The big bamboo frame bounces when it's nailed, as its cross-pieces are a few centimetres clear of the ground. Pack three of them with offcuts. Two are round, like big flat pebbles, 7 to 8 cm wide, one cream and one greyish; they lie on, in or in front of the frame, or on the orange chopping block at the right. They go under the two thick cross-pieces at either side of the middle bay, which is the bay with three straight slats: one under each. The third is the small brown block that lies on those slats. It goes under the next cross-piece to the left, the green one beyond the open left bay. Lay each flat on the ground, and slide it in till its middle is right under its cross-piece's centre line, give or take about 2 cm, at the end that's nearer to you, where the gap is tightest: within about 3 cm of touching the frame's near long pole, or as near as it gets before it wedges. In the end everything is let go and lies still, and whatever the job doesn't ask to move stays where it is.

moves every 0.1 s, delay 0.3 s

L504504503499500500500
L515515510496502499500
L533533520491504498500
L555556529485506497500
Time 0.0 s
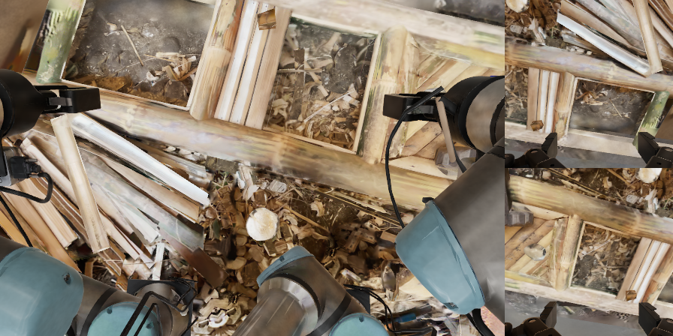C577 R558622304500587548400500501087 L427622309503588548400501504087

L577581535479507496500
L566570528482506497500
L580589525478507497500
L592608518473508498500
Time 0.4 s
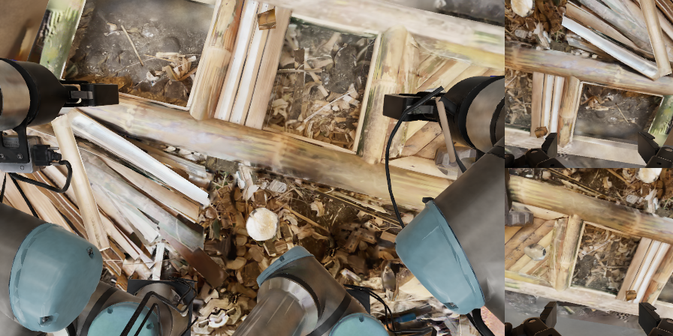C577 R558622304500587548400500501087 L436631314506591540400503507087

L576590512478506499500
L588611503473507500500
L564584498480505500500
L575606487475505501500
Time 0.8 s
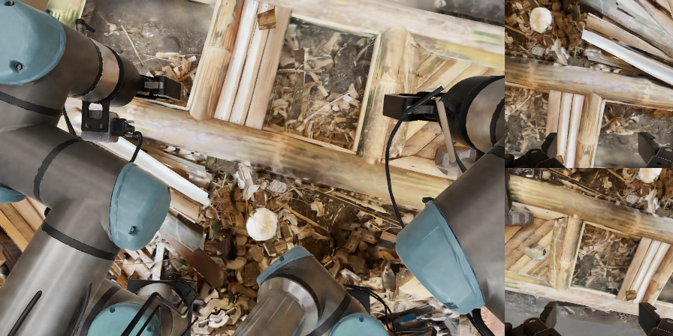C577 R558622304500587548400500501087 L455654321510597522401508512087

L582626472471505503500
L567605473475504503500
L570621458472504505500
L549589465479502504500
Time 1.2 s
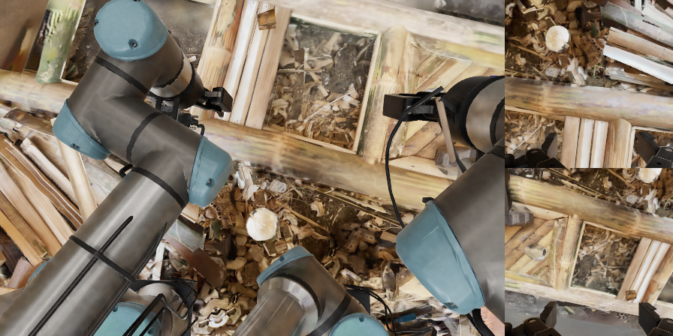C577 R558622304500587548400500501087 L473677320510599502402510514087

L551603451476502506500
L548612438474502508500
L537591447479501507500
L532596437477501509500
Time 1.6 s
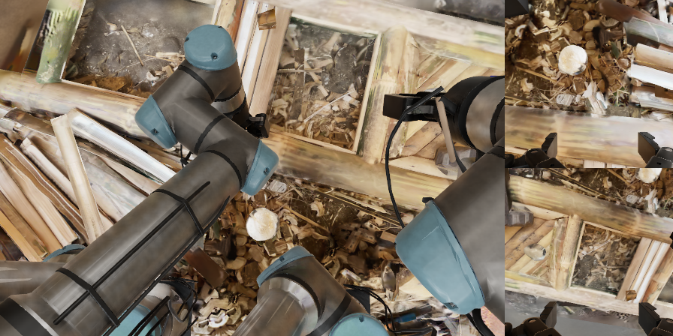C577 R558622304500587548400500501087 L489704311507598480402510515087

L525592433478501510500
L519589430478501511500
L513578434481501510500
L508560448485500508500
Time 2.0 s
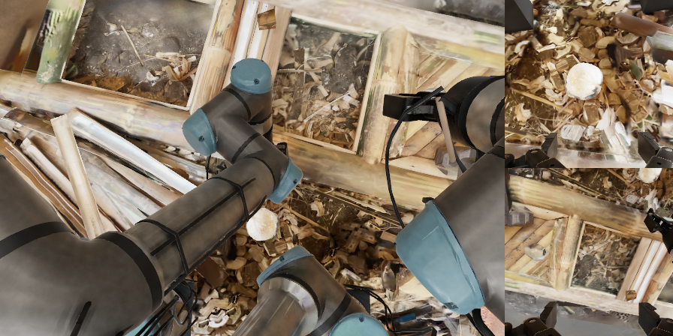C577 R558622304500587548400500501087 L498727297500592461401506515087

L504539465490500506500
L502523479494500503500
L501512489497500502500
L500506494
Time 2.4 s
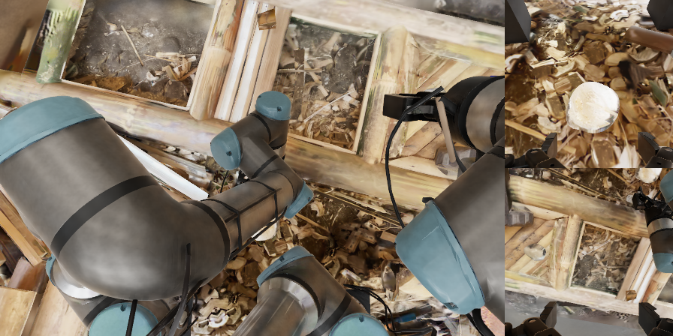C577 R558622304500587548400500501087 L501745283493585448401501515087

L500503497
hold
hold
hold
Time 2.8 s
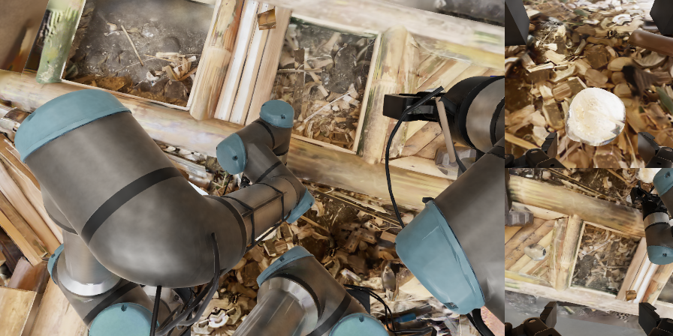C577 R558622304500587548400500501087 L502748280492584446401500515087

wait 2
L501505499499504500500
L501511499498507500500
L502516498497510500500
L502519498497512501500
L502521497497513501500
L502522497497513501500
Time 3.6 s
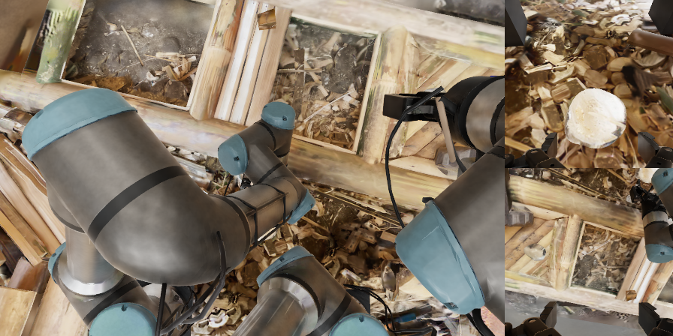C577 R558622304500587548400500501087 L502750279490583445402500518087

L501522497497510501500
L501521497498507500500
L500520497499504500500
L500518497
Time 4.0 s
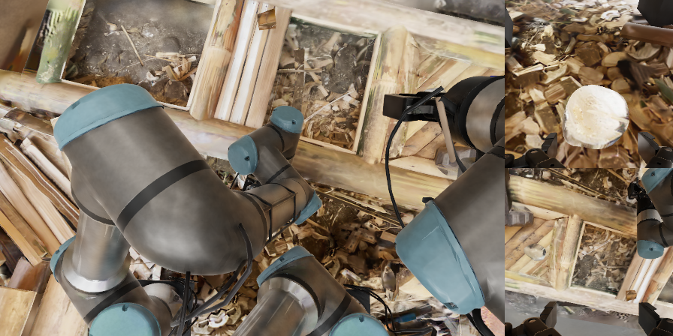C577 R558622304500587548400500501087 L502755279483581444404500528087

L499515495
L498512494
L497510492
L497507492
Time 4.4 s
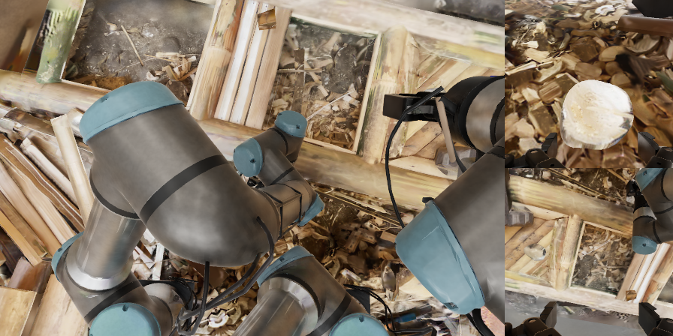C577 R558622304500587548400500501087 L502760278482581444405500531087

L497505492
L497503492
L497502492
L497501492
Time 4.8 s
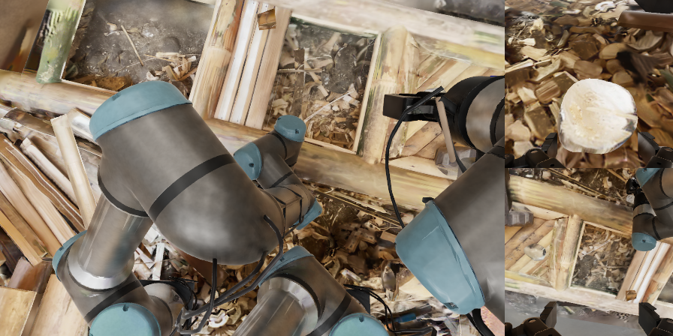C577 R558622304500587548400500501087 L501762276481581444405500531087

L498500493
L498499494
L499499495
L499499495
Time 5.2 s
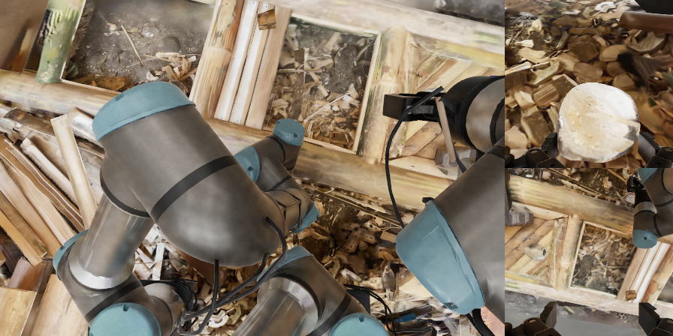C577 R558622304500587548400500501087 L501762274481581444405500531087

L499499496
L499499496
L499499497
L499499497
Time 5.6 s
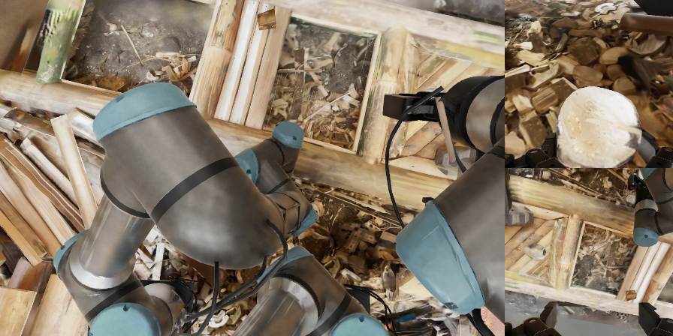C577 R558622304500587548400500501087 L500762272481581444405500531087

L500499497
L500499497
L500499497
L499499497
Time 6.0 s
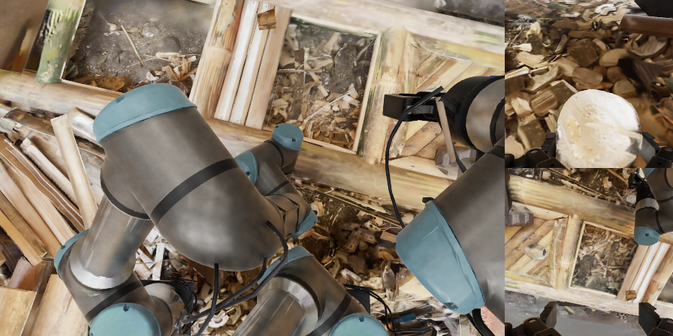C577 R558622304500587548400500501087 L500763271481581444405500531087

L500499498
L500499498
L500499497
L500499497
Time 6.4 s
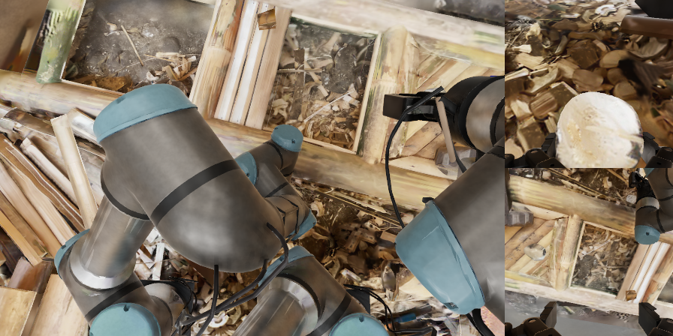C577 R558622304500587548400500501087 L499763271481581444405500531087

L500498498
hold
hold
hold
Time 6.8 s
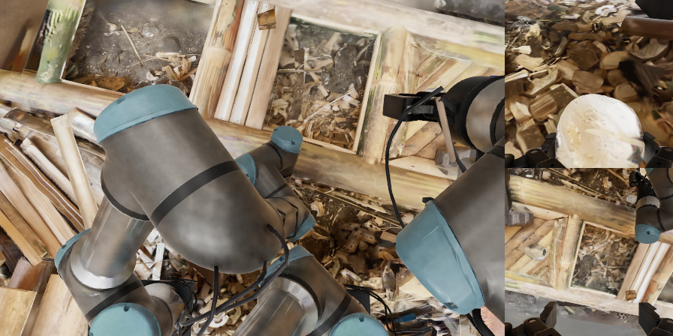C577 R558622304500587548400500501087 L499763270481581444405500531087

hold
L500499499
hold
L499500497
L499500498500500500460
L499500498500500500460
L500500499500500500460
hold
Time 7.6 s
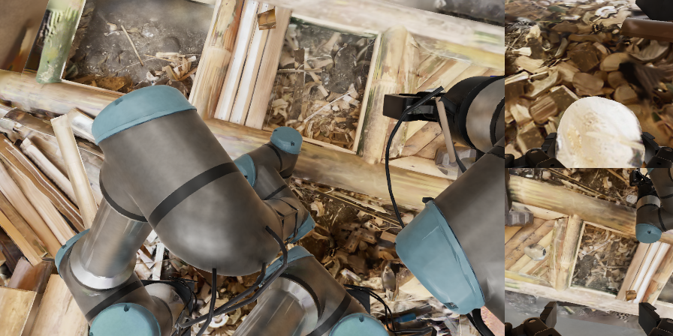C577 R558622304500587548400500501087 L499762269481581444405500531087

L500501500500500500460
L500501500500500500460
L500501500500500500460
hold
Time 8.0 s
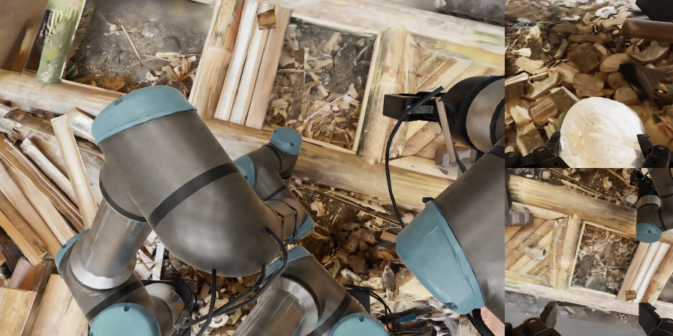C577 R558622304500587548400500501087 L499762269481581444405500531080

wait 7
L500496500
L500492500
L499480501
L499468501
L496455507500495500490
L492445513500491500490
L487438522500484500490
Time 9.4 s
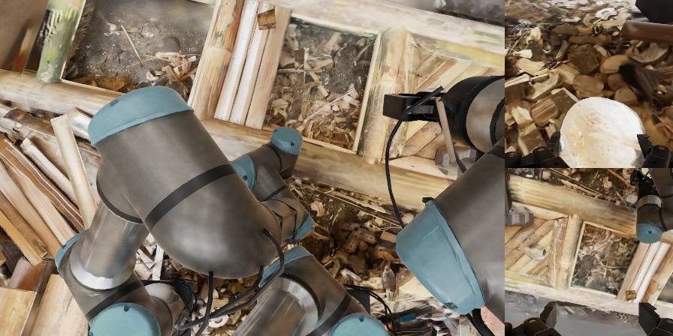C577 R558622304500587548400500501087 L499759269481581444405500531080

L483433529500479500490
L480430535500475500490
L478428539500473500490
L477428541500472500490
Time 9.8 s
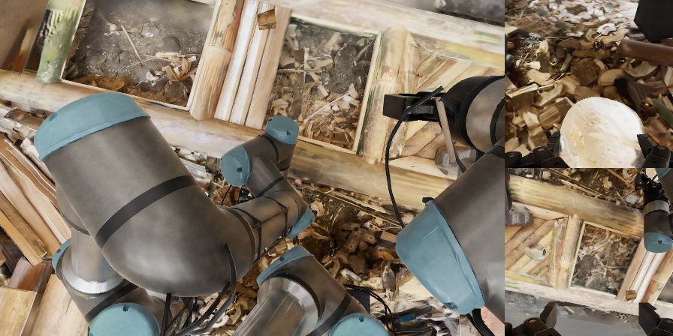C577 R558622304500587548400500501087 L497746272486581443403500523080

L476428542500471500490
L478435538500473500490
L481441535500476500490
L486458525500483500490
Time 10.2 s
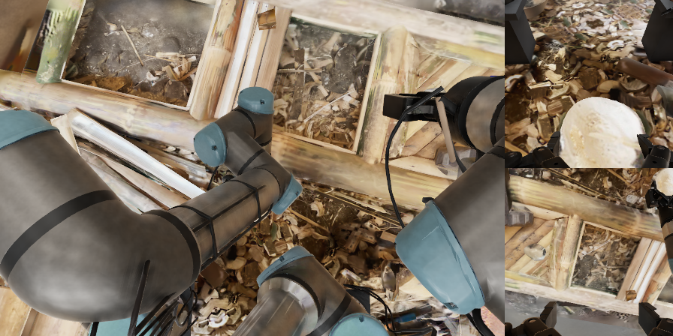C577 R558622304500587548400500501087 L492729282499581441400500501080

L491472516500489500490
L495484509500494500490
L497492505500497500490
L499496503
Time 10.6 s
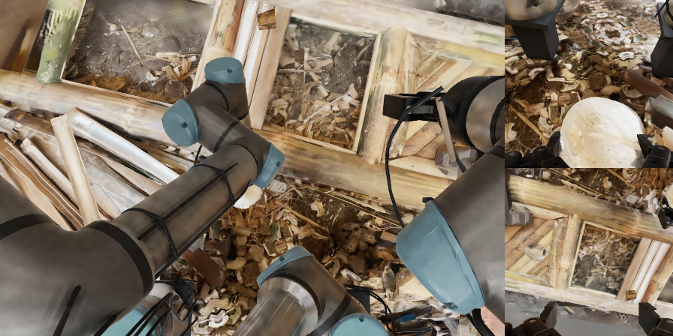C577 R558622304500587548400500501087 L488717289510581442402500482080

L499498502
L500498501
hold
hold
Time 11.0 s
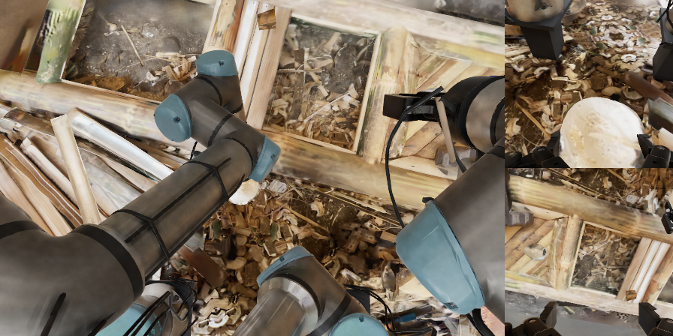C577 R558622304500587548400500501087 L487715290512581442402500480080

hold
hold
hold
L500501506500499500490
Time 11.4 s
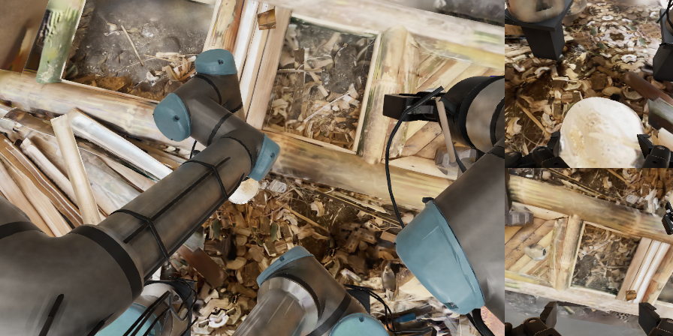C577 R558622304500587548400500501087 L487714291512581442402500479080

L500501525500495500490
L497502553500490500490
L490504586500484500490
L478508618500478500490
L479507600500481500490
L463512617499478500490
L444518629499475500490
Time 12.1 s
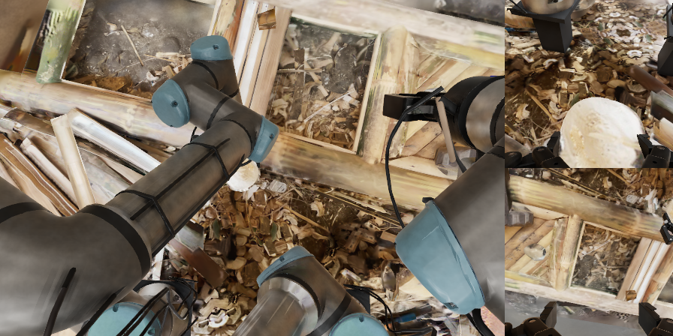C577 R558622304500587548400500501087 L486715305517581444404500471080

L450517604499480500490
L430523614500477500490
L445519582500483500490
L426524590500480500490
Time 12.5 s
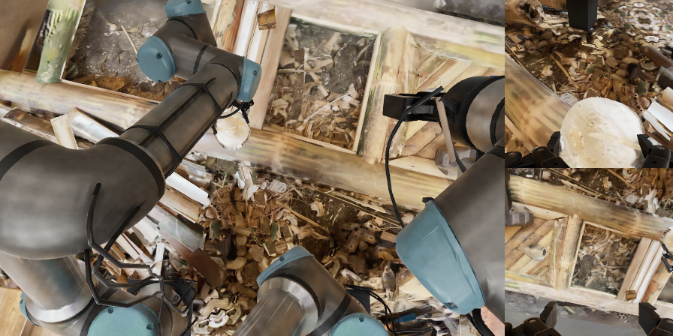C577 R558622304500587548400500501087 L477717334528581448412500453080

L411529592500478500490
L425524573500482500490
L418527569499482500490
L422526558499483500490
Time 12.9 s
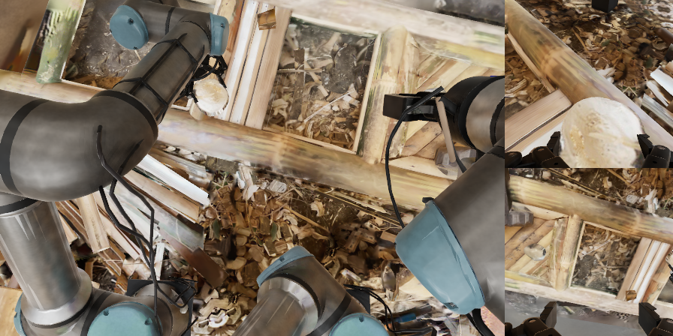C577 R558622304500587548400500501087 L459723359537581454422500438080

L433523545499486500490
L451517531500490500490
L469511518500494500490
L483507509500497500490
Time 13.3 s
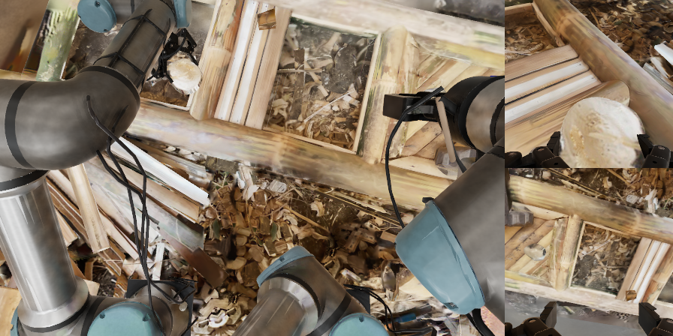C577 R558622304500587548400500501087 L442728373542581459430500428080

L492504504
L496503501
L498503500
L499502500
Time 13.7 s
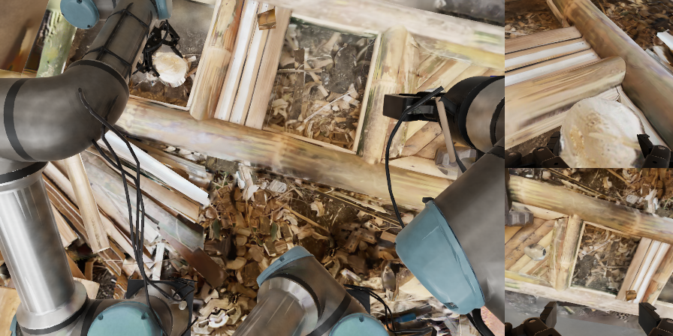C577 R558622304500587548400500501087 L435730377544581461434500425080

hold
hold
hold
hold
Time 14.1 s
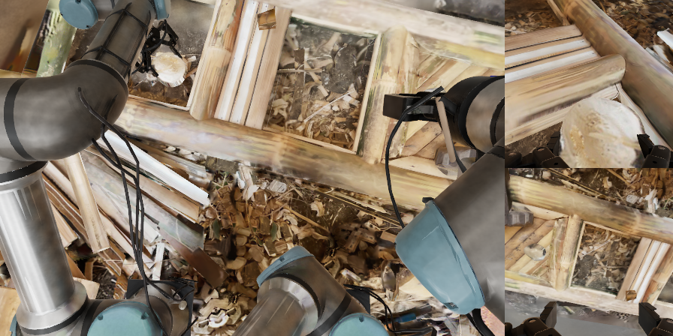C577 R558622304500587548400500501087 L435731377544581461434500425080

hold
L501506499
L501512499
L501518499
L501522498
L502524498
L502524498
L502525498
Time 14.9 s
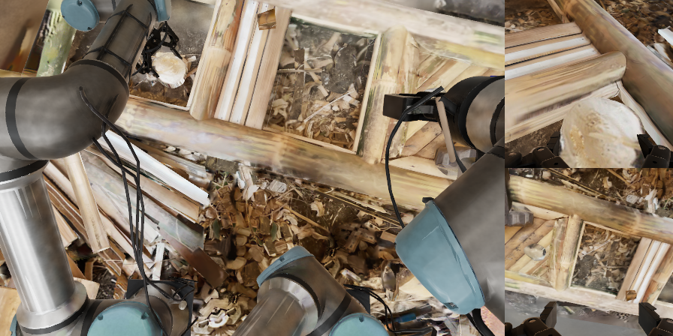C577 R558622304500587548400500501087 L435734377544581461434500425080

L502525498
L502525498
L502525498
L501525498
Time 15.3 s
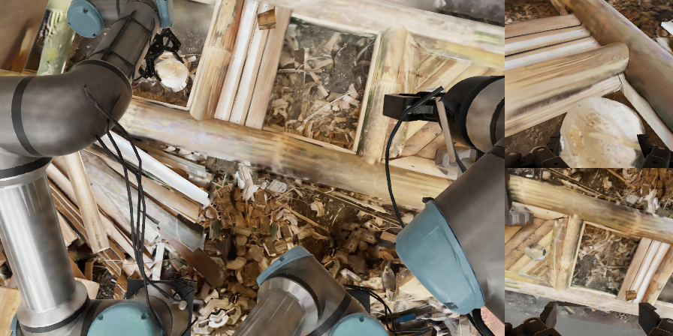C577 R558622304500587548400500501087 L435739377544581461434500425080

L501525498
L502525498
L502525498
L502526498
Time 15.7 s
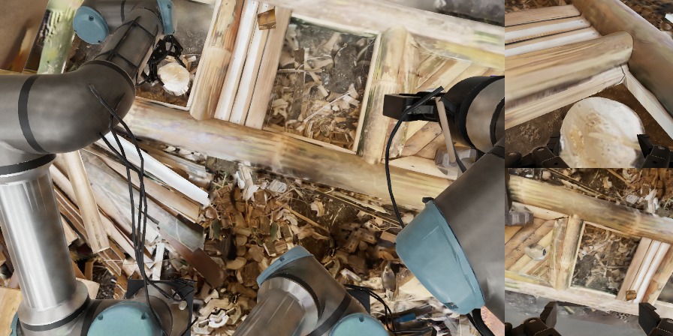C577 R558622304500587548400500501087 L435745376544581461434500425080

L502525498
L503525497
L503525497
L504525496
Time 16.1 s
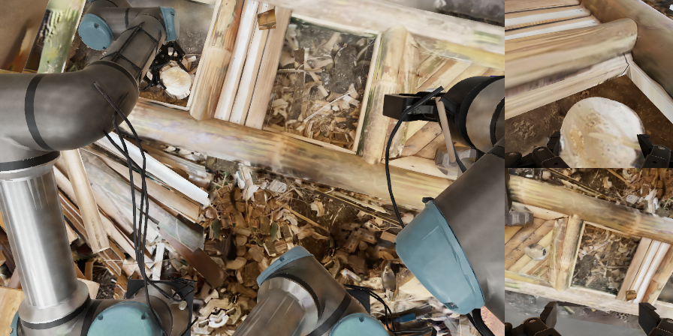C577 R558622304500587548400500501087 L435751376544581461434500425080

L503523497
L502521498
L502516498
L501513499
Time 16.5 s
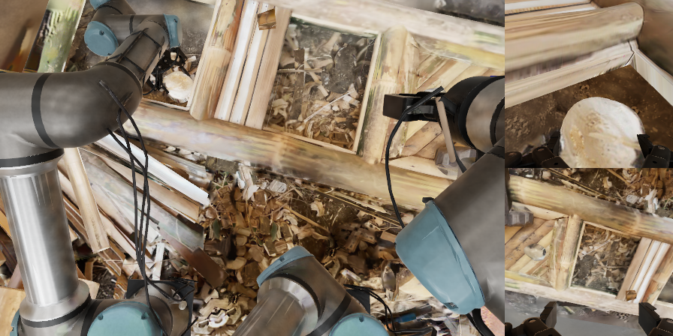C577 R558622304500587548400500501087 L436757376544581461434500425080

L501508499500500500514
L501505499500500500508
L501503499500500500508
L501502499500500500508
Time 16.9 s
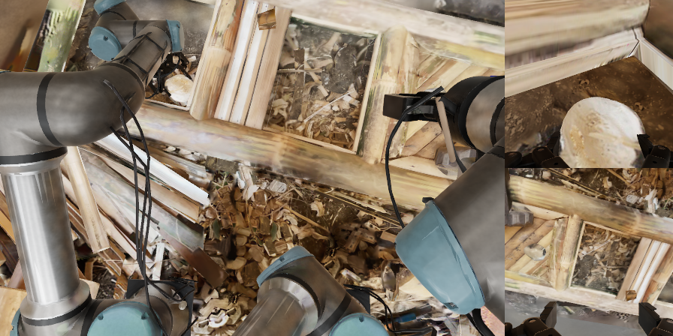C577 R558622304500587548400500501087 L436761375544581461434500425080

L501501499499500500506
hold
hold
hold
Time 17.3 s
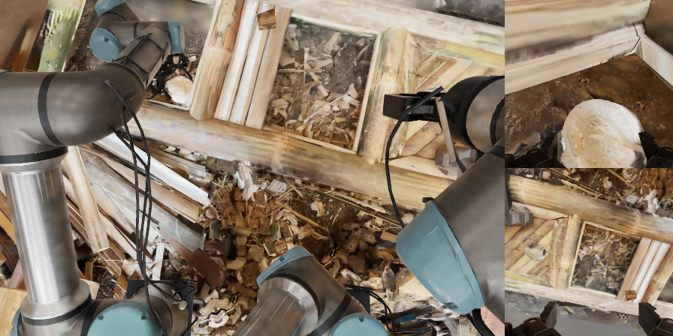C577 R558622304500587548400500501087 L436761375544581461434500425087

hold
hold
hold
hold
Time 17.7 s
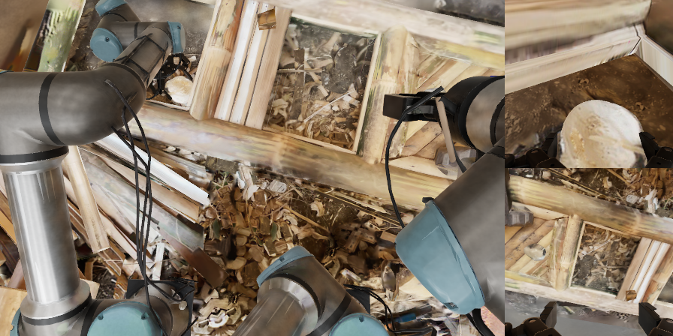C577 R558622304500587548400500501087 L437762375544580460434499425087

L495500504
L491500508499500498500
L487500511
L483499514498500497500
L482499515497500497500
L482499515497500497500
L481499515497500497500
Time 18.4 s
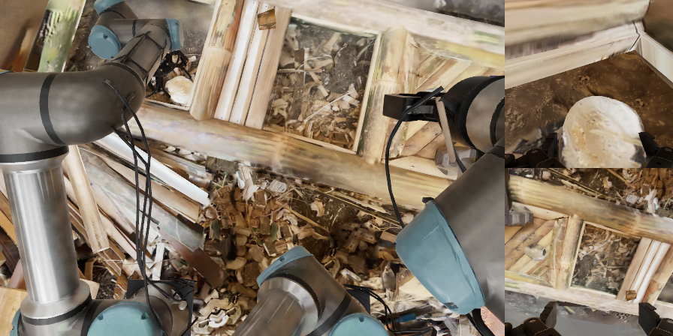C577 R558622304500587548400500501087 L435761377545580460434500425087

L481499515497500496500
L481499515497500496500
L481499515497500496500
L482499516497500496500
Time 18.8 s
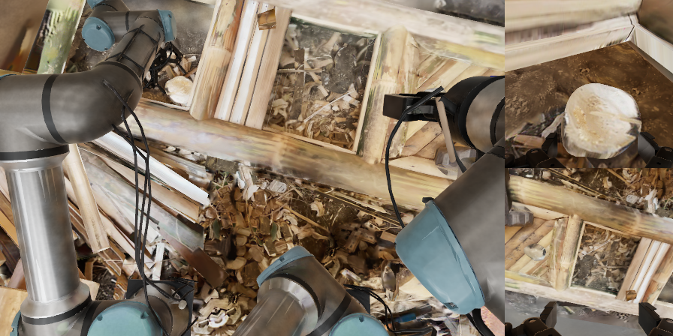C577 R558622304500587548400500501087 L430761381547577458434499425087

L486500512498500497464
L490500508498500498464
L494500504499500499464
L496500502
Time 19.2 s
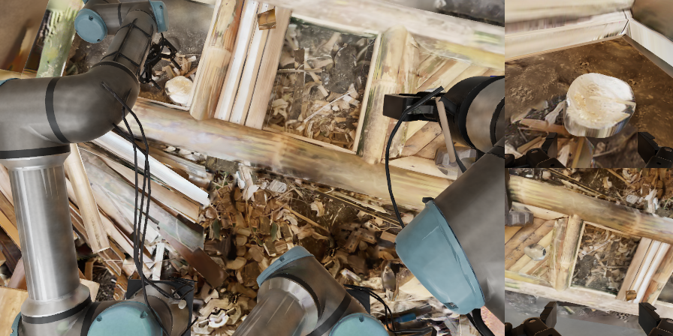C577 R558622304500587548400500501087 L426761385550575456434500425087

L498500501500500500479
L498501500500500500494
hold
hold
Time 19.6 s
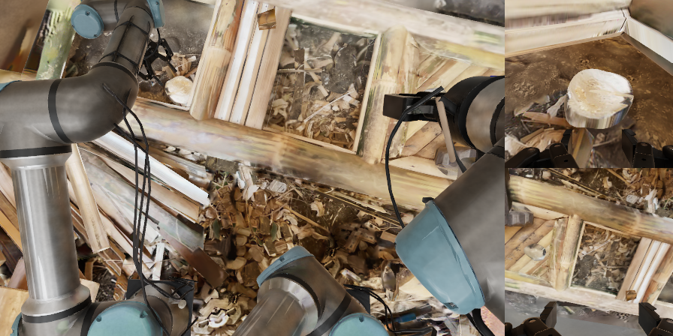C577 R558622304500587548400500501087 L425761386550574455434500425051

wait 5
L505500496
L510499492
L514499488
L517497488
L518497486499500498500
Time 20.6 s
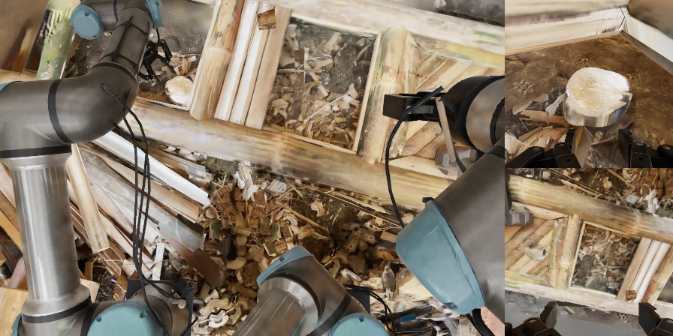C577 R558622304500587548400500501087 L425762385550574455434499425051

L519496486497500496500
L519496485496500495500
L519496485495500494500
L519496485494500493500
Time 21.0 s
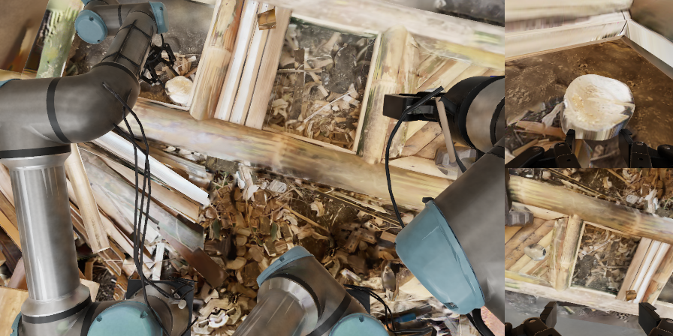C577 R558622304500587548400500501087 L429762382551573455434500425051

L519496485494500493500
L520496484493500492500
L519498484493500493500
L519499483493500493500
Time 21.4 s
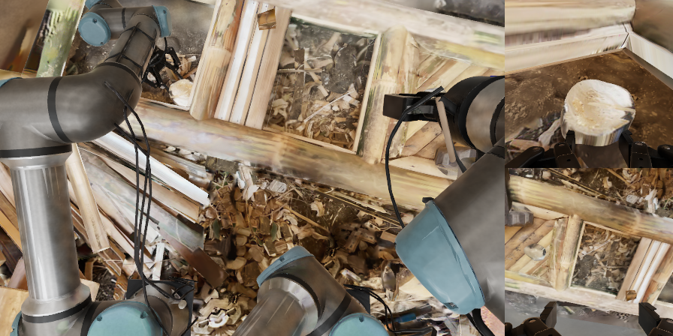C577 R558622304500587548400500501087 L433761378554569452434500425051

L520499484493500493500
L520499483493500492500
L519499484493500492500
L519499484494500492500
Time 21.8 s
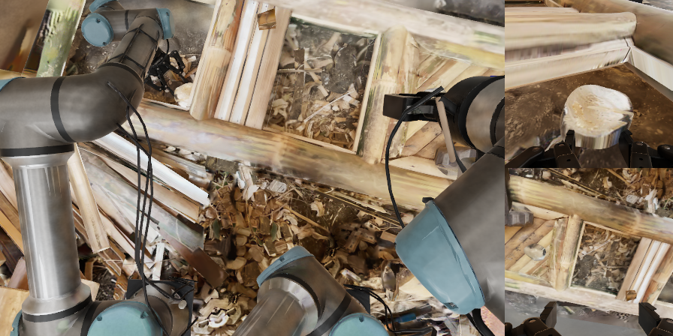C577 R558622304500587548400500501087 L437760374558562448434500425051

L519499484494500493500
L520499483494500493500
L519499484494500493500
L519499484494500494500
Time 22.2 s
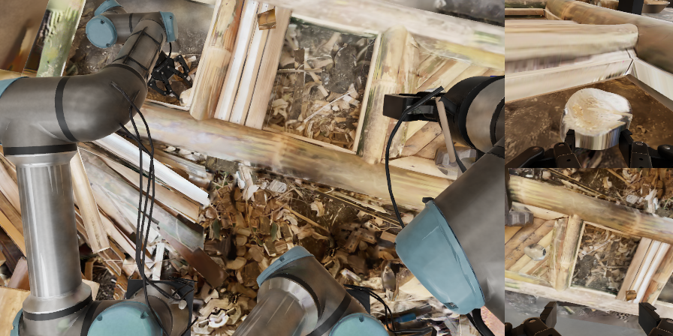C577 R558622304500587548400500501087 L442760370562556445434500425052

L519499484494500494500
L519499484495500494500
L517499486495500495500
L515499487496500496500
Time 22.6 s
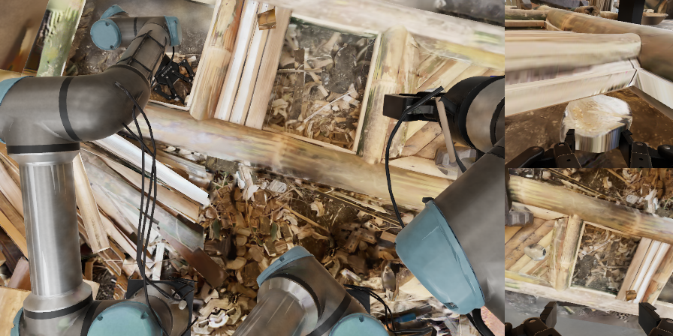C577 R558622304500587548400500501087 L446760366565549442434500425052

L512500490497500497500
L510500492
L507500495
L505500497
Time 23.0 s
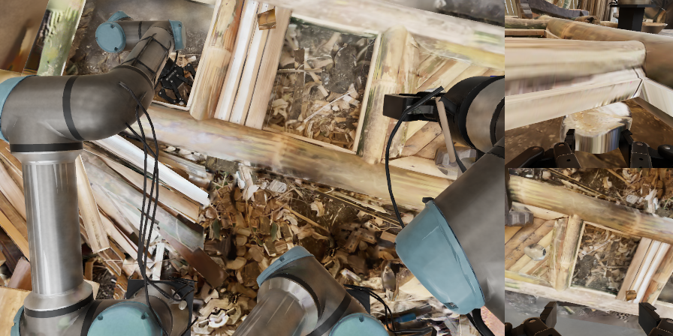C577 R558622304500587548400500501087 L450759363567545441434500425052

L500497501
L497494504
L490489511
L484484516
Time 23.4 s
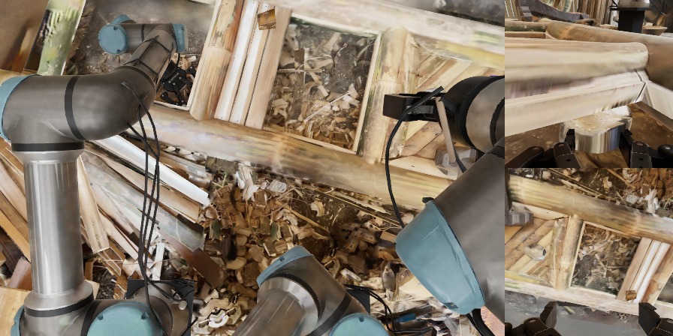C577 R558622304500587548400500501087 L451760362567543440434499425052

L476480523
L470476526
L468475528502501501500
L468475528505503502500
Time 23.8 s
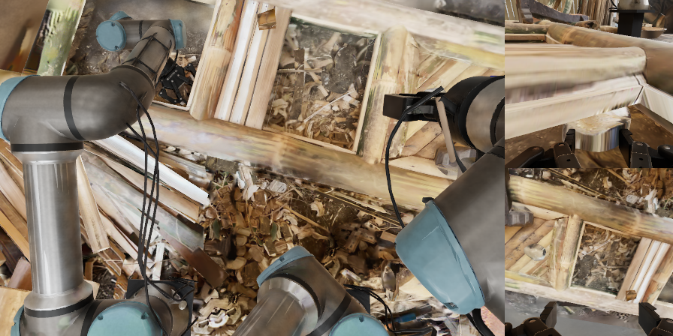C577 R558622304500587548400500501087 L449757364567543440434500425052

L467473528508505504500
L466472529510506505500
L470463525513508507508
L475454521515510508508
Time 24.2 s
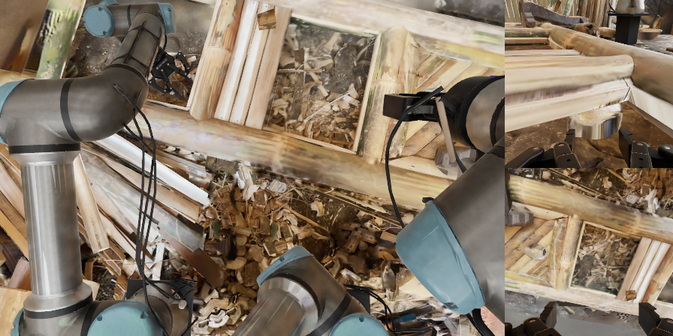C577 R558622304500587548400500501087 L442751371566545440433501426052

L483442515518511509517
L489434510520513510517
L494434506520513510517
L496436503519512509516
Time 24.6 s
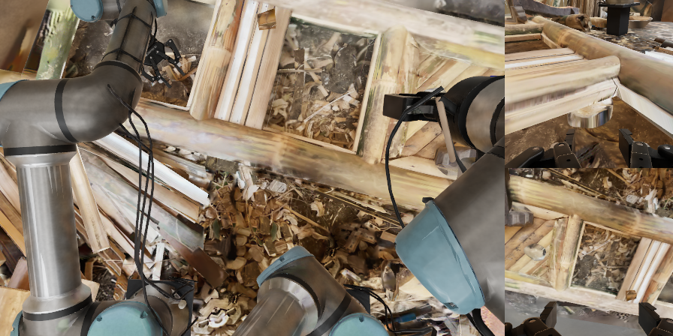C577 R558622304500587548400500501087 L435742377559555441428504431059

L498452502514509507508
L499468501510506505507
L499481501506503503500
L500490501503502501500
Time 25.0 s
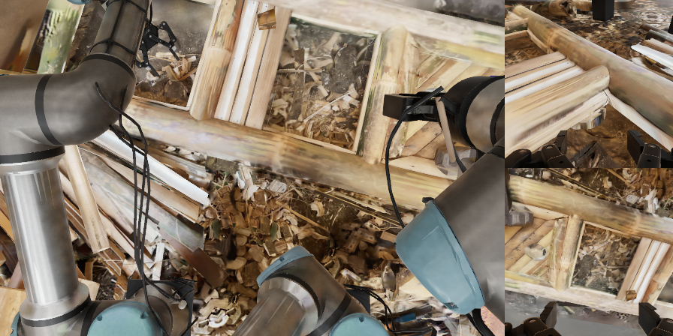C577 R558622304500587548400500501087 L433727378548569446420509440075

L500494501
L500496501
L500497500
L500498500
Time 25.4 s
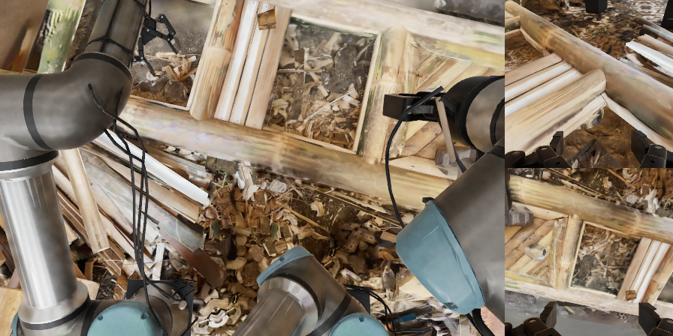C577 R558622304500587548400500501087 L433723378545572447418509443076

hold
hold
hold
hold
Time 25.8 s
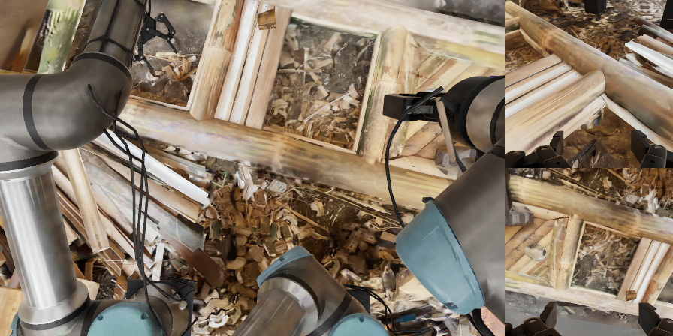C577 R558622304500587548400500501087 L433723378545572447418510443076

L511503511503503503500
L542507539512511509500
L589510576525522517500
L584510570523520516500
L628505594533526520500
L603502571526519515500
L641493583534522516500
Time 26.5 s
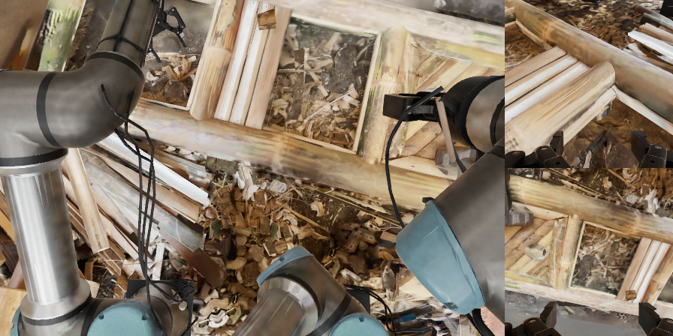C577 R558622304500587548400500501087 L445724389533582452412509454076

L611493561527516511500
L632485562531516510500
L600487543523512507500
L592486535520510505500
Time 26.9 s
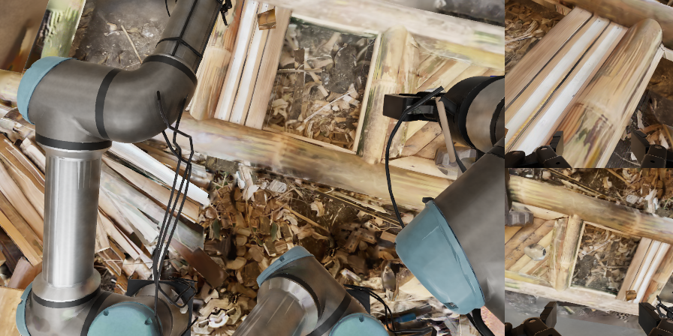C577 R558622304500587548400500501087 L473723409513595471404505473076

L563491522514506503500
L540495513509504502500
L522499507505502501500
L511501503
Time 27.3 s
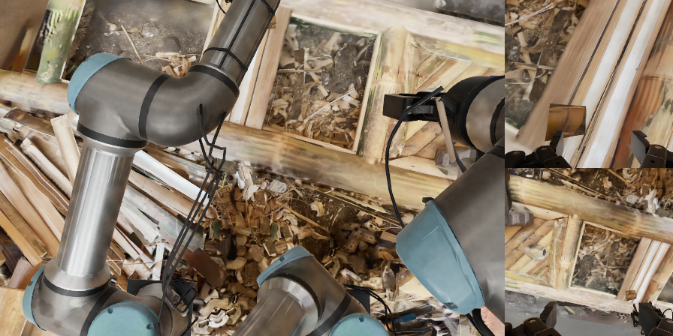C577 R558622304500587548400500501087 L497719419506599489401504483076

L505502501
L502503500
L501503500
L500503500
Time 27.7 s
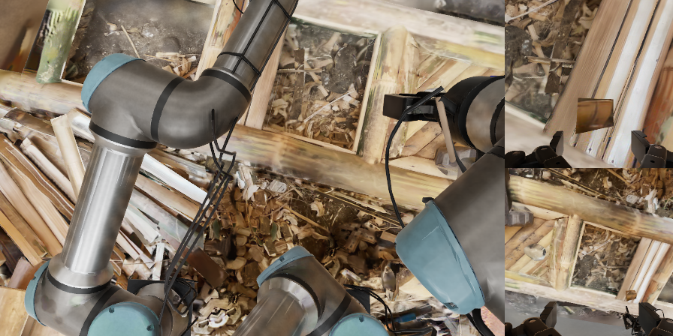C577 R558622304500587548400500501087 L502718421505600493401504485076

L499502500
hold
hold
hold
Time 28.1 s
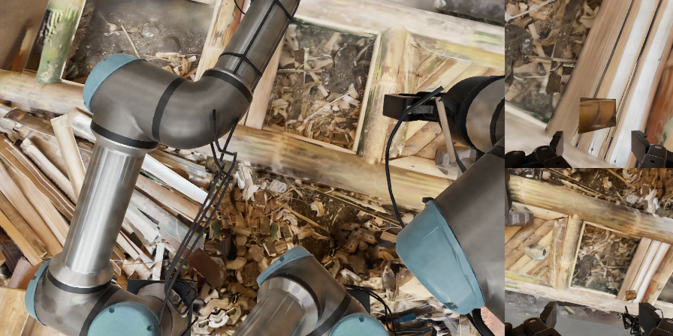C577 R558622304500587548400500501087 L503719421505600493401503485076

hold
L499505497
L500510494
L501515491
L501516490
L502518489
L503519490
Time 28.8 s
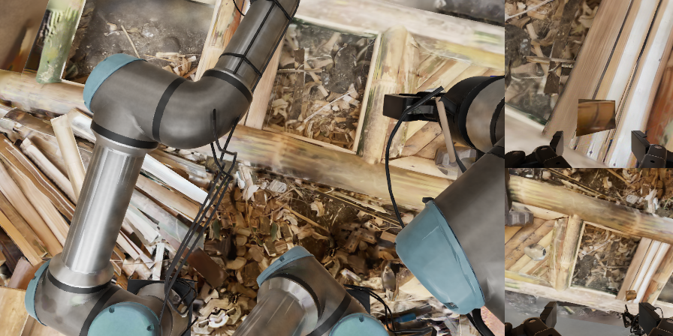C577 R558622304500587548400500501087 L502721420504600493401503485076

L503519490
L503520491
L503520491
L503517493
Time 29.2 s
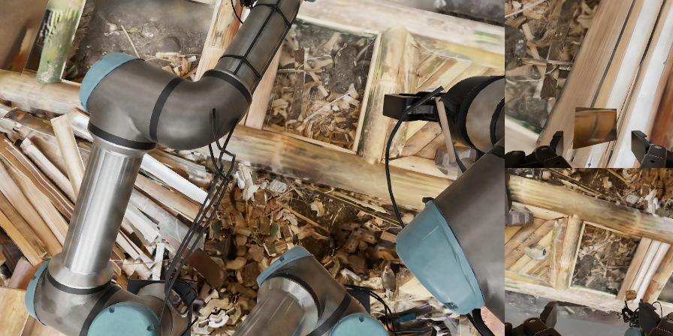C577 R558622304500587548400500501087 L502726418504600493401503485076

L502513495
L502508497500500500460
L502504498500500500460
L502501499500500500460
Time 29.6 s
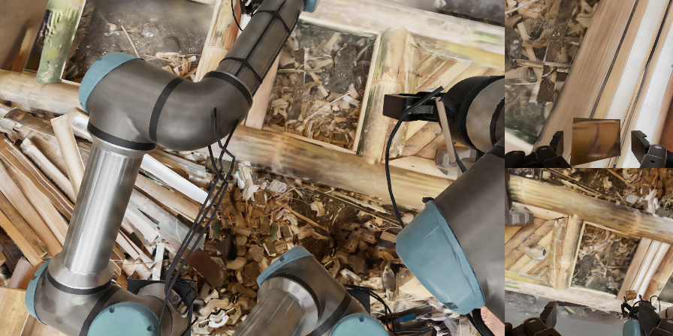C577 R558622304500587548400500501087 L503731416504600493401503485076

hold
L501500499500500500460
L501500499500500500460
L501500499500500500460
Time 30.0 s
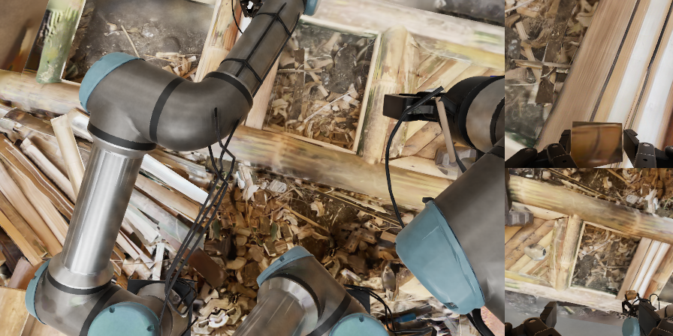C577 R558622304500587548400500501087 L503732416504600493401503485052

L501500499500500500460
hold
hold
hold
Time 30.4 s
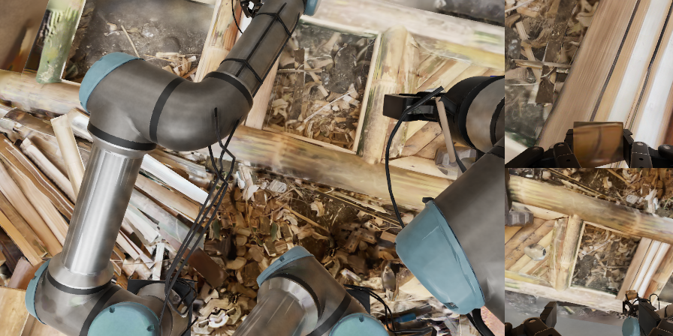C577 R558622304500587548400500501087 L503732416504600493401503485052

hold
L501495499
L501491500
L499479499500501500490
L497467500500502500490
L487457499500508500490
L477453498500513500490
L464454496500519501490
L455456494500524501490
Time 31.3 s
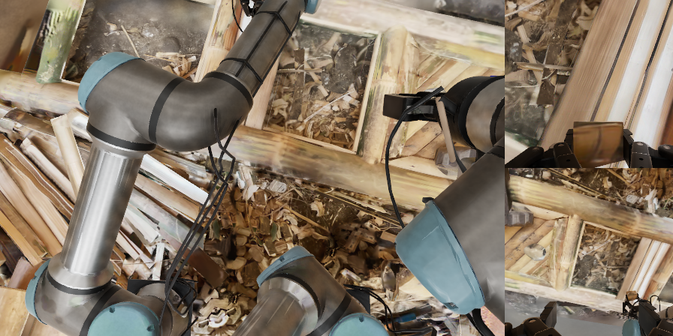C577 R558622304500587548400500501087 L503728415504600492401503486052

L449458492500527501490
L445460491499529502490
L449464492499527501490
L453468493499525501490
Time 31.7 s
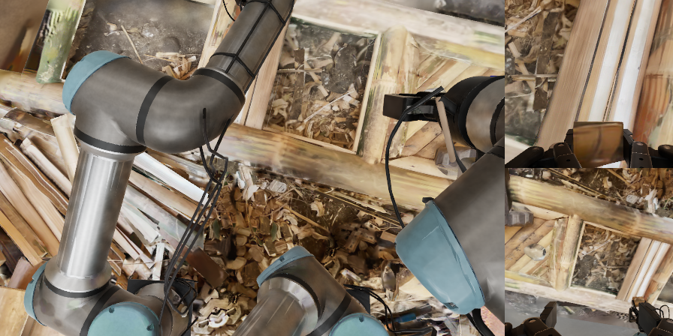C577 R558622304500587548400500501087 L495717414502600491400502503052

L466477495500518501490
L478484497500512501490
L487490499500506500490
L493494500
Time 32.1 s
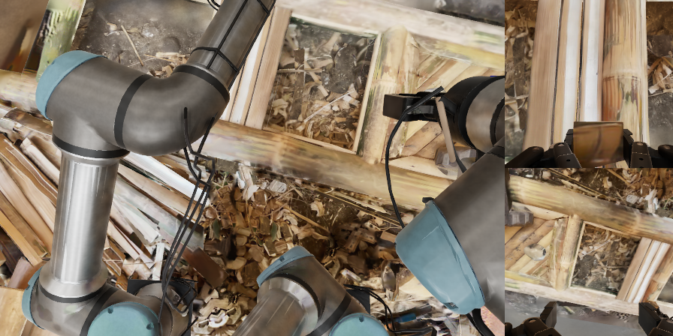C577 R558622304500587548400500501087 L483709412499600490403502524052

L496496500
L497497500
L499497501
L499498500
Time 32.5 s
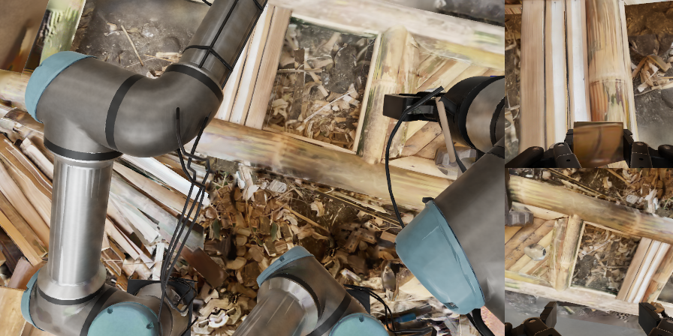C577 R558622304500587548400500501087 L480708411498599490404501530052

hold
hold
hold
L498502501500501501490
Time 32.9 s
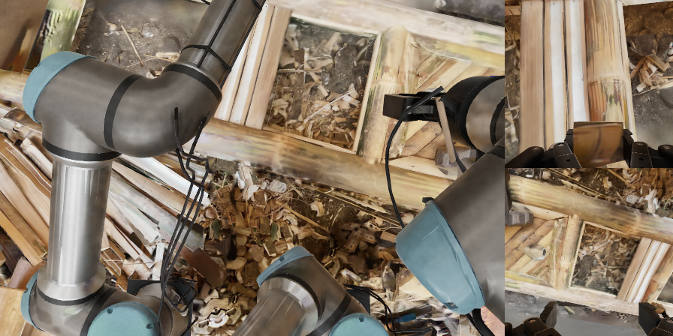C577 R558622304500587548400500501087 L480707412499600490405502530052

L492504502501503501490
L481508504501505501490
L468514506501509500490
L454519508501512500490
L440524509501516500490
L428529509502519501490
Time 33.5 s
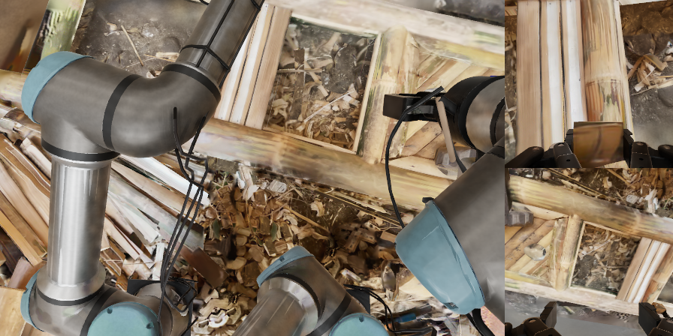C577 R558622304500587548400500501087 L477708412498600491405501532052

L417533508502522501490
L407536505502525501490
L398538502501527501490
L392540497501529502490
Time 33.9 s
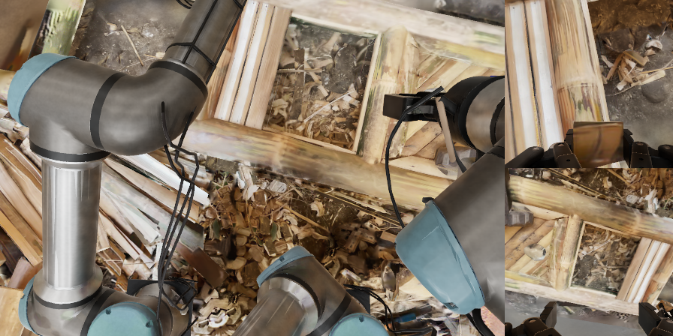C577 R558622304500587548400500501087 L462714414497600492411501545052

L387542492500530502490
L385542487500530503490
L384542481500530503490
L385541476499530503490
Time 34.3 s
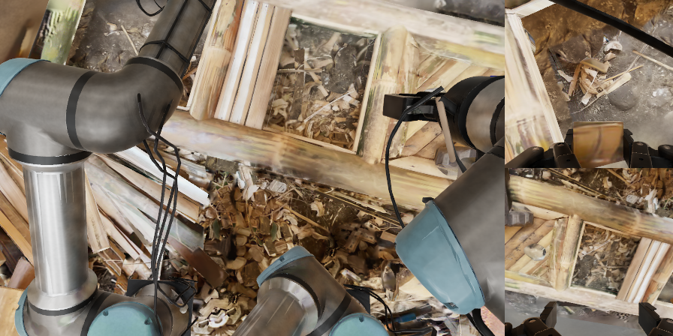C577 R558622304500587548400500501087 L438723414494600494423499564052

L388540472499530503490
L393538468498529503490
L400535466498528504490
L408532464497526504490
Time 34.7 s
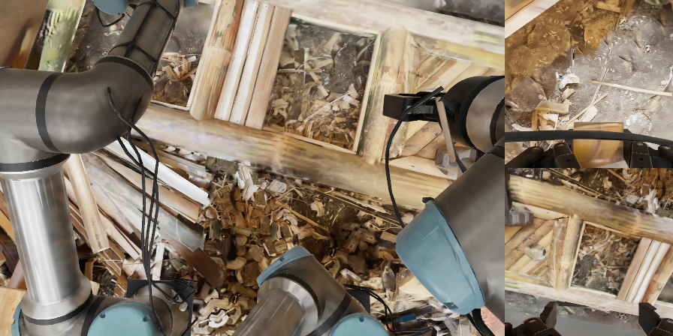C577 R558622304500587548400500501087 L410733410491600496441498581052

L417529464497524503490
L427525466497521503490
L438521469497518502490
L451517474498514502490
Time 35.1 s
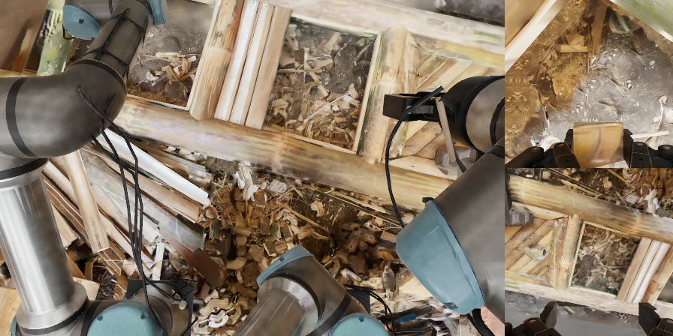C577 R558622304500587548400500501087 L387741401487599496462498592052

L465512481498510502490
L478508488499506501490
L487504493499504501490
L493502497
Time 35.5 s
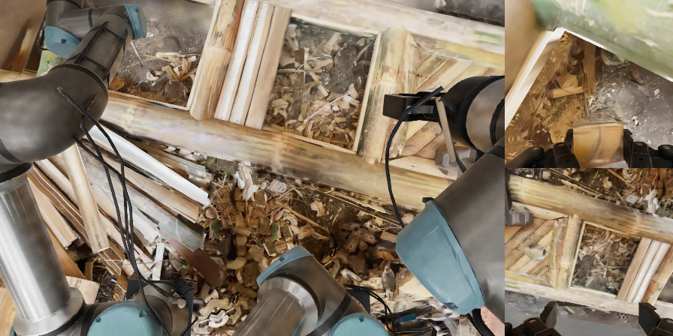C577 R558622304500587548400500501087 L373746394485599496475500597052

L497501498
L498501499
hold
hold
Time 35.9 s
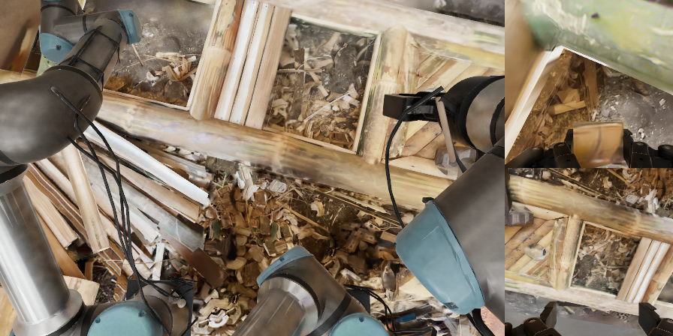C577 R558622304500587548400500501087 L370747392485599496478500598052

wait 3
L497505500
L494511499
L491516498
L490517498
L491519499
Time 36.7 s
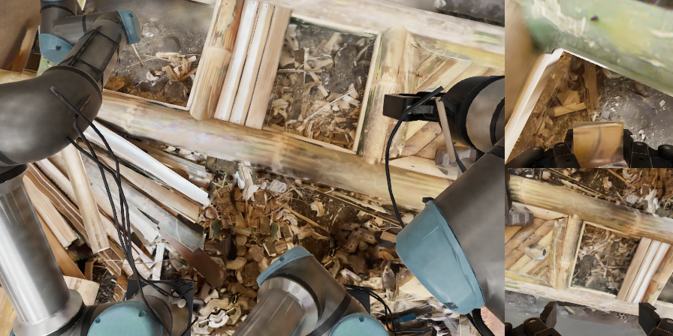C577 R558622304500587548400500501087 L369748392484599496478500598052

L493521499
L494521499
L496520500
L498519500
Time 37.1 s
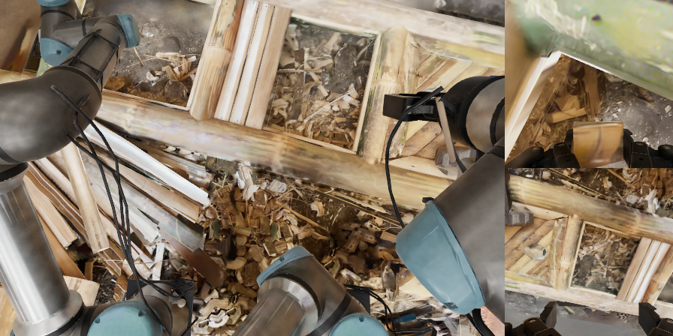C577 R558622304500587548400500501087 L367752392484599496478501598052

L499515500
L499512500
L500508501501500500514
L500505501501500500513
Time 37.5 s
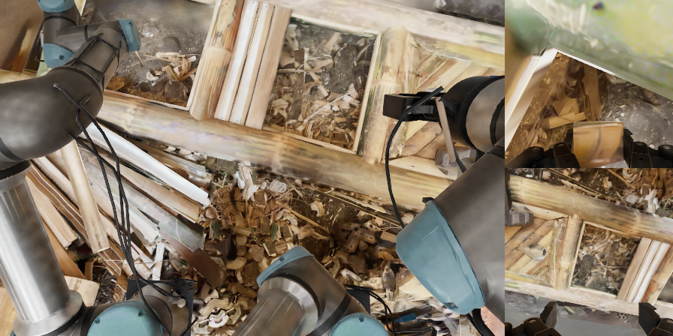C577 R558622304500587548400500501087 L366756391484599496478501598052

L500503501500500500513
L500503499500500500513
L500502499500500500509
hold
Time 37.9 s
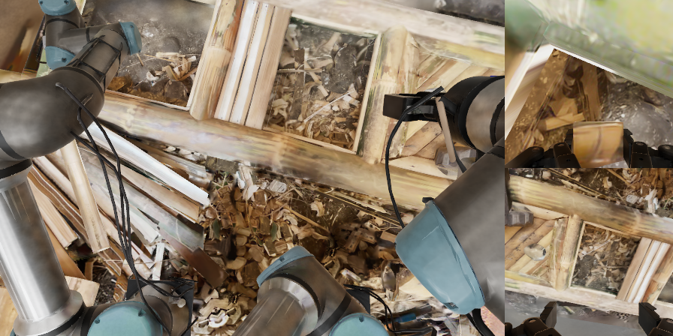C577 R558622304500587548400500501087 L366758392484599497478500598055

hold
hold
hold
hold
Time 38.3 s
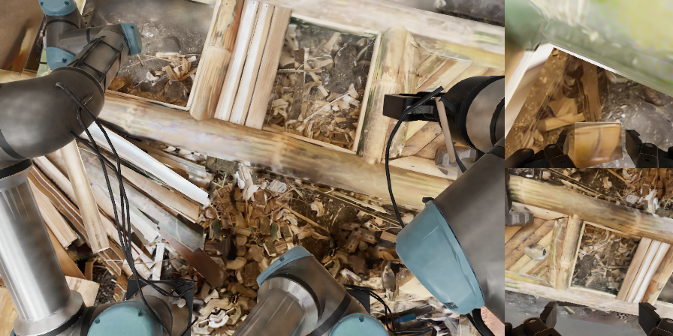C577 R558622304500587548400500501087 L366758391484599497478500598065

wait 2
L505501501498500507500
L510502502497500514500
L515503503495500521500
L518503504494500525500
L520503505494500528500
L521502505494500529500
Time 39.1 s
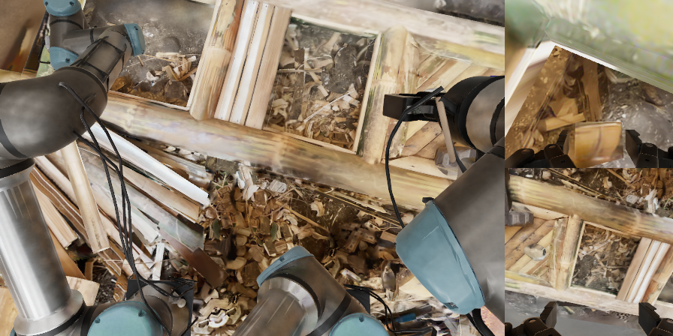C577 R558622304500587548400500501087 L367759392477597495478500598065

L521502505494500529500
L521501506494500529500
L519501506495500526500
L517501505496500523500
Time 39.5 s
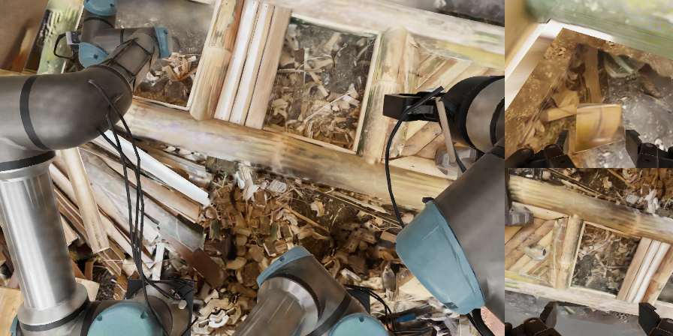C577 R558622304500587548400500501087 L371760392456589489478501598065

L512500504497500516465
L508500503498500510465
L505499503499501505465
L503499502
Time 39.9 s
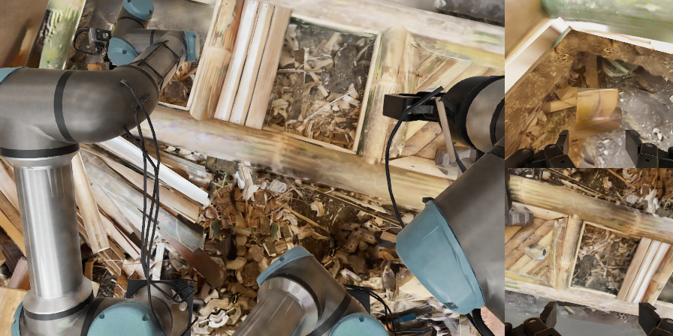C577 R558622304500587548400500501087 L375760393438577486478500597065

L502499502500500501480
L502500501500500501494
L501500501
hold
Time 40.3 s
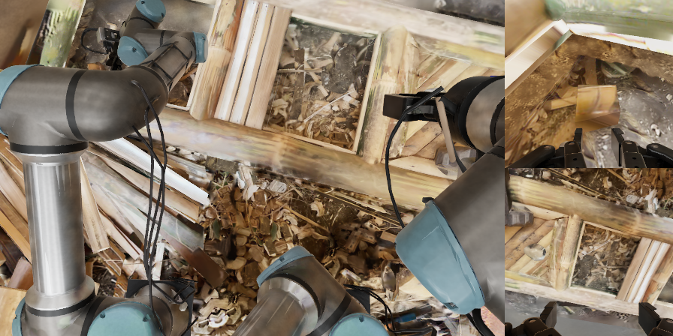C577 R558622304500587548400500501087 L376760394435574485478500598030

hold
hold
hold
hold
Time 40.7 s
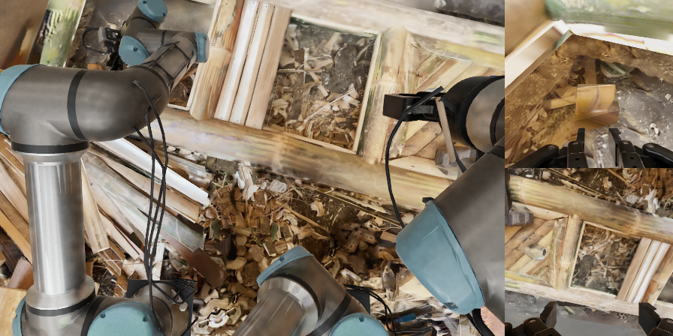C577 R558622304500587548400500501087 L376760394434574485478500598029

hold
L494500499
L488500497
L482500496500500501500
L479500495
L477499494499500503500
L476499494499500504500
L476499494499500505500
L476500494499500505500
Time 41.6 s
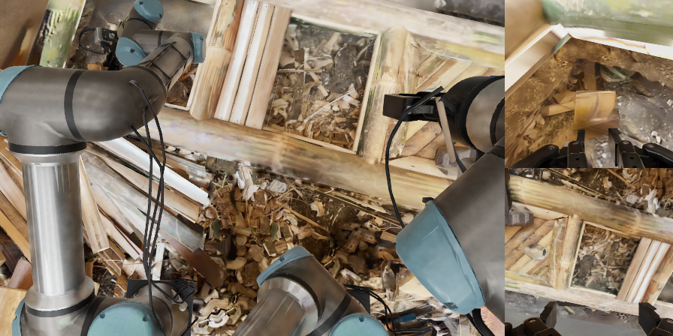C577 R558622304500587548400500501087 L372760393434573485478500598029

L476500494499500505500
L475500494499500505500
L475500493499500505500
L476500494498500505500
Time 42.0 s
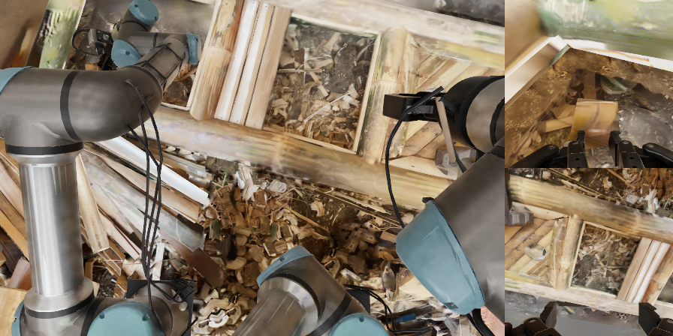C577 R558622304500587548400500501087 L367760392431571485478500598029

L476500493498500506500
L475500494498500507500
L475499494498500508500
L476499495498500508500
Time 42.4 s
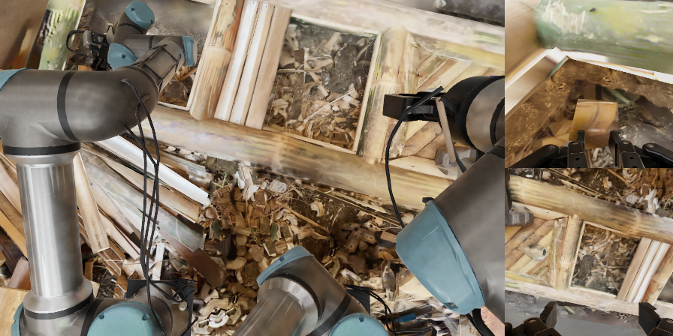C577 R558622304500587548400500501087 L361760391428568484478500598029

L476499494498500508500
L475499494498500508500
L476499494498500508500
L478499495499500507500
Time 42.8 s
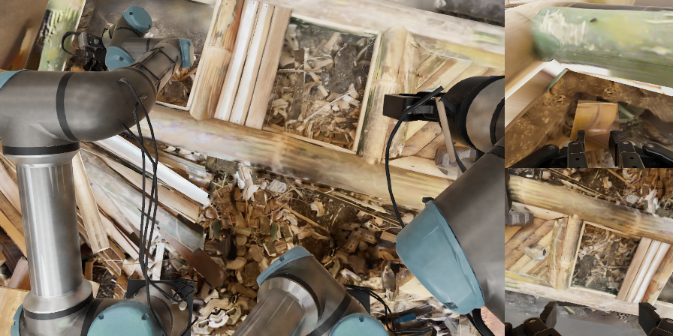C577 R558622304500587548400500501087 L355760389424563483478500598029

L481499496499500505500
L485499497500500504500
L488500498
L492500498
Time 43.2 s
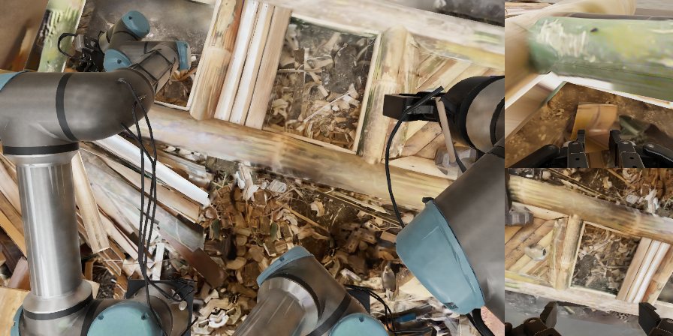C577 R558622304500587548400500501087 L350759388420557482478500598029

L495500499
L500498499
L505496500
L514491502
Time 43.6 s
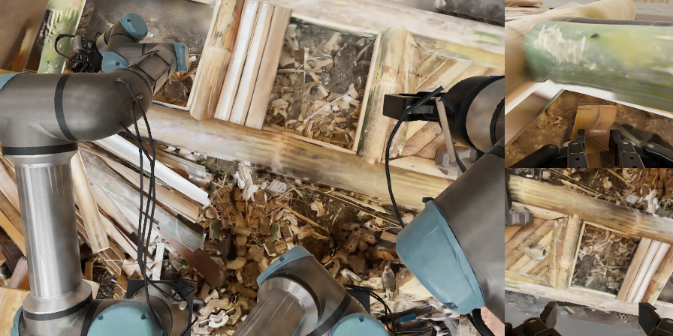C577 R558622304500587548400500501087 L348759388419556482478500598029

L522486504
L531479507
L538474508
L542472509
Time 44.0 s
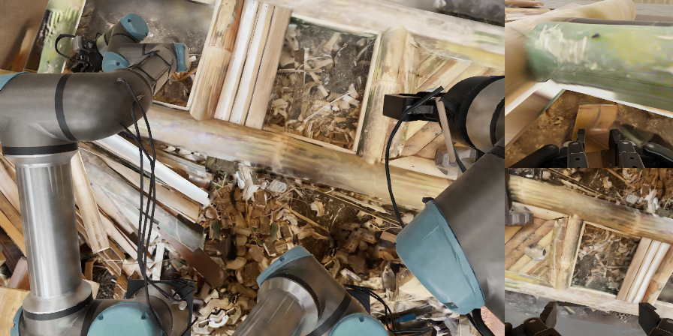C577 R558622304500587548400500501087 L349758388419556482478500598029

L544471509
L545466510500500500512
L546462511500500500512
L537453509500500500540
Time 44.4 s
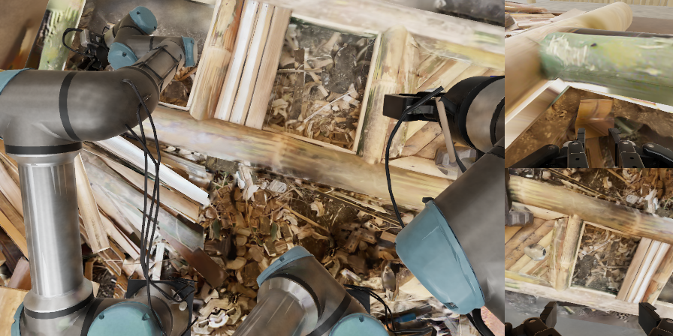C577 R558622304500587548400500501087 L358753390419556482478500598029

L528445507500500500540
L517455504500500500540
L510467502500500500540
L505480501500500500531
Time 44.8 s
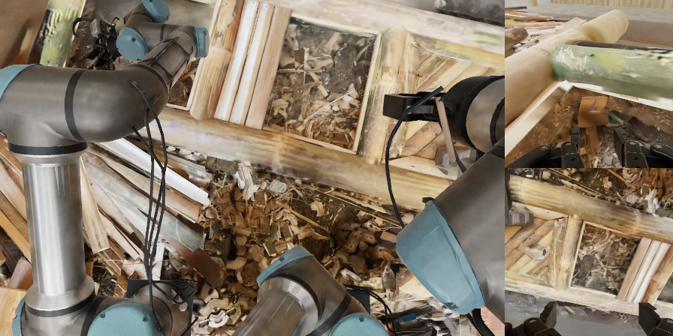C577 R558622304500587548400500501087 L368744392419555482478500598042

L503489501500500500517
L502493501501500500507
L501496501501500500505
L501497501
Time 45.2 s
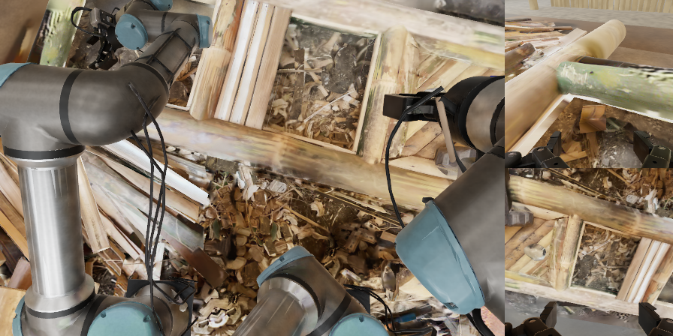C577 R558622304500587548400500501087 L370737392419555482478501598084

hold
hold
hold
hold
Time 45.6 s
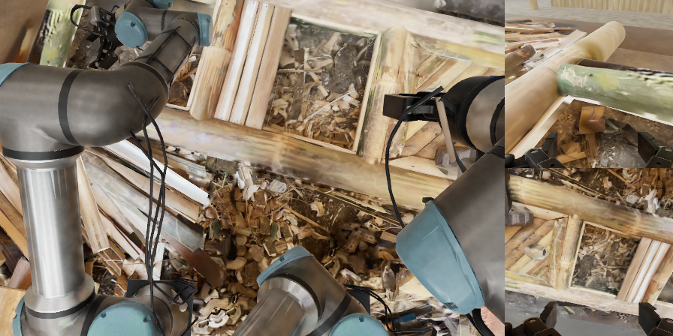C577 R558622304500587548400500501087 L370735393419555482478500598087

hold
L497506499499500500472
L494512499499500500472
L492517498499500500472
L490521498
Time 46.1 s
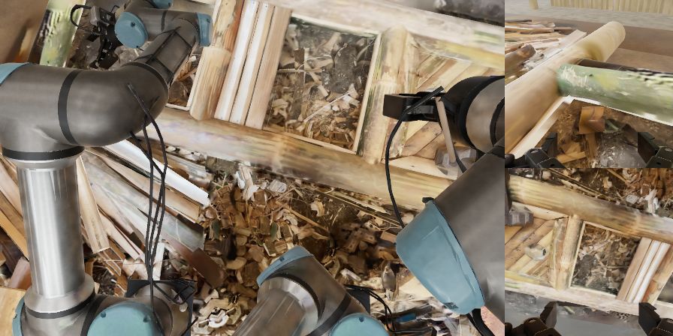C577 R558622304500587548400500501087 L371735393419556482478500598087

L489522498500500500460
L489523498500500500471
L489524497500500500471
L489524497500500500472
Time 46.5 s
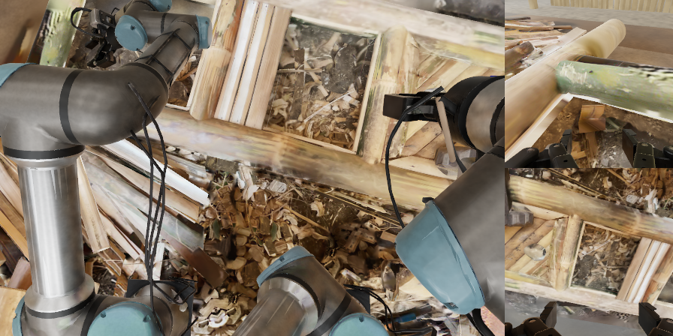C577 R558622304500587548400500501087 L369739392419556482478500598059

L488523496500500500482
L487523496
L486523496
L486522496
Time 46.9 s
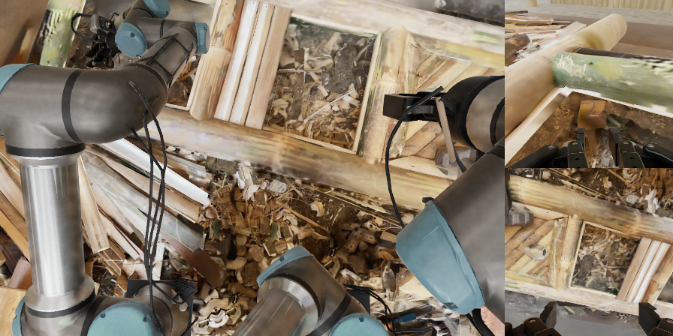C577 R558622304500587548400500501087 L367744392419556482478500598030

L486522496
L485522496
L485522496
L485521496
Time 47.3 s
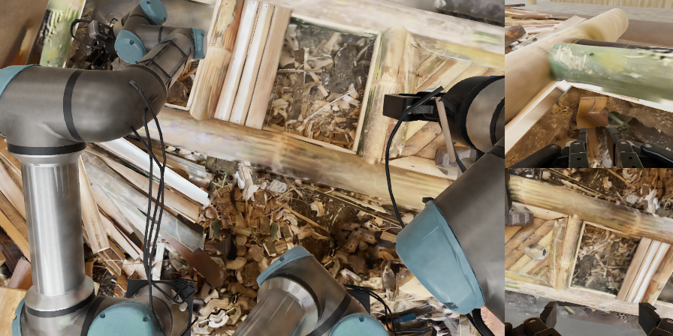C577 R558622304500587548400500501087 L364749391419556483478499598026

L484520496
L484519496
L484518496
L485516496
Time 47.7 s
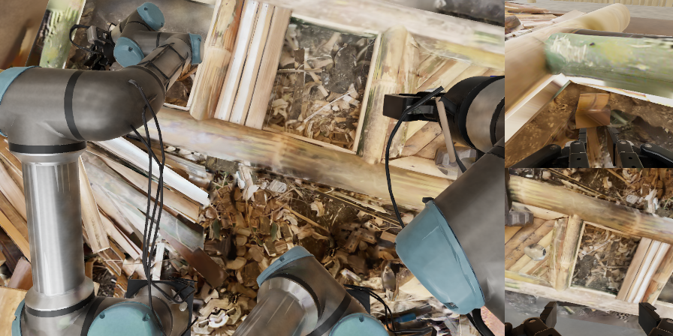C577 R558622304500587548400500501087 L360754390419556482478499598026

L486514497
L486511497
L487508497
L487505497
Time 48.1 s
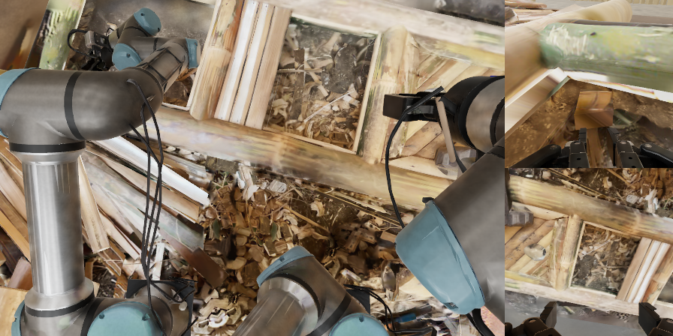C577 R558622304500587548400500501087 L357758390419556482478500598026

L488503497
L488502497
L489502497
L490502497
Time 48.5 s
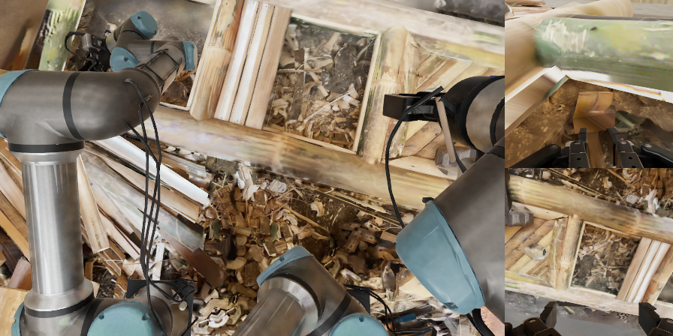C577 R558622304500587548400500501087 L354759389419556483478499598026

L491502497
L492502497
L492502497
L493502497
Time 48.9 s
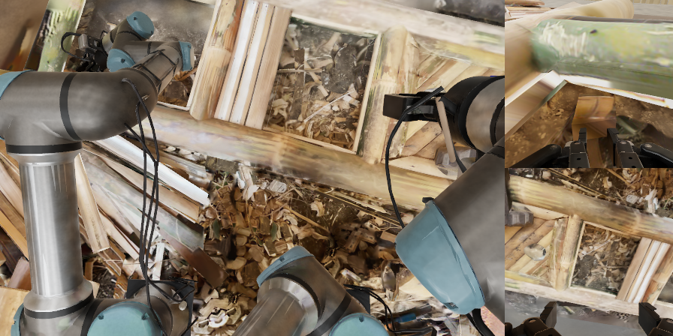C577 R558622304500587548400500501087 L352759389419556483478499598026

L494502498
L495502498
L495502498
L495502498
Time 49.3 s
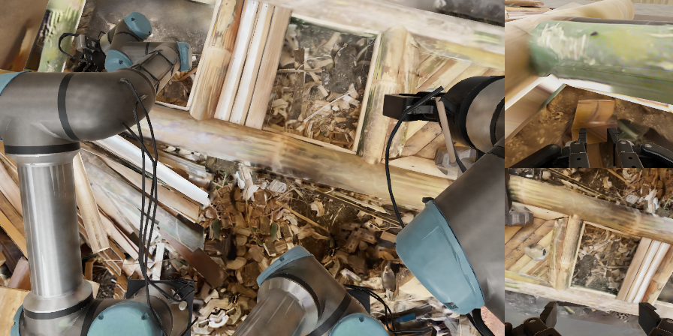C577 R558622304500587548400500501087 L350759388419556483478499598026

L495502498
L495502498
L495502498
L495502498
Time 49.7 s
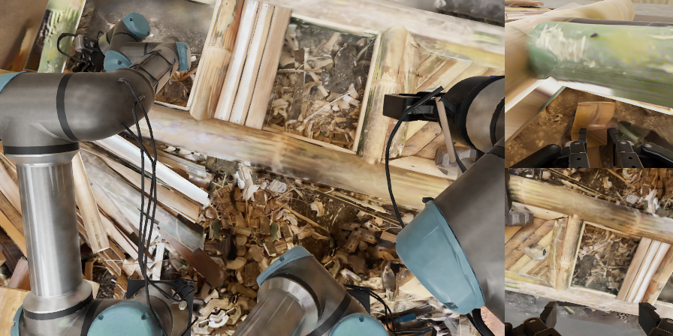C577 R558622304500587548400500501087 L349759388419556483478499598026

L495502498
L495502498
L495502498
L495502498
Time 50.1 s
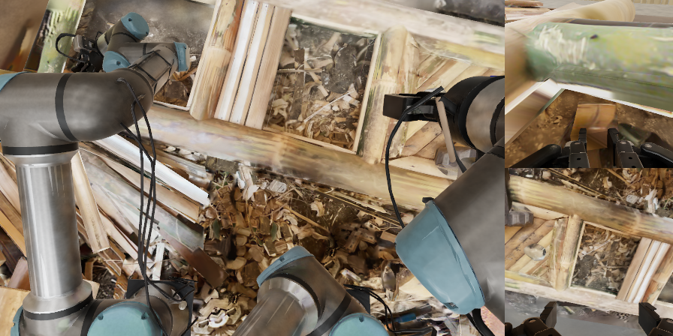C577 R558622304500587548400500501087 L348759388419556483478499598026

L496502498
L497502498
L498502498
L498502498
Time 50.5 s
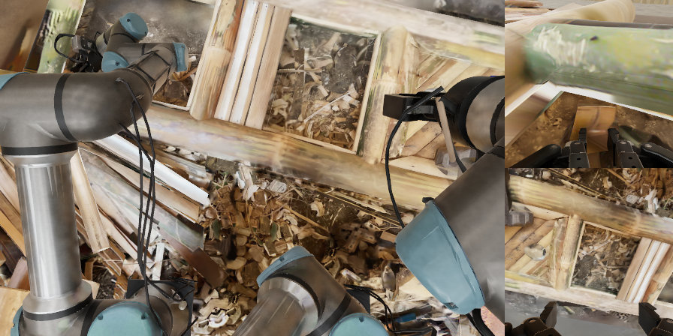C577 R558622304500587548400500501087 L347759388419556483478499598026

L499502498
L499502499
hold
hold
hold
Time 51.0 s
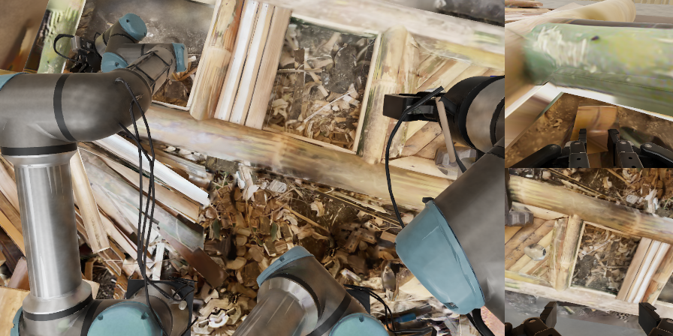C577 R558622304500587548400500501087 L347759387419556482478500598026

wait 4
L498499500499499501500
L496499500499498502500
L494499499499498502500
L492499498499497503500
L492499498499497503500
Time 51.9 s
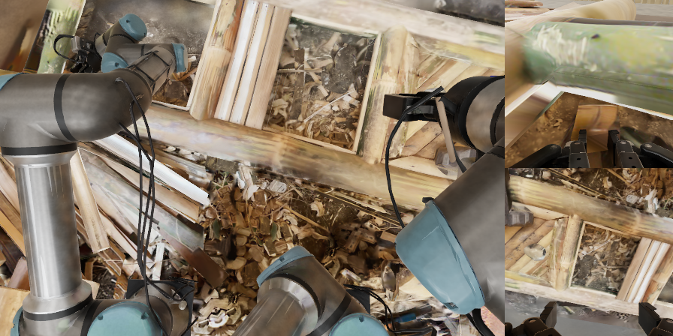C577 R558622304500587548400500501087 L347759387419555482478500598026

L492500498499497503500
L493500499500498502500
L495500499
L496500499
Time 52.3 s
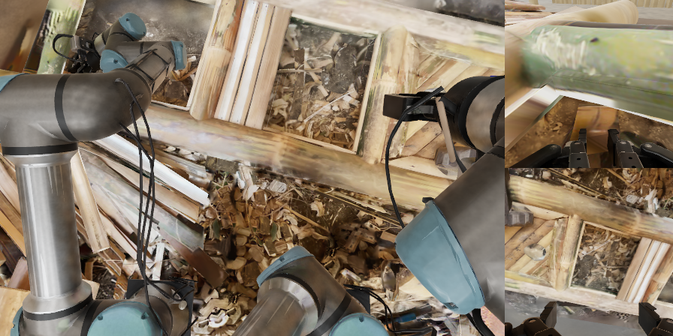C577 R558622304500587548400500501087 L345759387418553479476500597026

L498500499
L502498500
L506496501
L514491503
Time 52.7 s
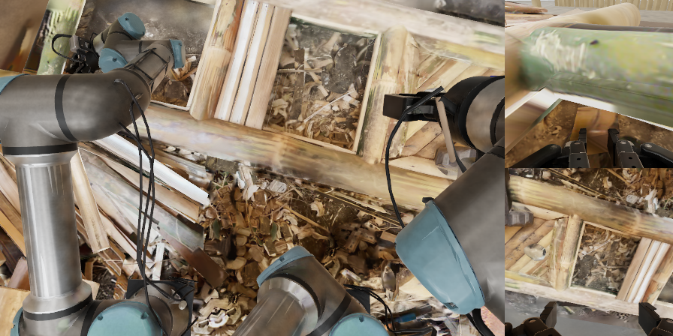C577 R558622304500587548400500501087 L344759387418552479475500597026

L522486506
L531479508
L538475510
L542472511
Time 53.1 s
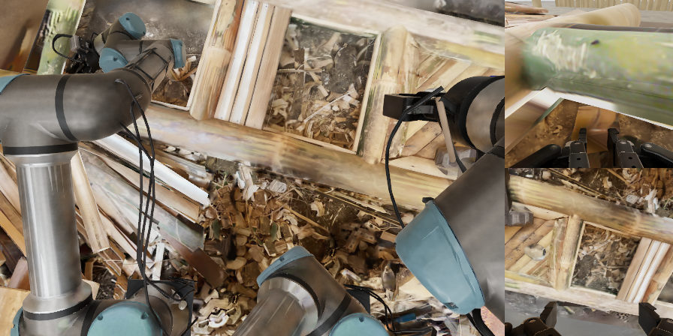C577 R558622304500587548400500501087 L346758387418552478475500597026

L544471512
L546466512500500500511
L547462512500500500511
L537453510500500500540
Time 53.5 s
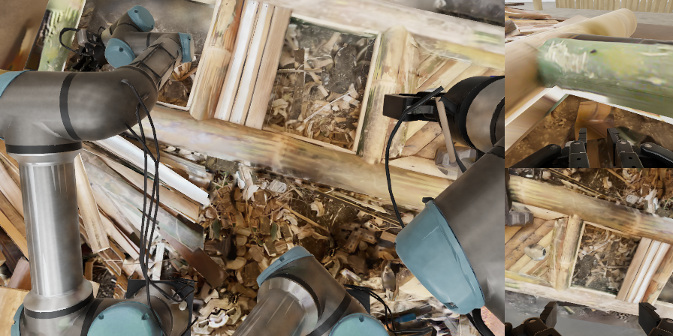C577 R558622304500587548400500501087 L354753389418552478475500597026

L528446507500500500540
L517456505500500500540
L510468503500500500540
L505480502500500500535
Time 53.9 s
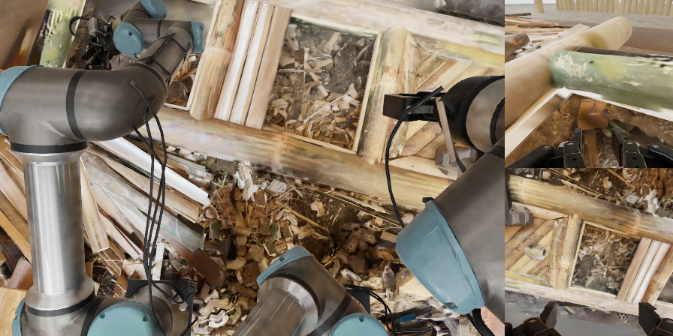C577 R558622304500587548400500501087 L364743392417552478475501597038

L503489501501500500521
L502494501501500500511
L501496501501500500510
L501498500
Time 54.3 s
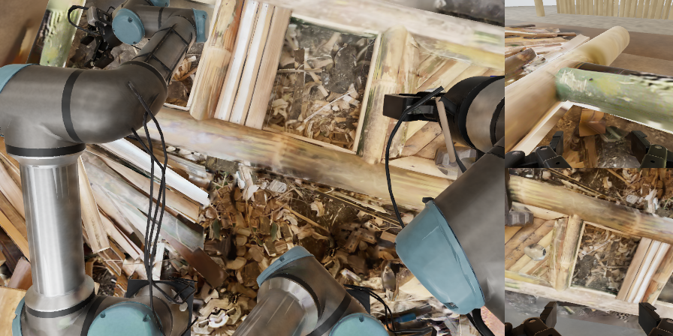C577 R558622304500587548400500501087 L366736393417552478475501597078

hold
hold
hold
hold
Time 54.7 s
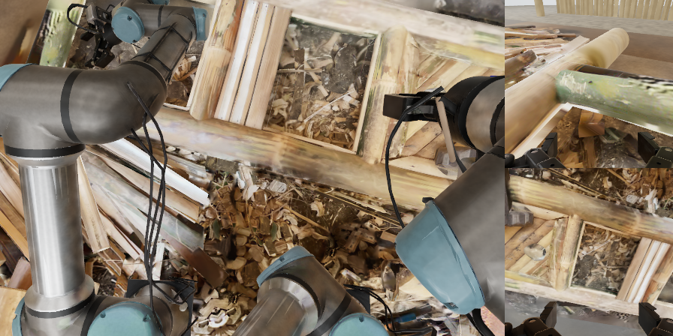C577 R558622304500587548400500501087 L367735393417552479475500597087

R502501501
R509503505498499500500
R520508512495498499500
R534514521491497498500
R547522530487496498500
R559531539484495497500
R570543548481493497500
R578556556478492496500
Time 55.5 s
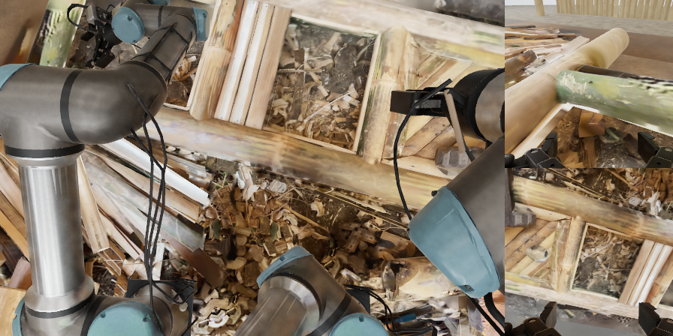C577 R564624307500590544400500500087 L367735393417552479475500597087

R583571563476490495500
R564559550481492496500
R564571553480490496500
R564584555478489496500
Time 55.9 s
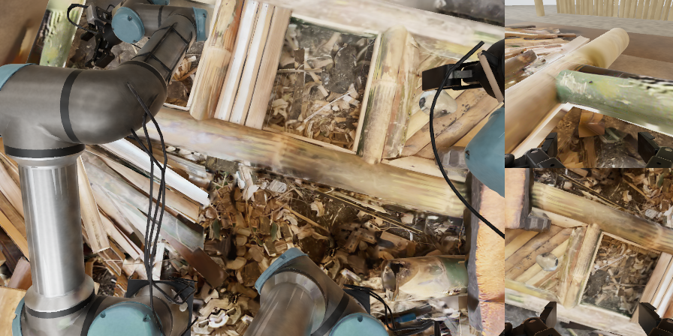C577 R581635319501596529400503494087 L367735393417552479475500597087

R567602561476487495500
R553585549480490496500
R551597549480489496500
R548607548479488496500
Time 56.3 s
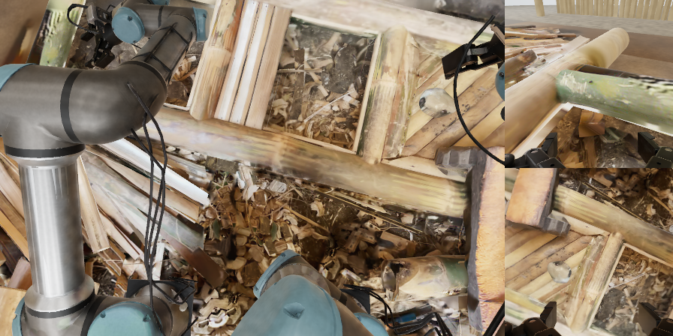C577 R597653332502599511401504485087 L367735393417552479475500597087

R536586537483490497500
R535598538482489496500
R531604535482488496500
R529613534481487496500
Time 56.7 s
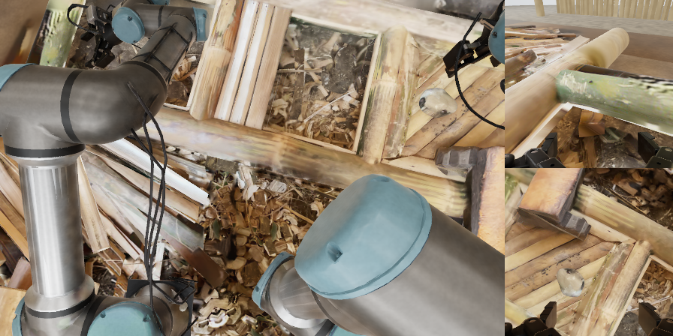C577 R609676344506600494403504475087 L367735393417552479475500597087

R525615530481487496500
R520607525483488497500
R514591519486490497500
R510568513490493498500
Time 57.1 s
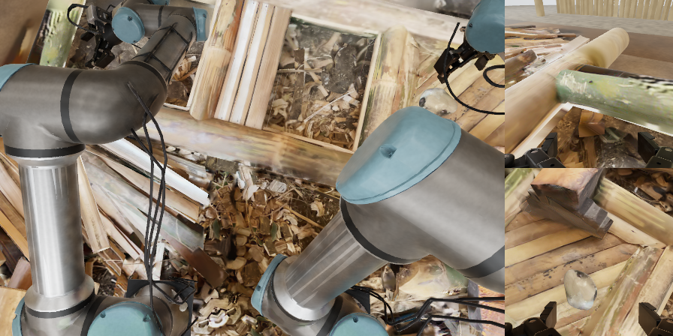C577 R616701352510597480406503465087 L367735393417552479475500597087

R506544508493495499500
R503526505496497499500
R501513503
R501507502
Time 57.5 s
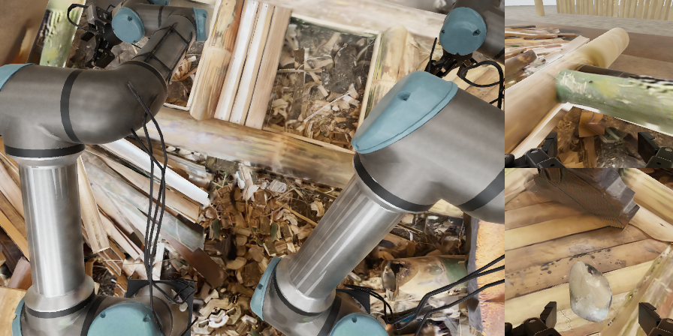C577 R620722356514594470409500458087 L367735393417552479475500597087

R500503501
hold
hold
hold
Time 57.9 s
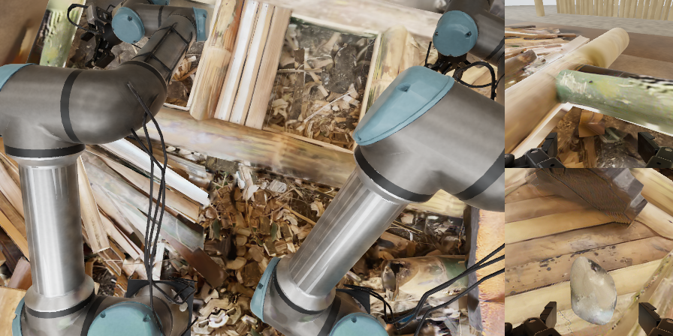C577 R620725357515594469410500457087 L367735393417552479475500597087

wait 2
R502504497
R504509493
R506513491
R506517488
R506520488
R505520489
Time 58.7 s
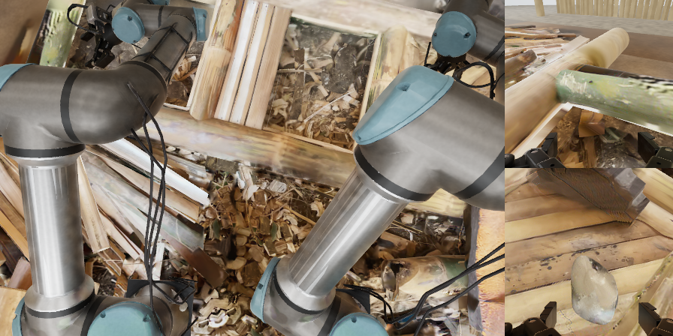C577 R621726356515594469410500456087 L367735393417552479475500597087

R505521490
R504521491
R504521491
R504522491
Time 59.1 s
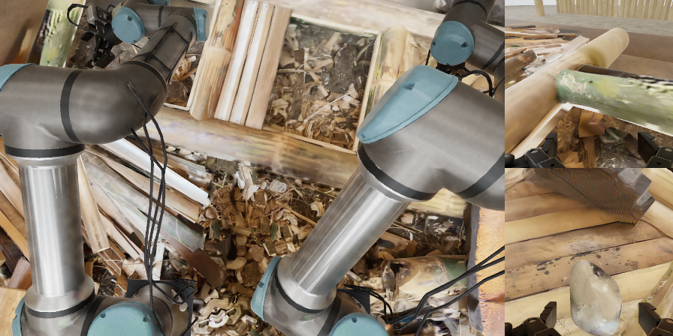C577 R622730354515594469410500456087 L367735393417552479475500597087

R503519492
R502516494
R501511496500501500460
R500507497500501500460
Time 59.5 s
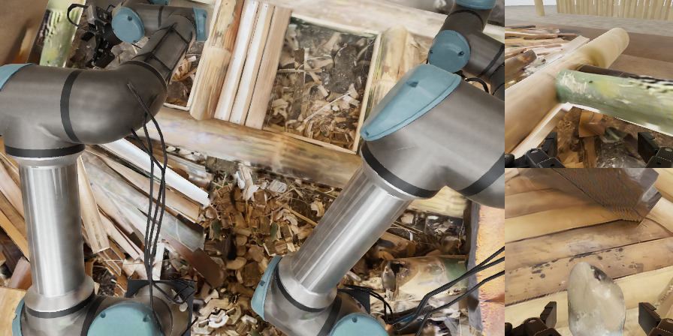C577 R623735352515594469410500456087 L367735393417552479475500597087

R500504498500501500460
R500502498
R500502498500500501460
R500501498500500501460
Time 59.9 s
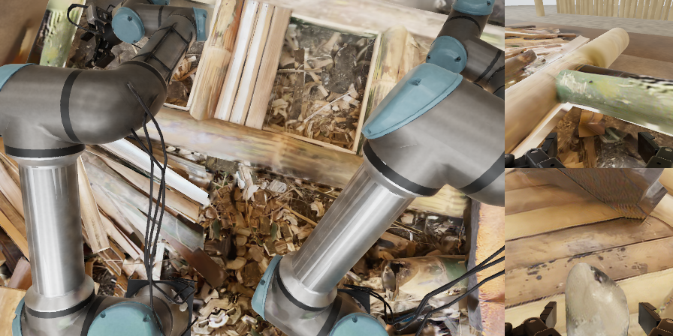C577 R623738352515594469410500457080 L367735393417552479475500597087

R500501498500500501460
R500501498499500500460
R500501498499500500460
hold
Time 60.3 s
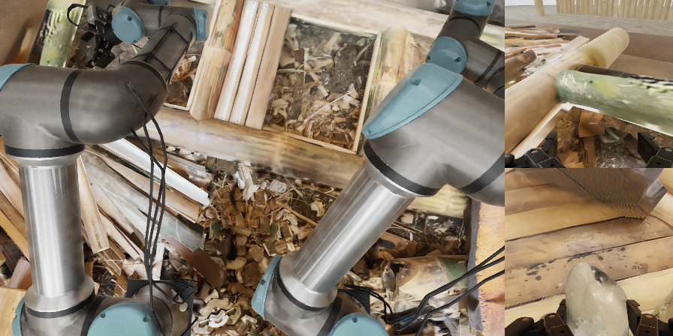C577 R623738352515594469410500457063 L367735393417552479475500597087

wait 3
R500496499
R500492499
R498480499500499500490
R496468500500498500490
R487458500501493500490
R478454499500487500490
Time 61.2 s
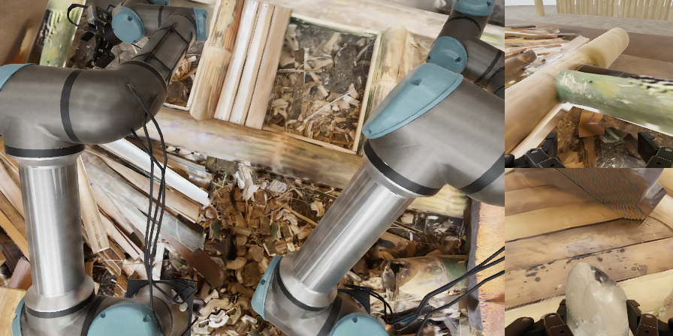C577 R623737351515594468410499457063 L367735393417552479475500597087

R465455497500481500490
R456457496500476500490
R450459495500472500490
R448460495500470500490
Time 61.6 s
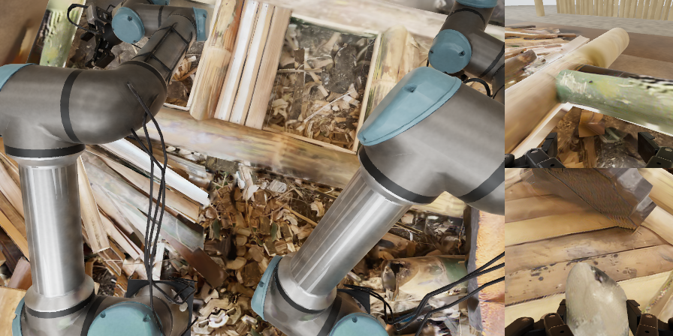C577 R620728351517594470413500451063 L367735393417552479475500597087

R451465495500472500490
R456468496500475500490
R468477497501482500490
R479484498501488500490
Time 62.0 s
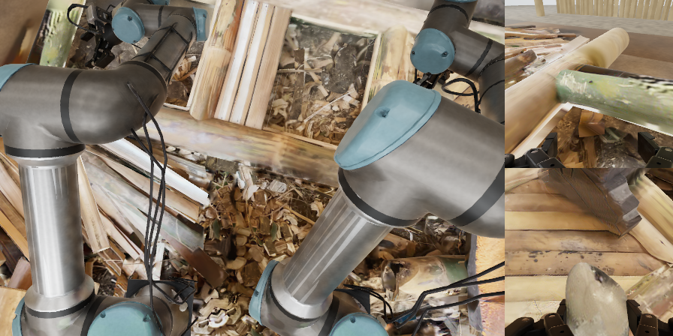C577 R608719350523594474426499432063 L367735393417552479475500597087

R488490499501493499490
R494494500500497499490
R497496500
R499497500
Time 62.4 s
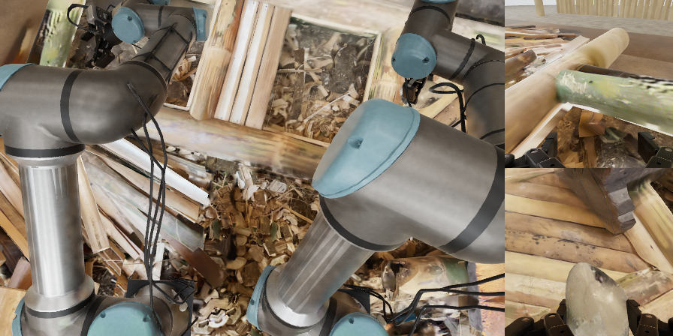C577 R601714349526594478437499422063 L367735393417552479475500597087

R499498500
hold
hold
hold
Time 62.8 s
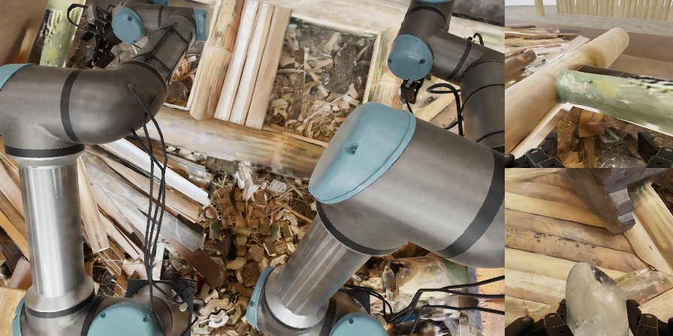C577 R600713349527594478438500422063 L367735393417552479475500597087

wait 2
R486506503500497500490
R448521506500490500490
R400540506500481500490
R407538504500482501490
R378549496500477501490
R407538494500482501490
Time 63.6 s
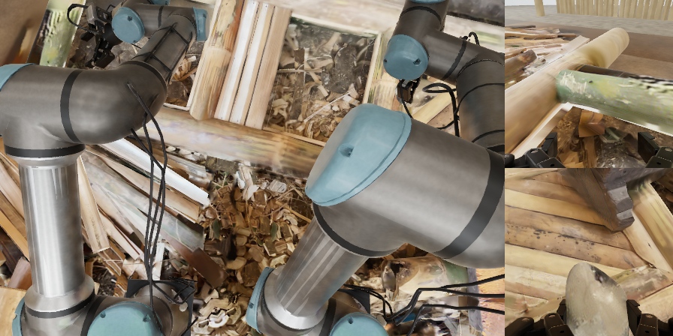C577 R593715350528594480441500419063 L367735393417552479475500597087

R396541486500480500490
R410536484500482500490
R432528486500487500490
R456519489499491500490
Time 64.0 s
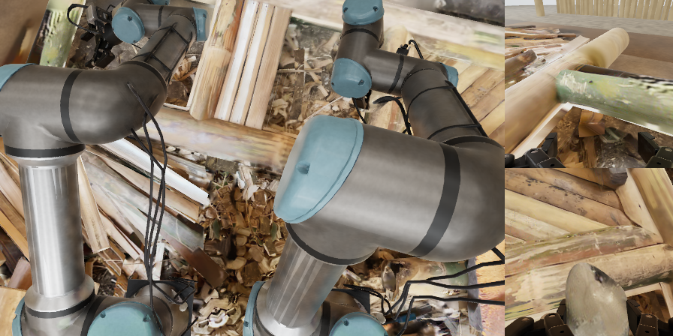C577 R567725350531594485456500410063 L367735393417552479475500597087

R476511493499495500490
R488507495
R495504497
R498503498
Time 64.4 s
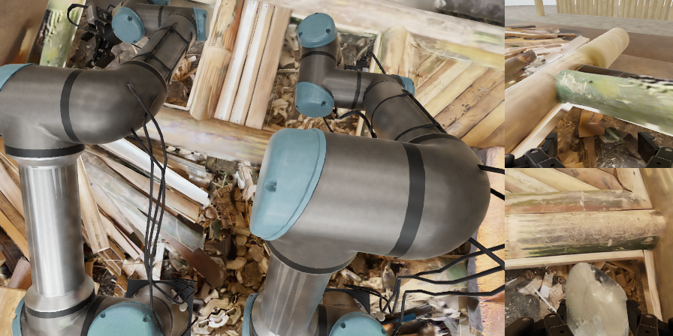C577 R552731347532594488465500406063 L367735393417552479475500597087

R499503498
R500502499
hold
hold
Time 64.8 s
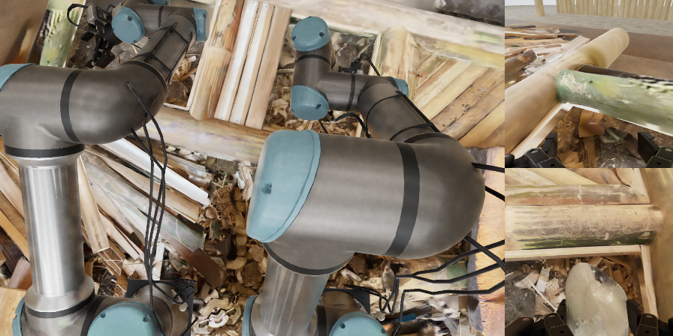C577 R550732346533594488466500406063 L367735393417552479475500597087

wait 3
R501505500
R502511499
R502517499
R502520498
R503522498
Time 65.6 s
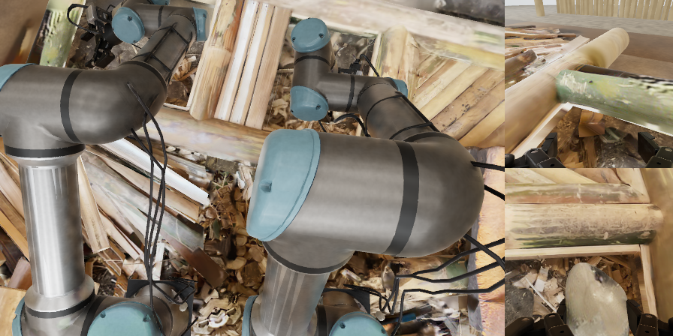C577 R550733346533594488467500406063 L367735393417552479475500597087

R503523497
R503523497
R503522497
R503523497
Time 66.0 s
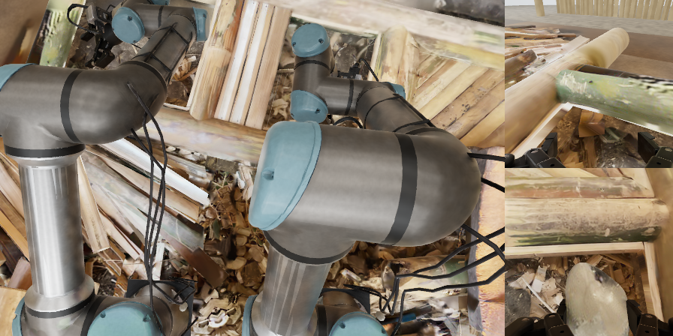C577 R551737346533594488467500406063 L367735393417552479475500597087

R502523498
R502524498
R502523498
R503523497
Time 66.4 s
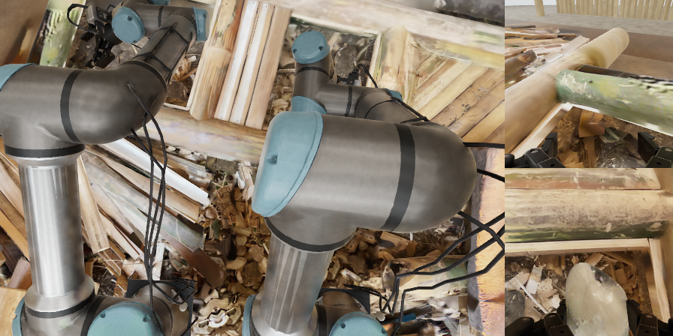C577 R552743345533594488467500406063 L367735393417552479475500597087

R503524497
R503523497
R503523497
R503523497
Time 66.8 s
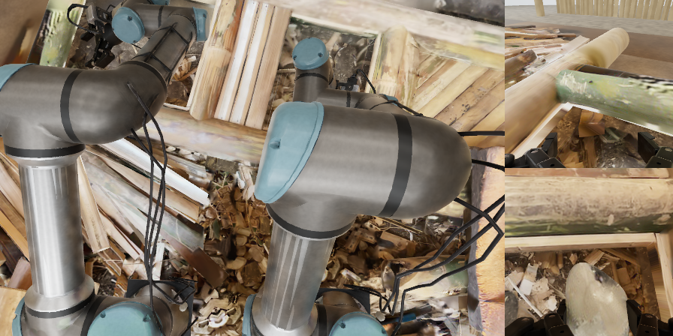C577 R552748344533594488467500406063 L367735393417552479475500597087

R502521497
R502519498
R501515499
R501512499
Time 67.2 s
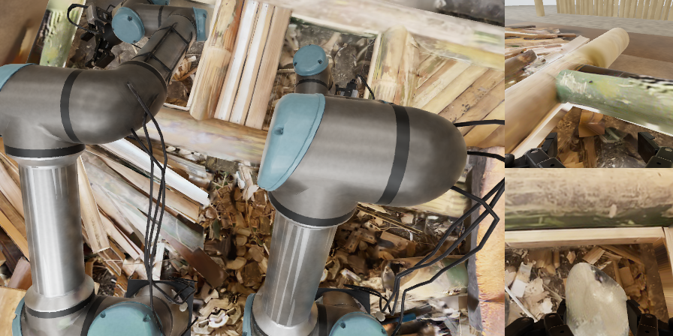C577 R553754344533594488467500406063 L367735393417552479475500597087

R500508499500500500514
R500505500500500500513
R500502500500500500513
R500501500500500500513
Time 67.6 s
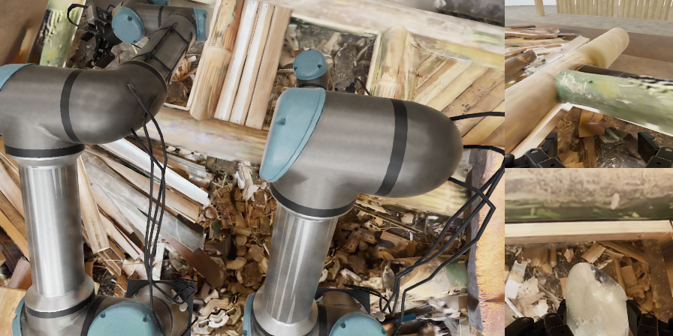C577 R553757344533594488467500406063 L367735393417552479475500597087

R500500500500500500513
hold
hold
hold
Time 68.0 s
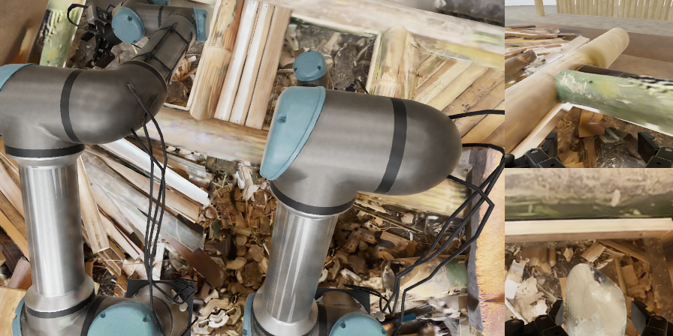C577 R553758344533594488467500406076 L367735393417552479475500597087

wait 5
R495500502498502495500
R490500503496503489500
R485500506494506485500
R482501509493508483500
R481501510493509483500
R481502513493511485500
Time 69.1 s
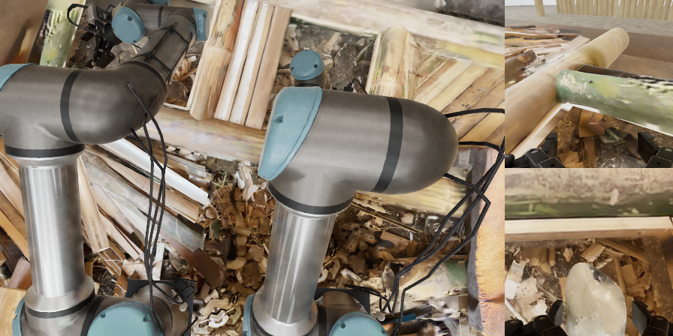C577 R552758344537592486465500406076 L367735393417552479475500597087

R482503514493513486500
R483503515494515488500
R484504516494516489500
R484504516494516490500
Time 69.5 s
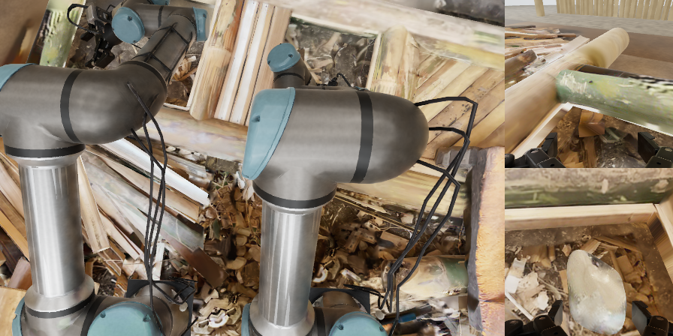C577 R548758346548585477457499410076 L367735393417552479475500597087

R484504516494517490500
R484504517494517490500
R487503513496513493460
R491502509497509495460
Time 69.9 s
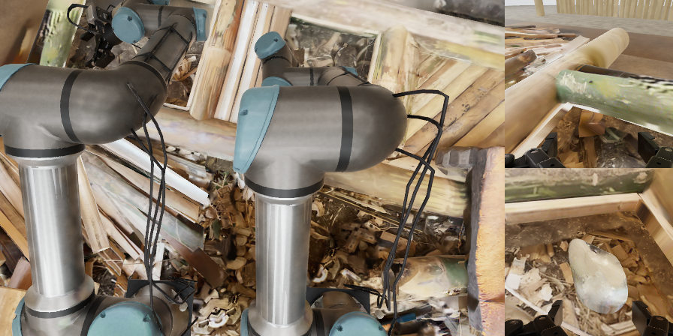C577 R544759350551579466445499416076 L367735393417552479475500597087

R494501505498505497460
R496501502
R498501501500501499465
R498501500500500500480
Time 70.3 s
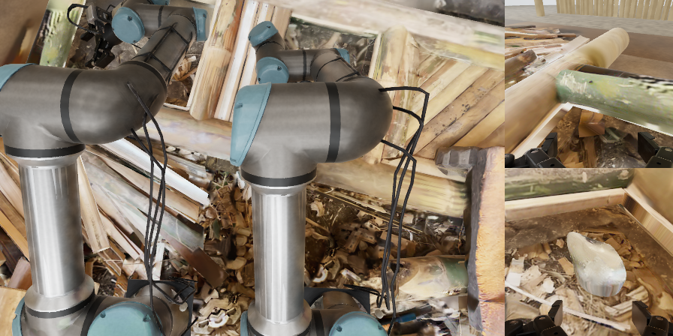C577 R542760353552575458437500422068 L367735393417552479475500597087

R499501500500500500495
hold
hold
hold
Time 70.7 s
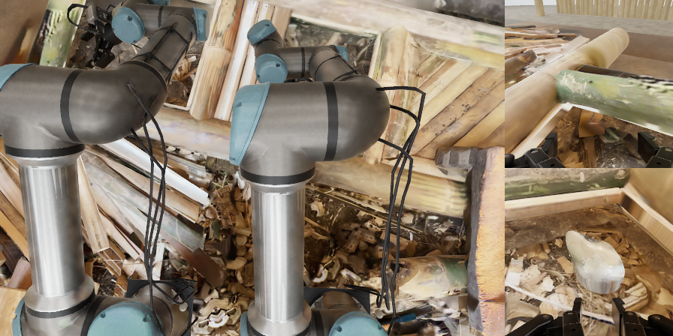C577 R541760353552574457436500423035 L367735393417552479475500597087

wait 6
R505499496
R509499492
R514499489
R516498488
R518498487499500498500
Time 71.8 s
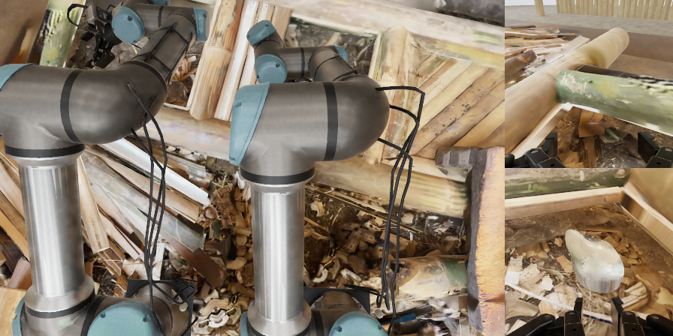C577 R541761353552574457436499423034 L367735393417552479475500597087

R519498486498500497500
R519497486497500496500
R519497486497500496500
R519497486497500495500
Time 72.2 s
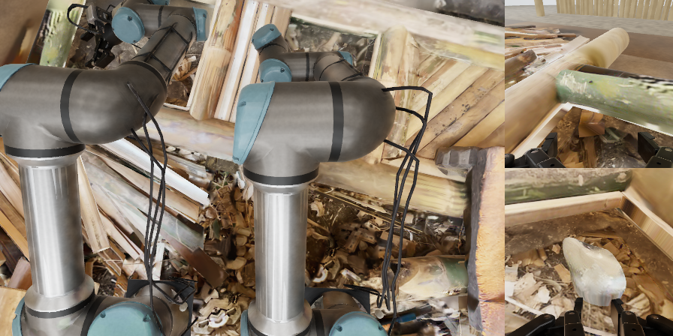C577 R545761349552573457436500423034 L367735393417552479475500597087

R519497485497500495500
R519497485496500495500
R519497485496500495500
R519497485496500495500
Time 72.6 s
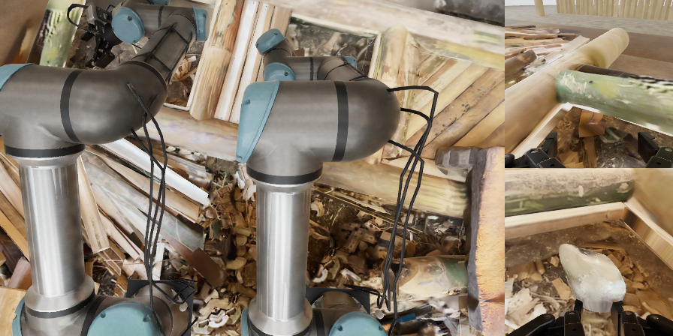C577 R550760346555570455437500423034 L367735393417552479475500597087

R519498485496500495500
R520498485496500495500
R519498485496500495500
R519498485496500494500
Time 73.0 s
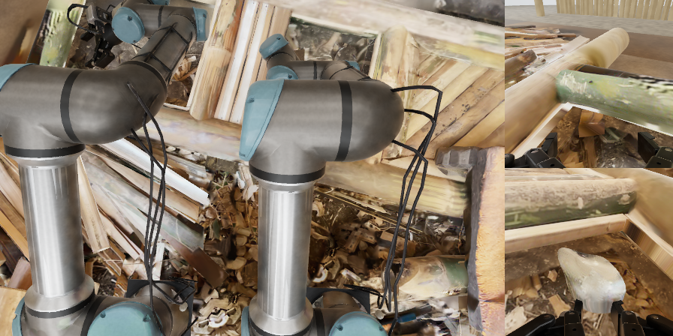C577 R554760342558566452437499423034 L367735393417552479475500597087

R519499484495500494500
R519499484495501493500
R519500484495501493500
R519499484495501493500
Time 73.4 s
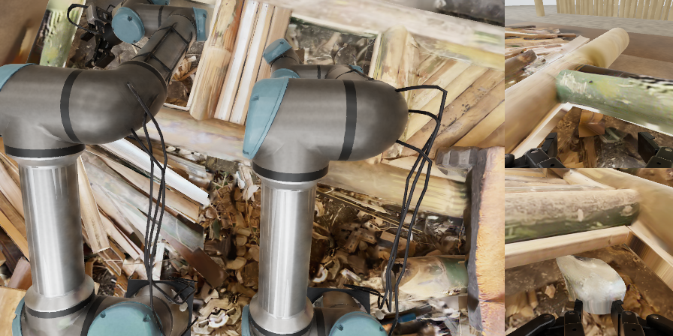C577 R559759339561562450437500423034 L367735393417552479475500597087

R519499484495500494500
R519499484495500494500
R517500486496500495500
R515500488497500496500
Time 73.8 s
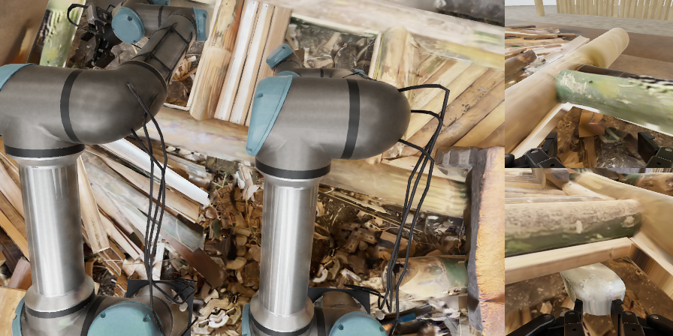C577 R563759335564557448436500423034 L367735393417552479475500597087

R512500490497500497500
R509500492
R506500495
R504500497
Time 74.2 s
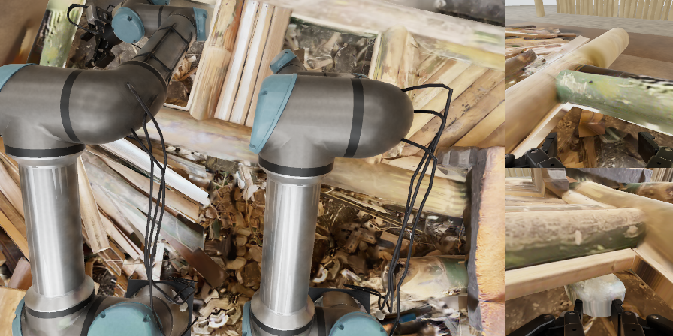C577 R567759332566553446436500423034 L367735393417552479475500597087

R499498500
R496496503
R489491509
R483487515
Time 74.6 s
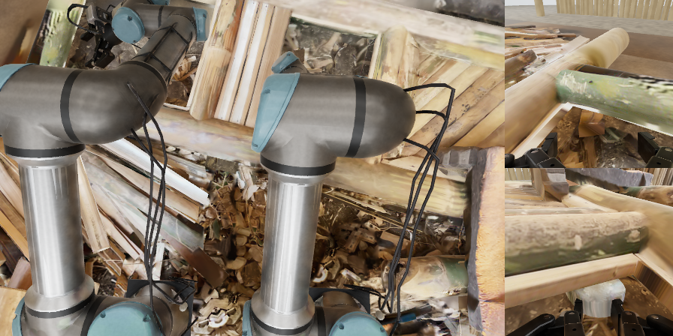C577 R568759331566551445437500423034 L367735393417552479475500597087

R475480522
R470475526
R467472529
R466471530
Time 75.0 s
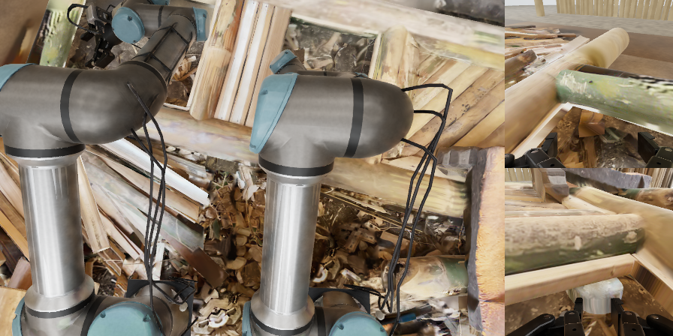C577 R566757333566551445436499423034 L367735393417552479475500597087

R464466531501500500510
R464462531501500500510
R471453525501500500540
R478446519501500500540
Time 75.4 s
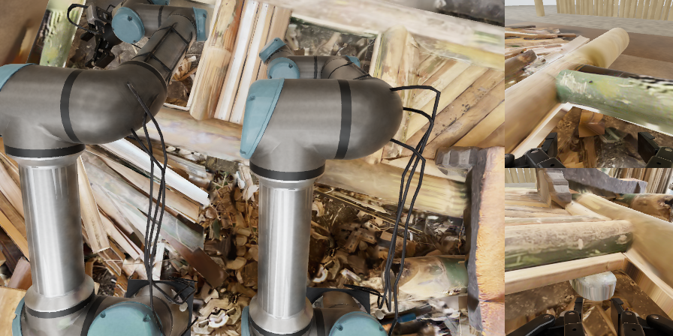C577 R558751339566551445437499423034 L367735393417552479475500597087

R486456512501500500540
R492468507501500500540
R496480504501500499536
R498489503500500499521
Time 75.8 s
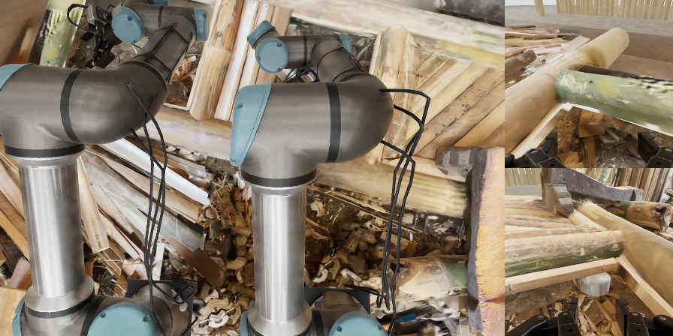C577 R551740345566551445437499423052 L367735393417552479475500597087

R499493502500500499512
R499496502500500500507
R500497502
R500498501
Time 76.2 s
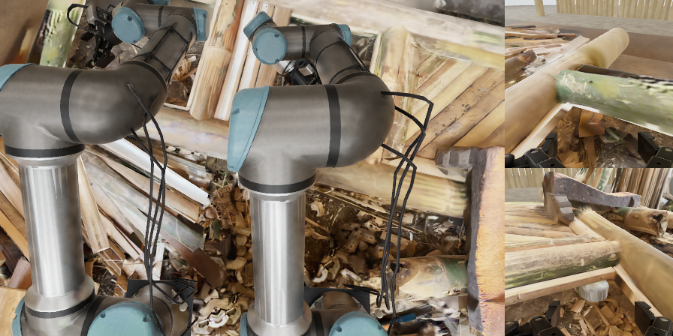C577 R550736345566551445437500423085 L367735393417552479475500597087

hold
hold
hold
hold
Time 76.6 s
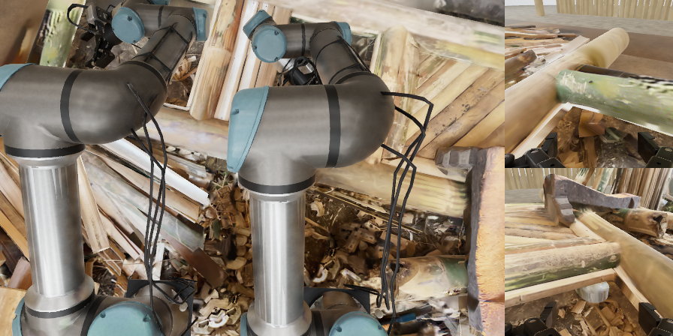C577 R550735346566551445437500423087 L367735393417552479475500597087

hold
hold
hold
hold
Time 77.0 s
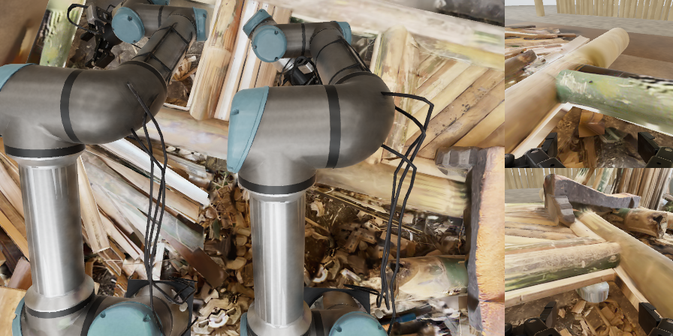C577 R550735346566551445437500423087 L367735393417552479475500597087

hold
hold
hold
hold
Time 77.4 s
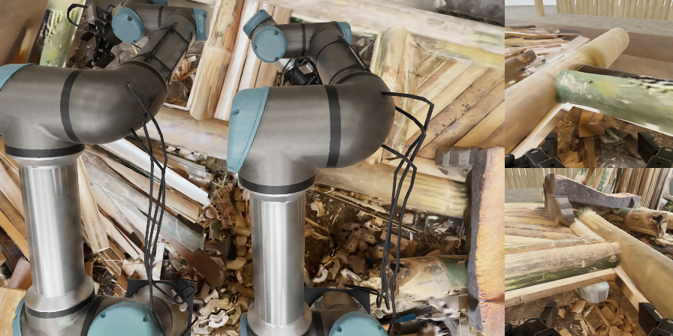C577 R550735346566551445437500423087 L367735393417552479475500597087

hold
hold
hold
hold
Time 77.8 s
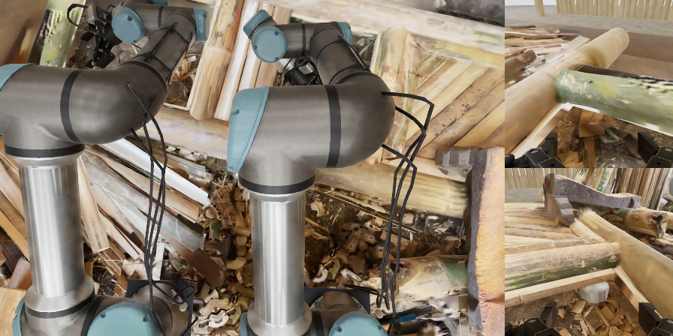C577 R550735346566551445437500423087 L367735393417552479475500597087

done
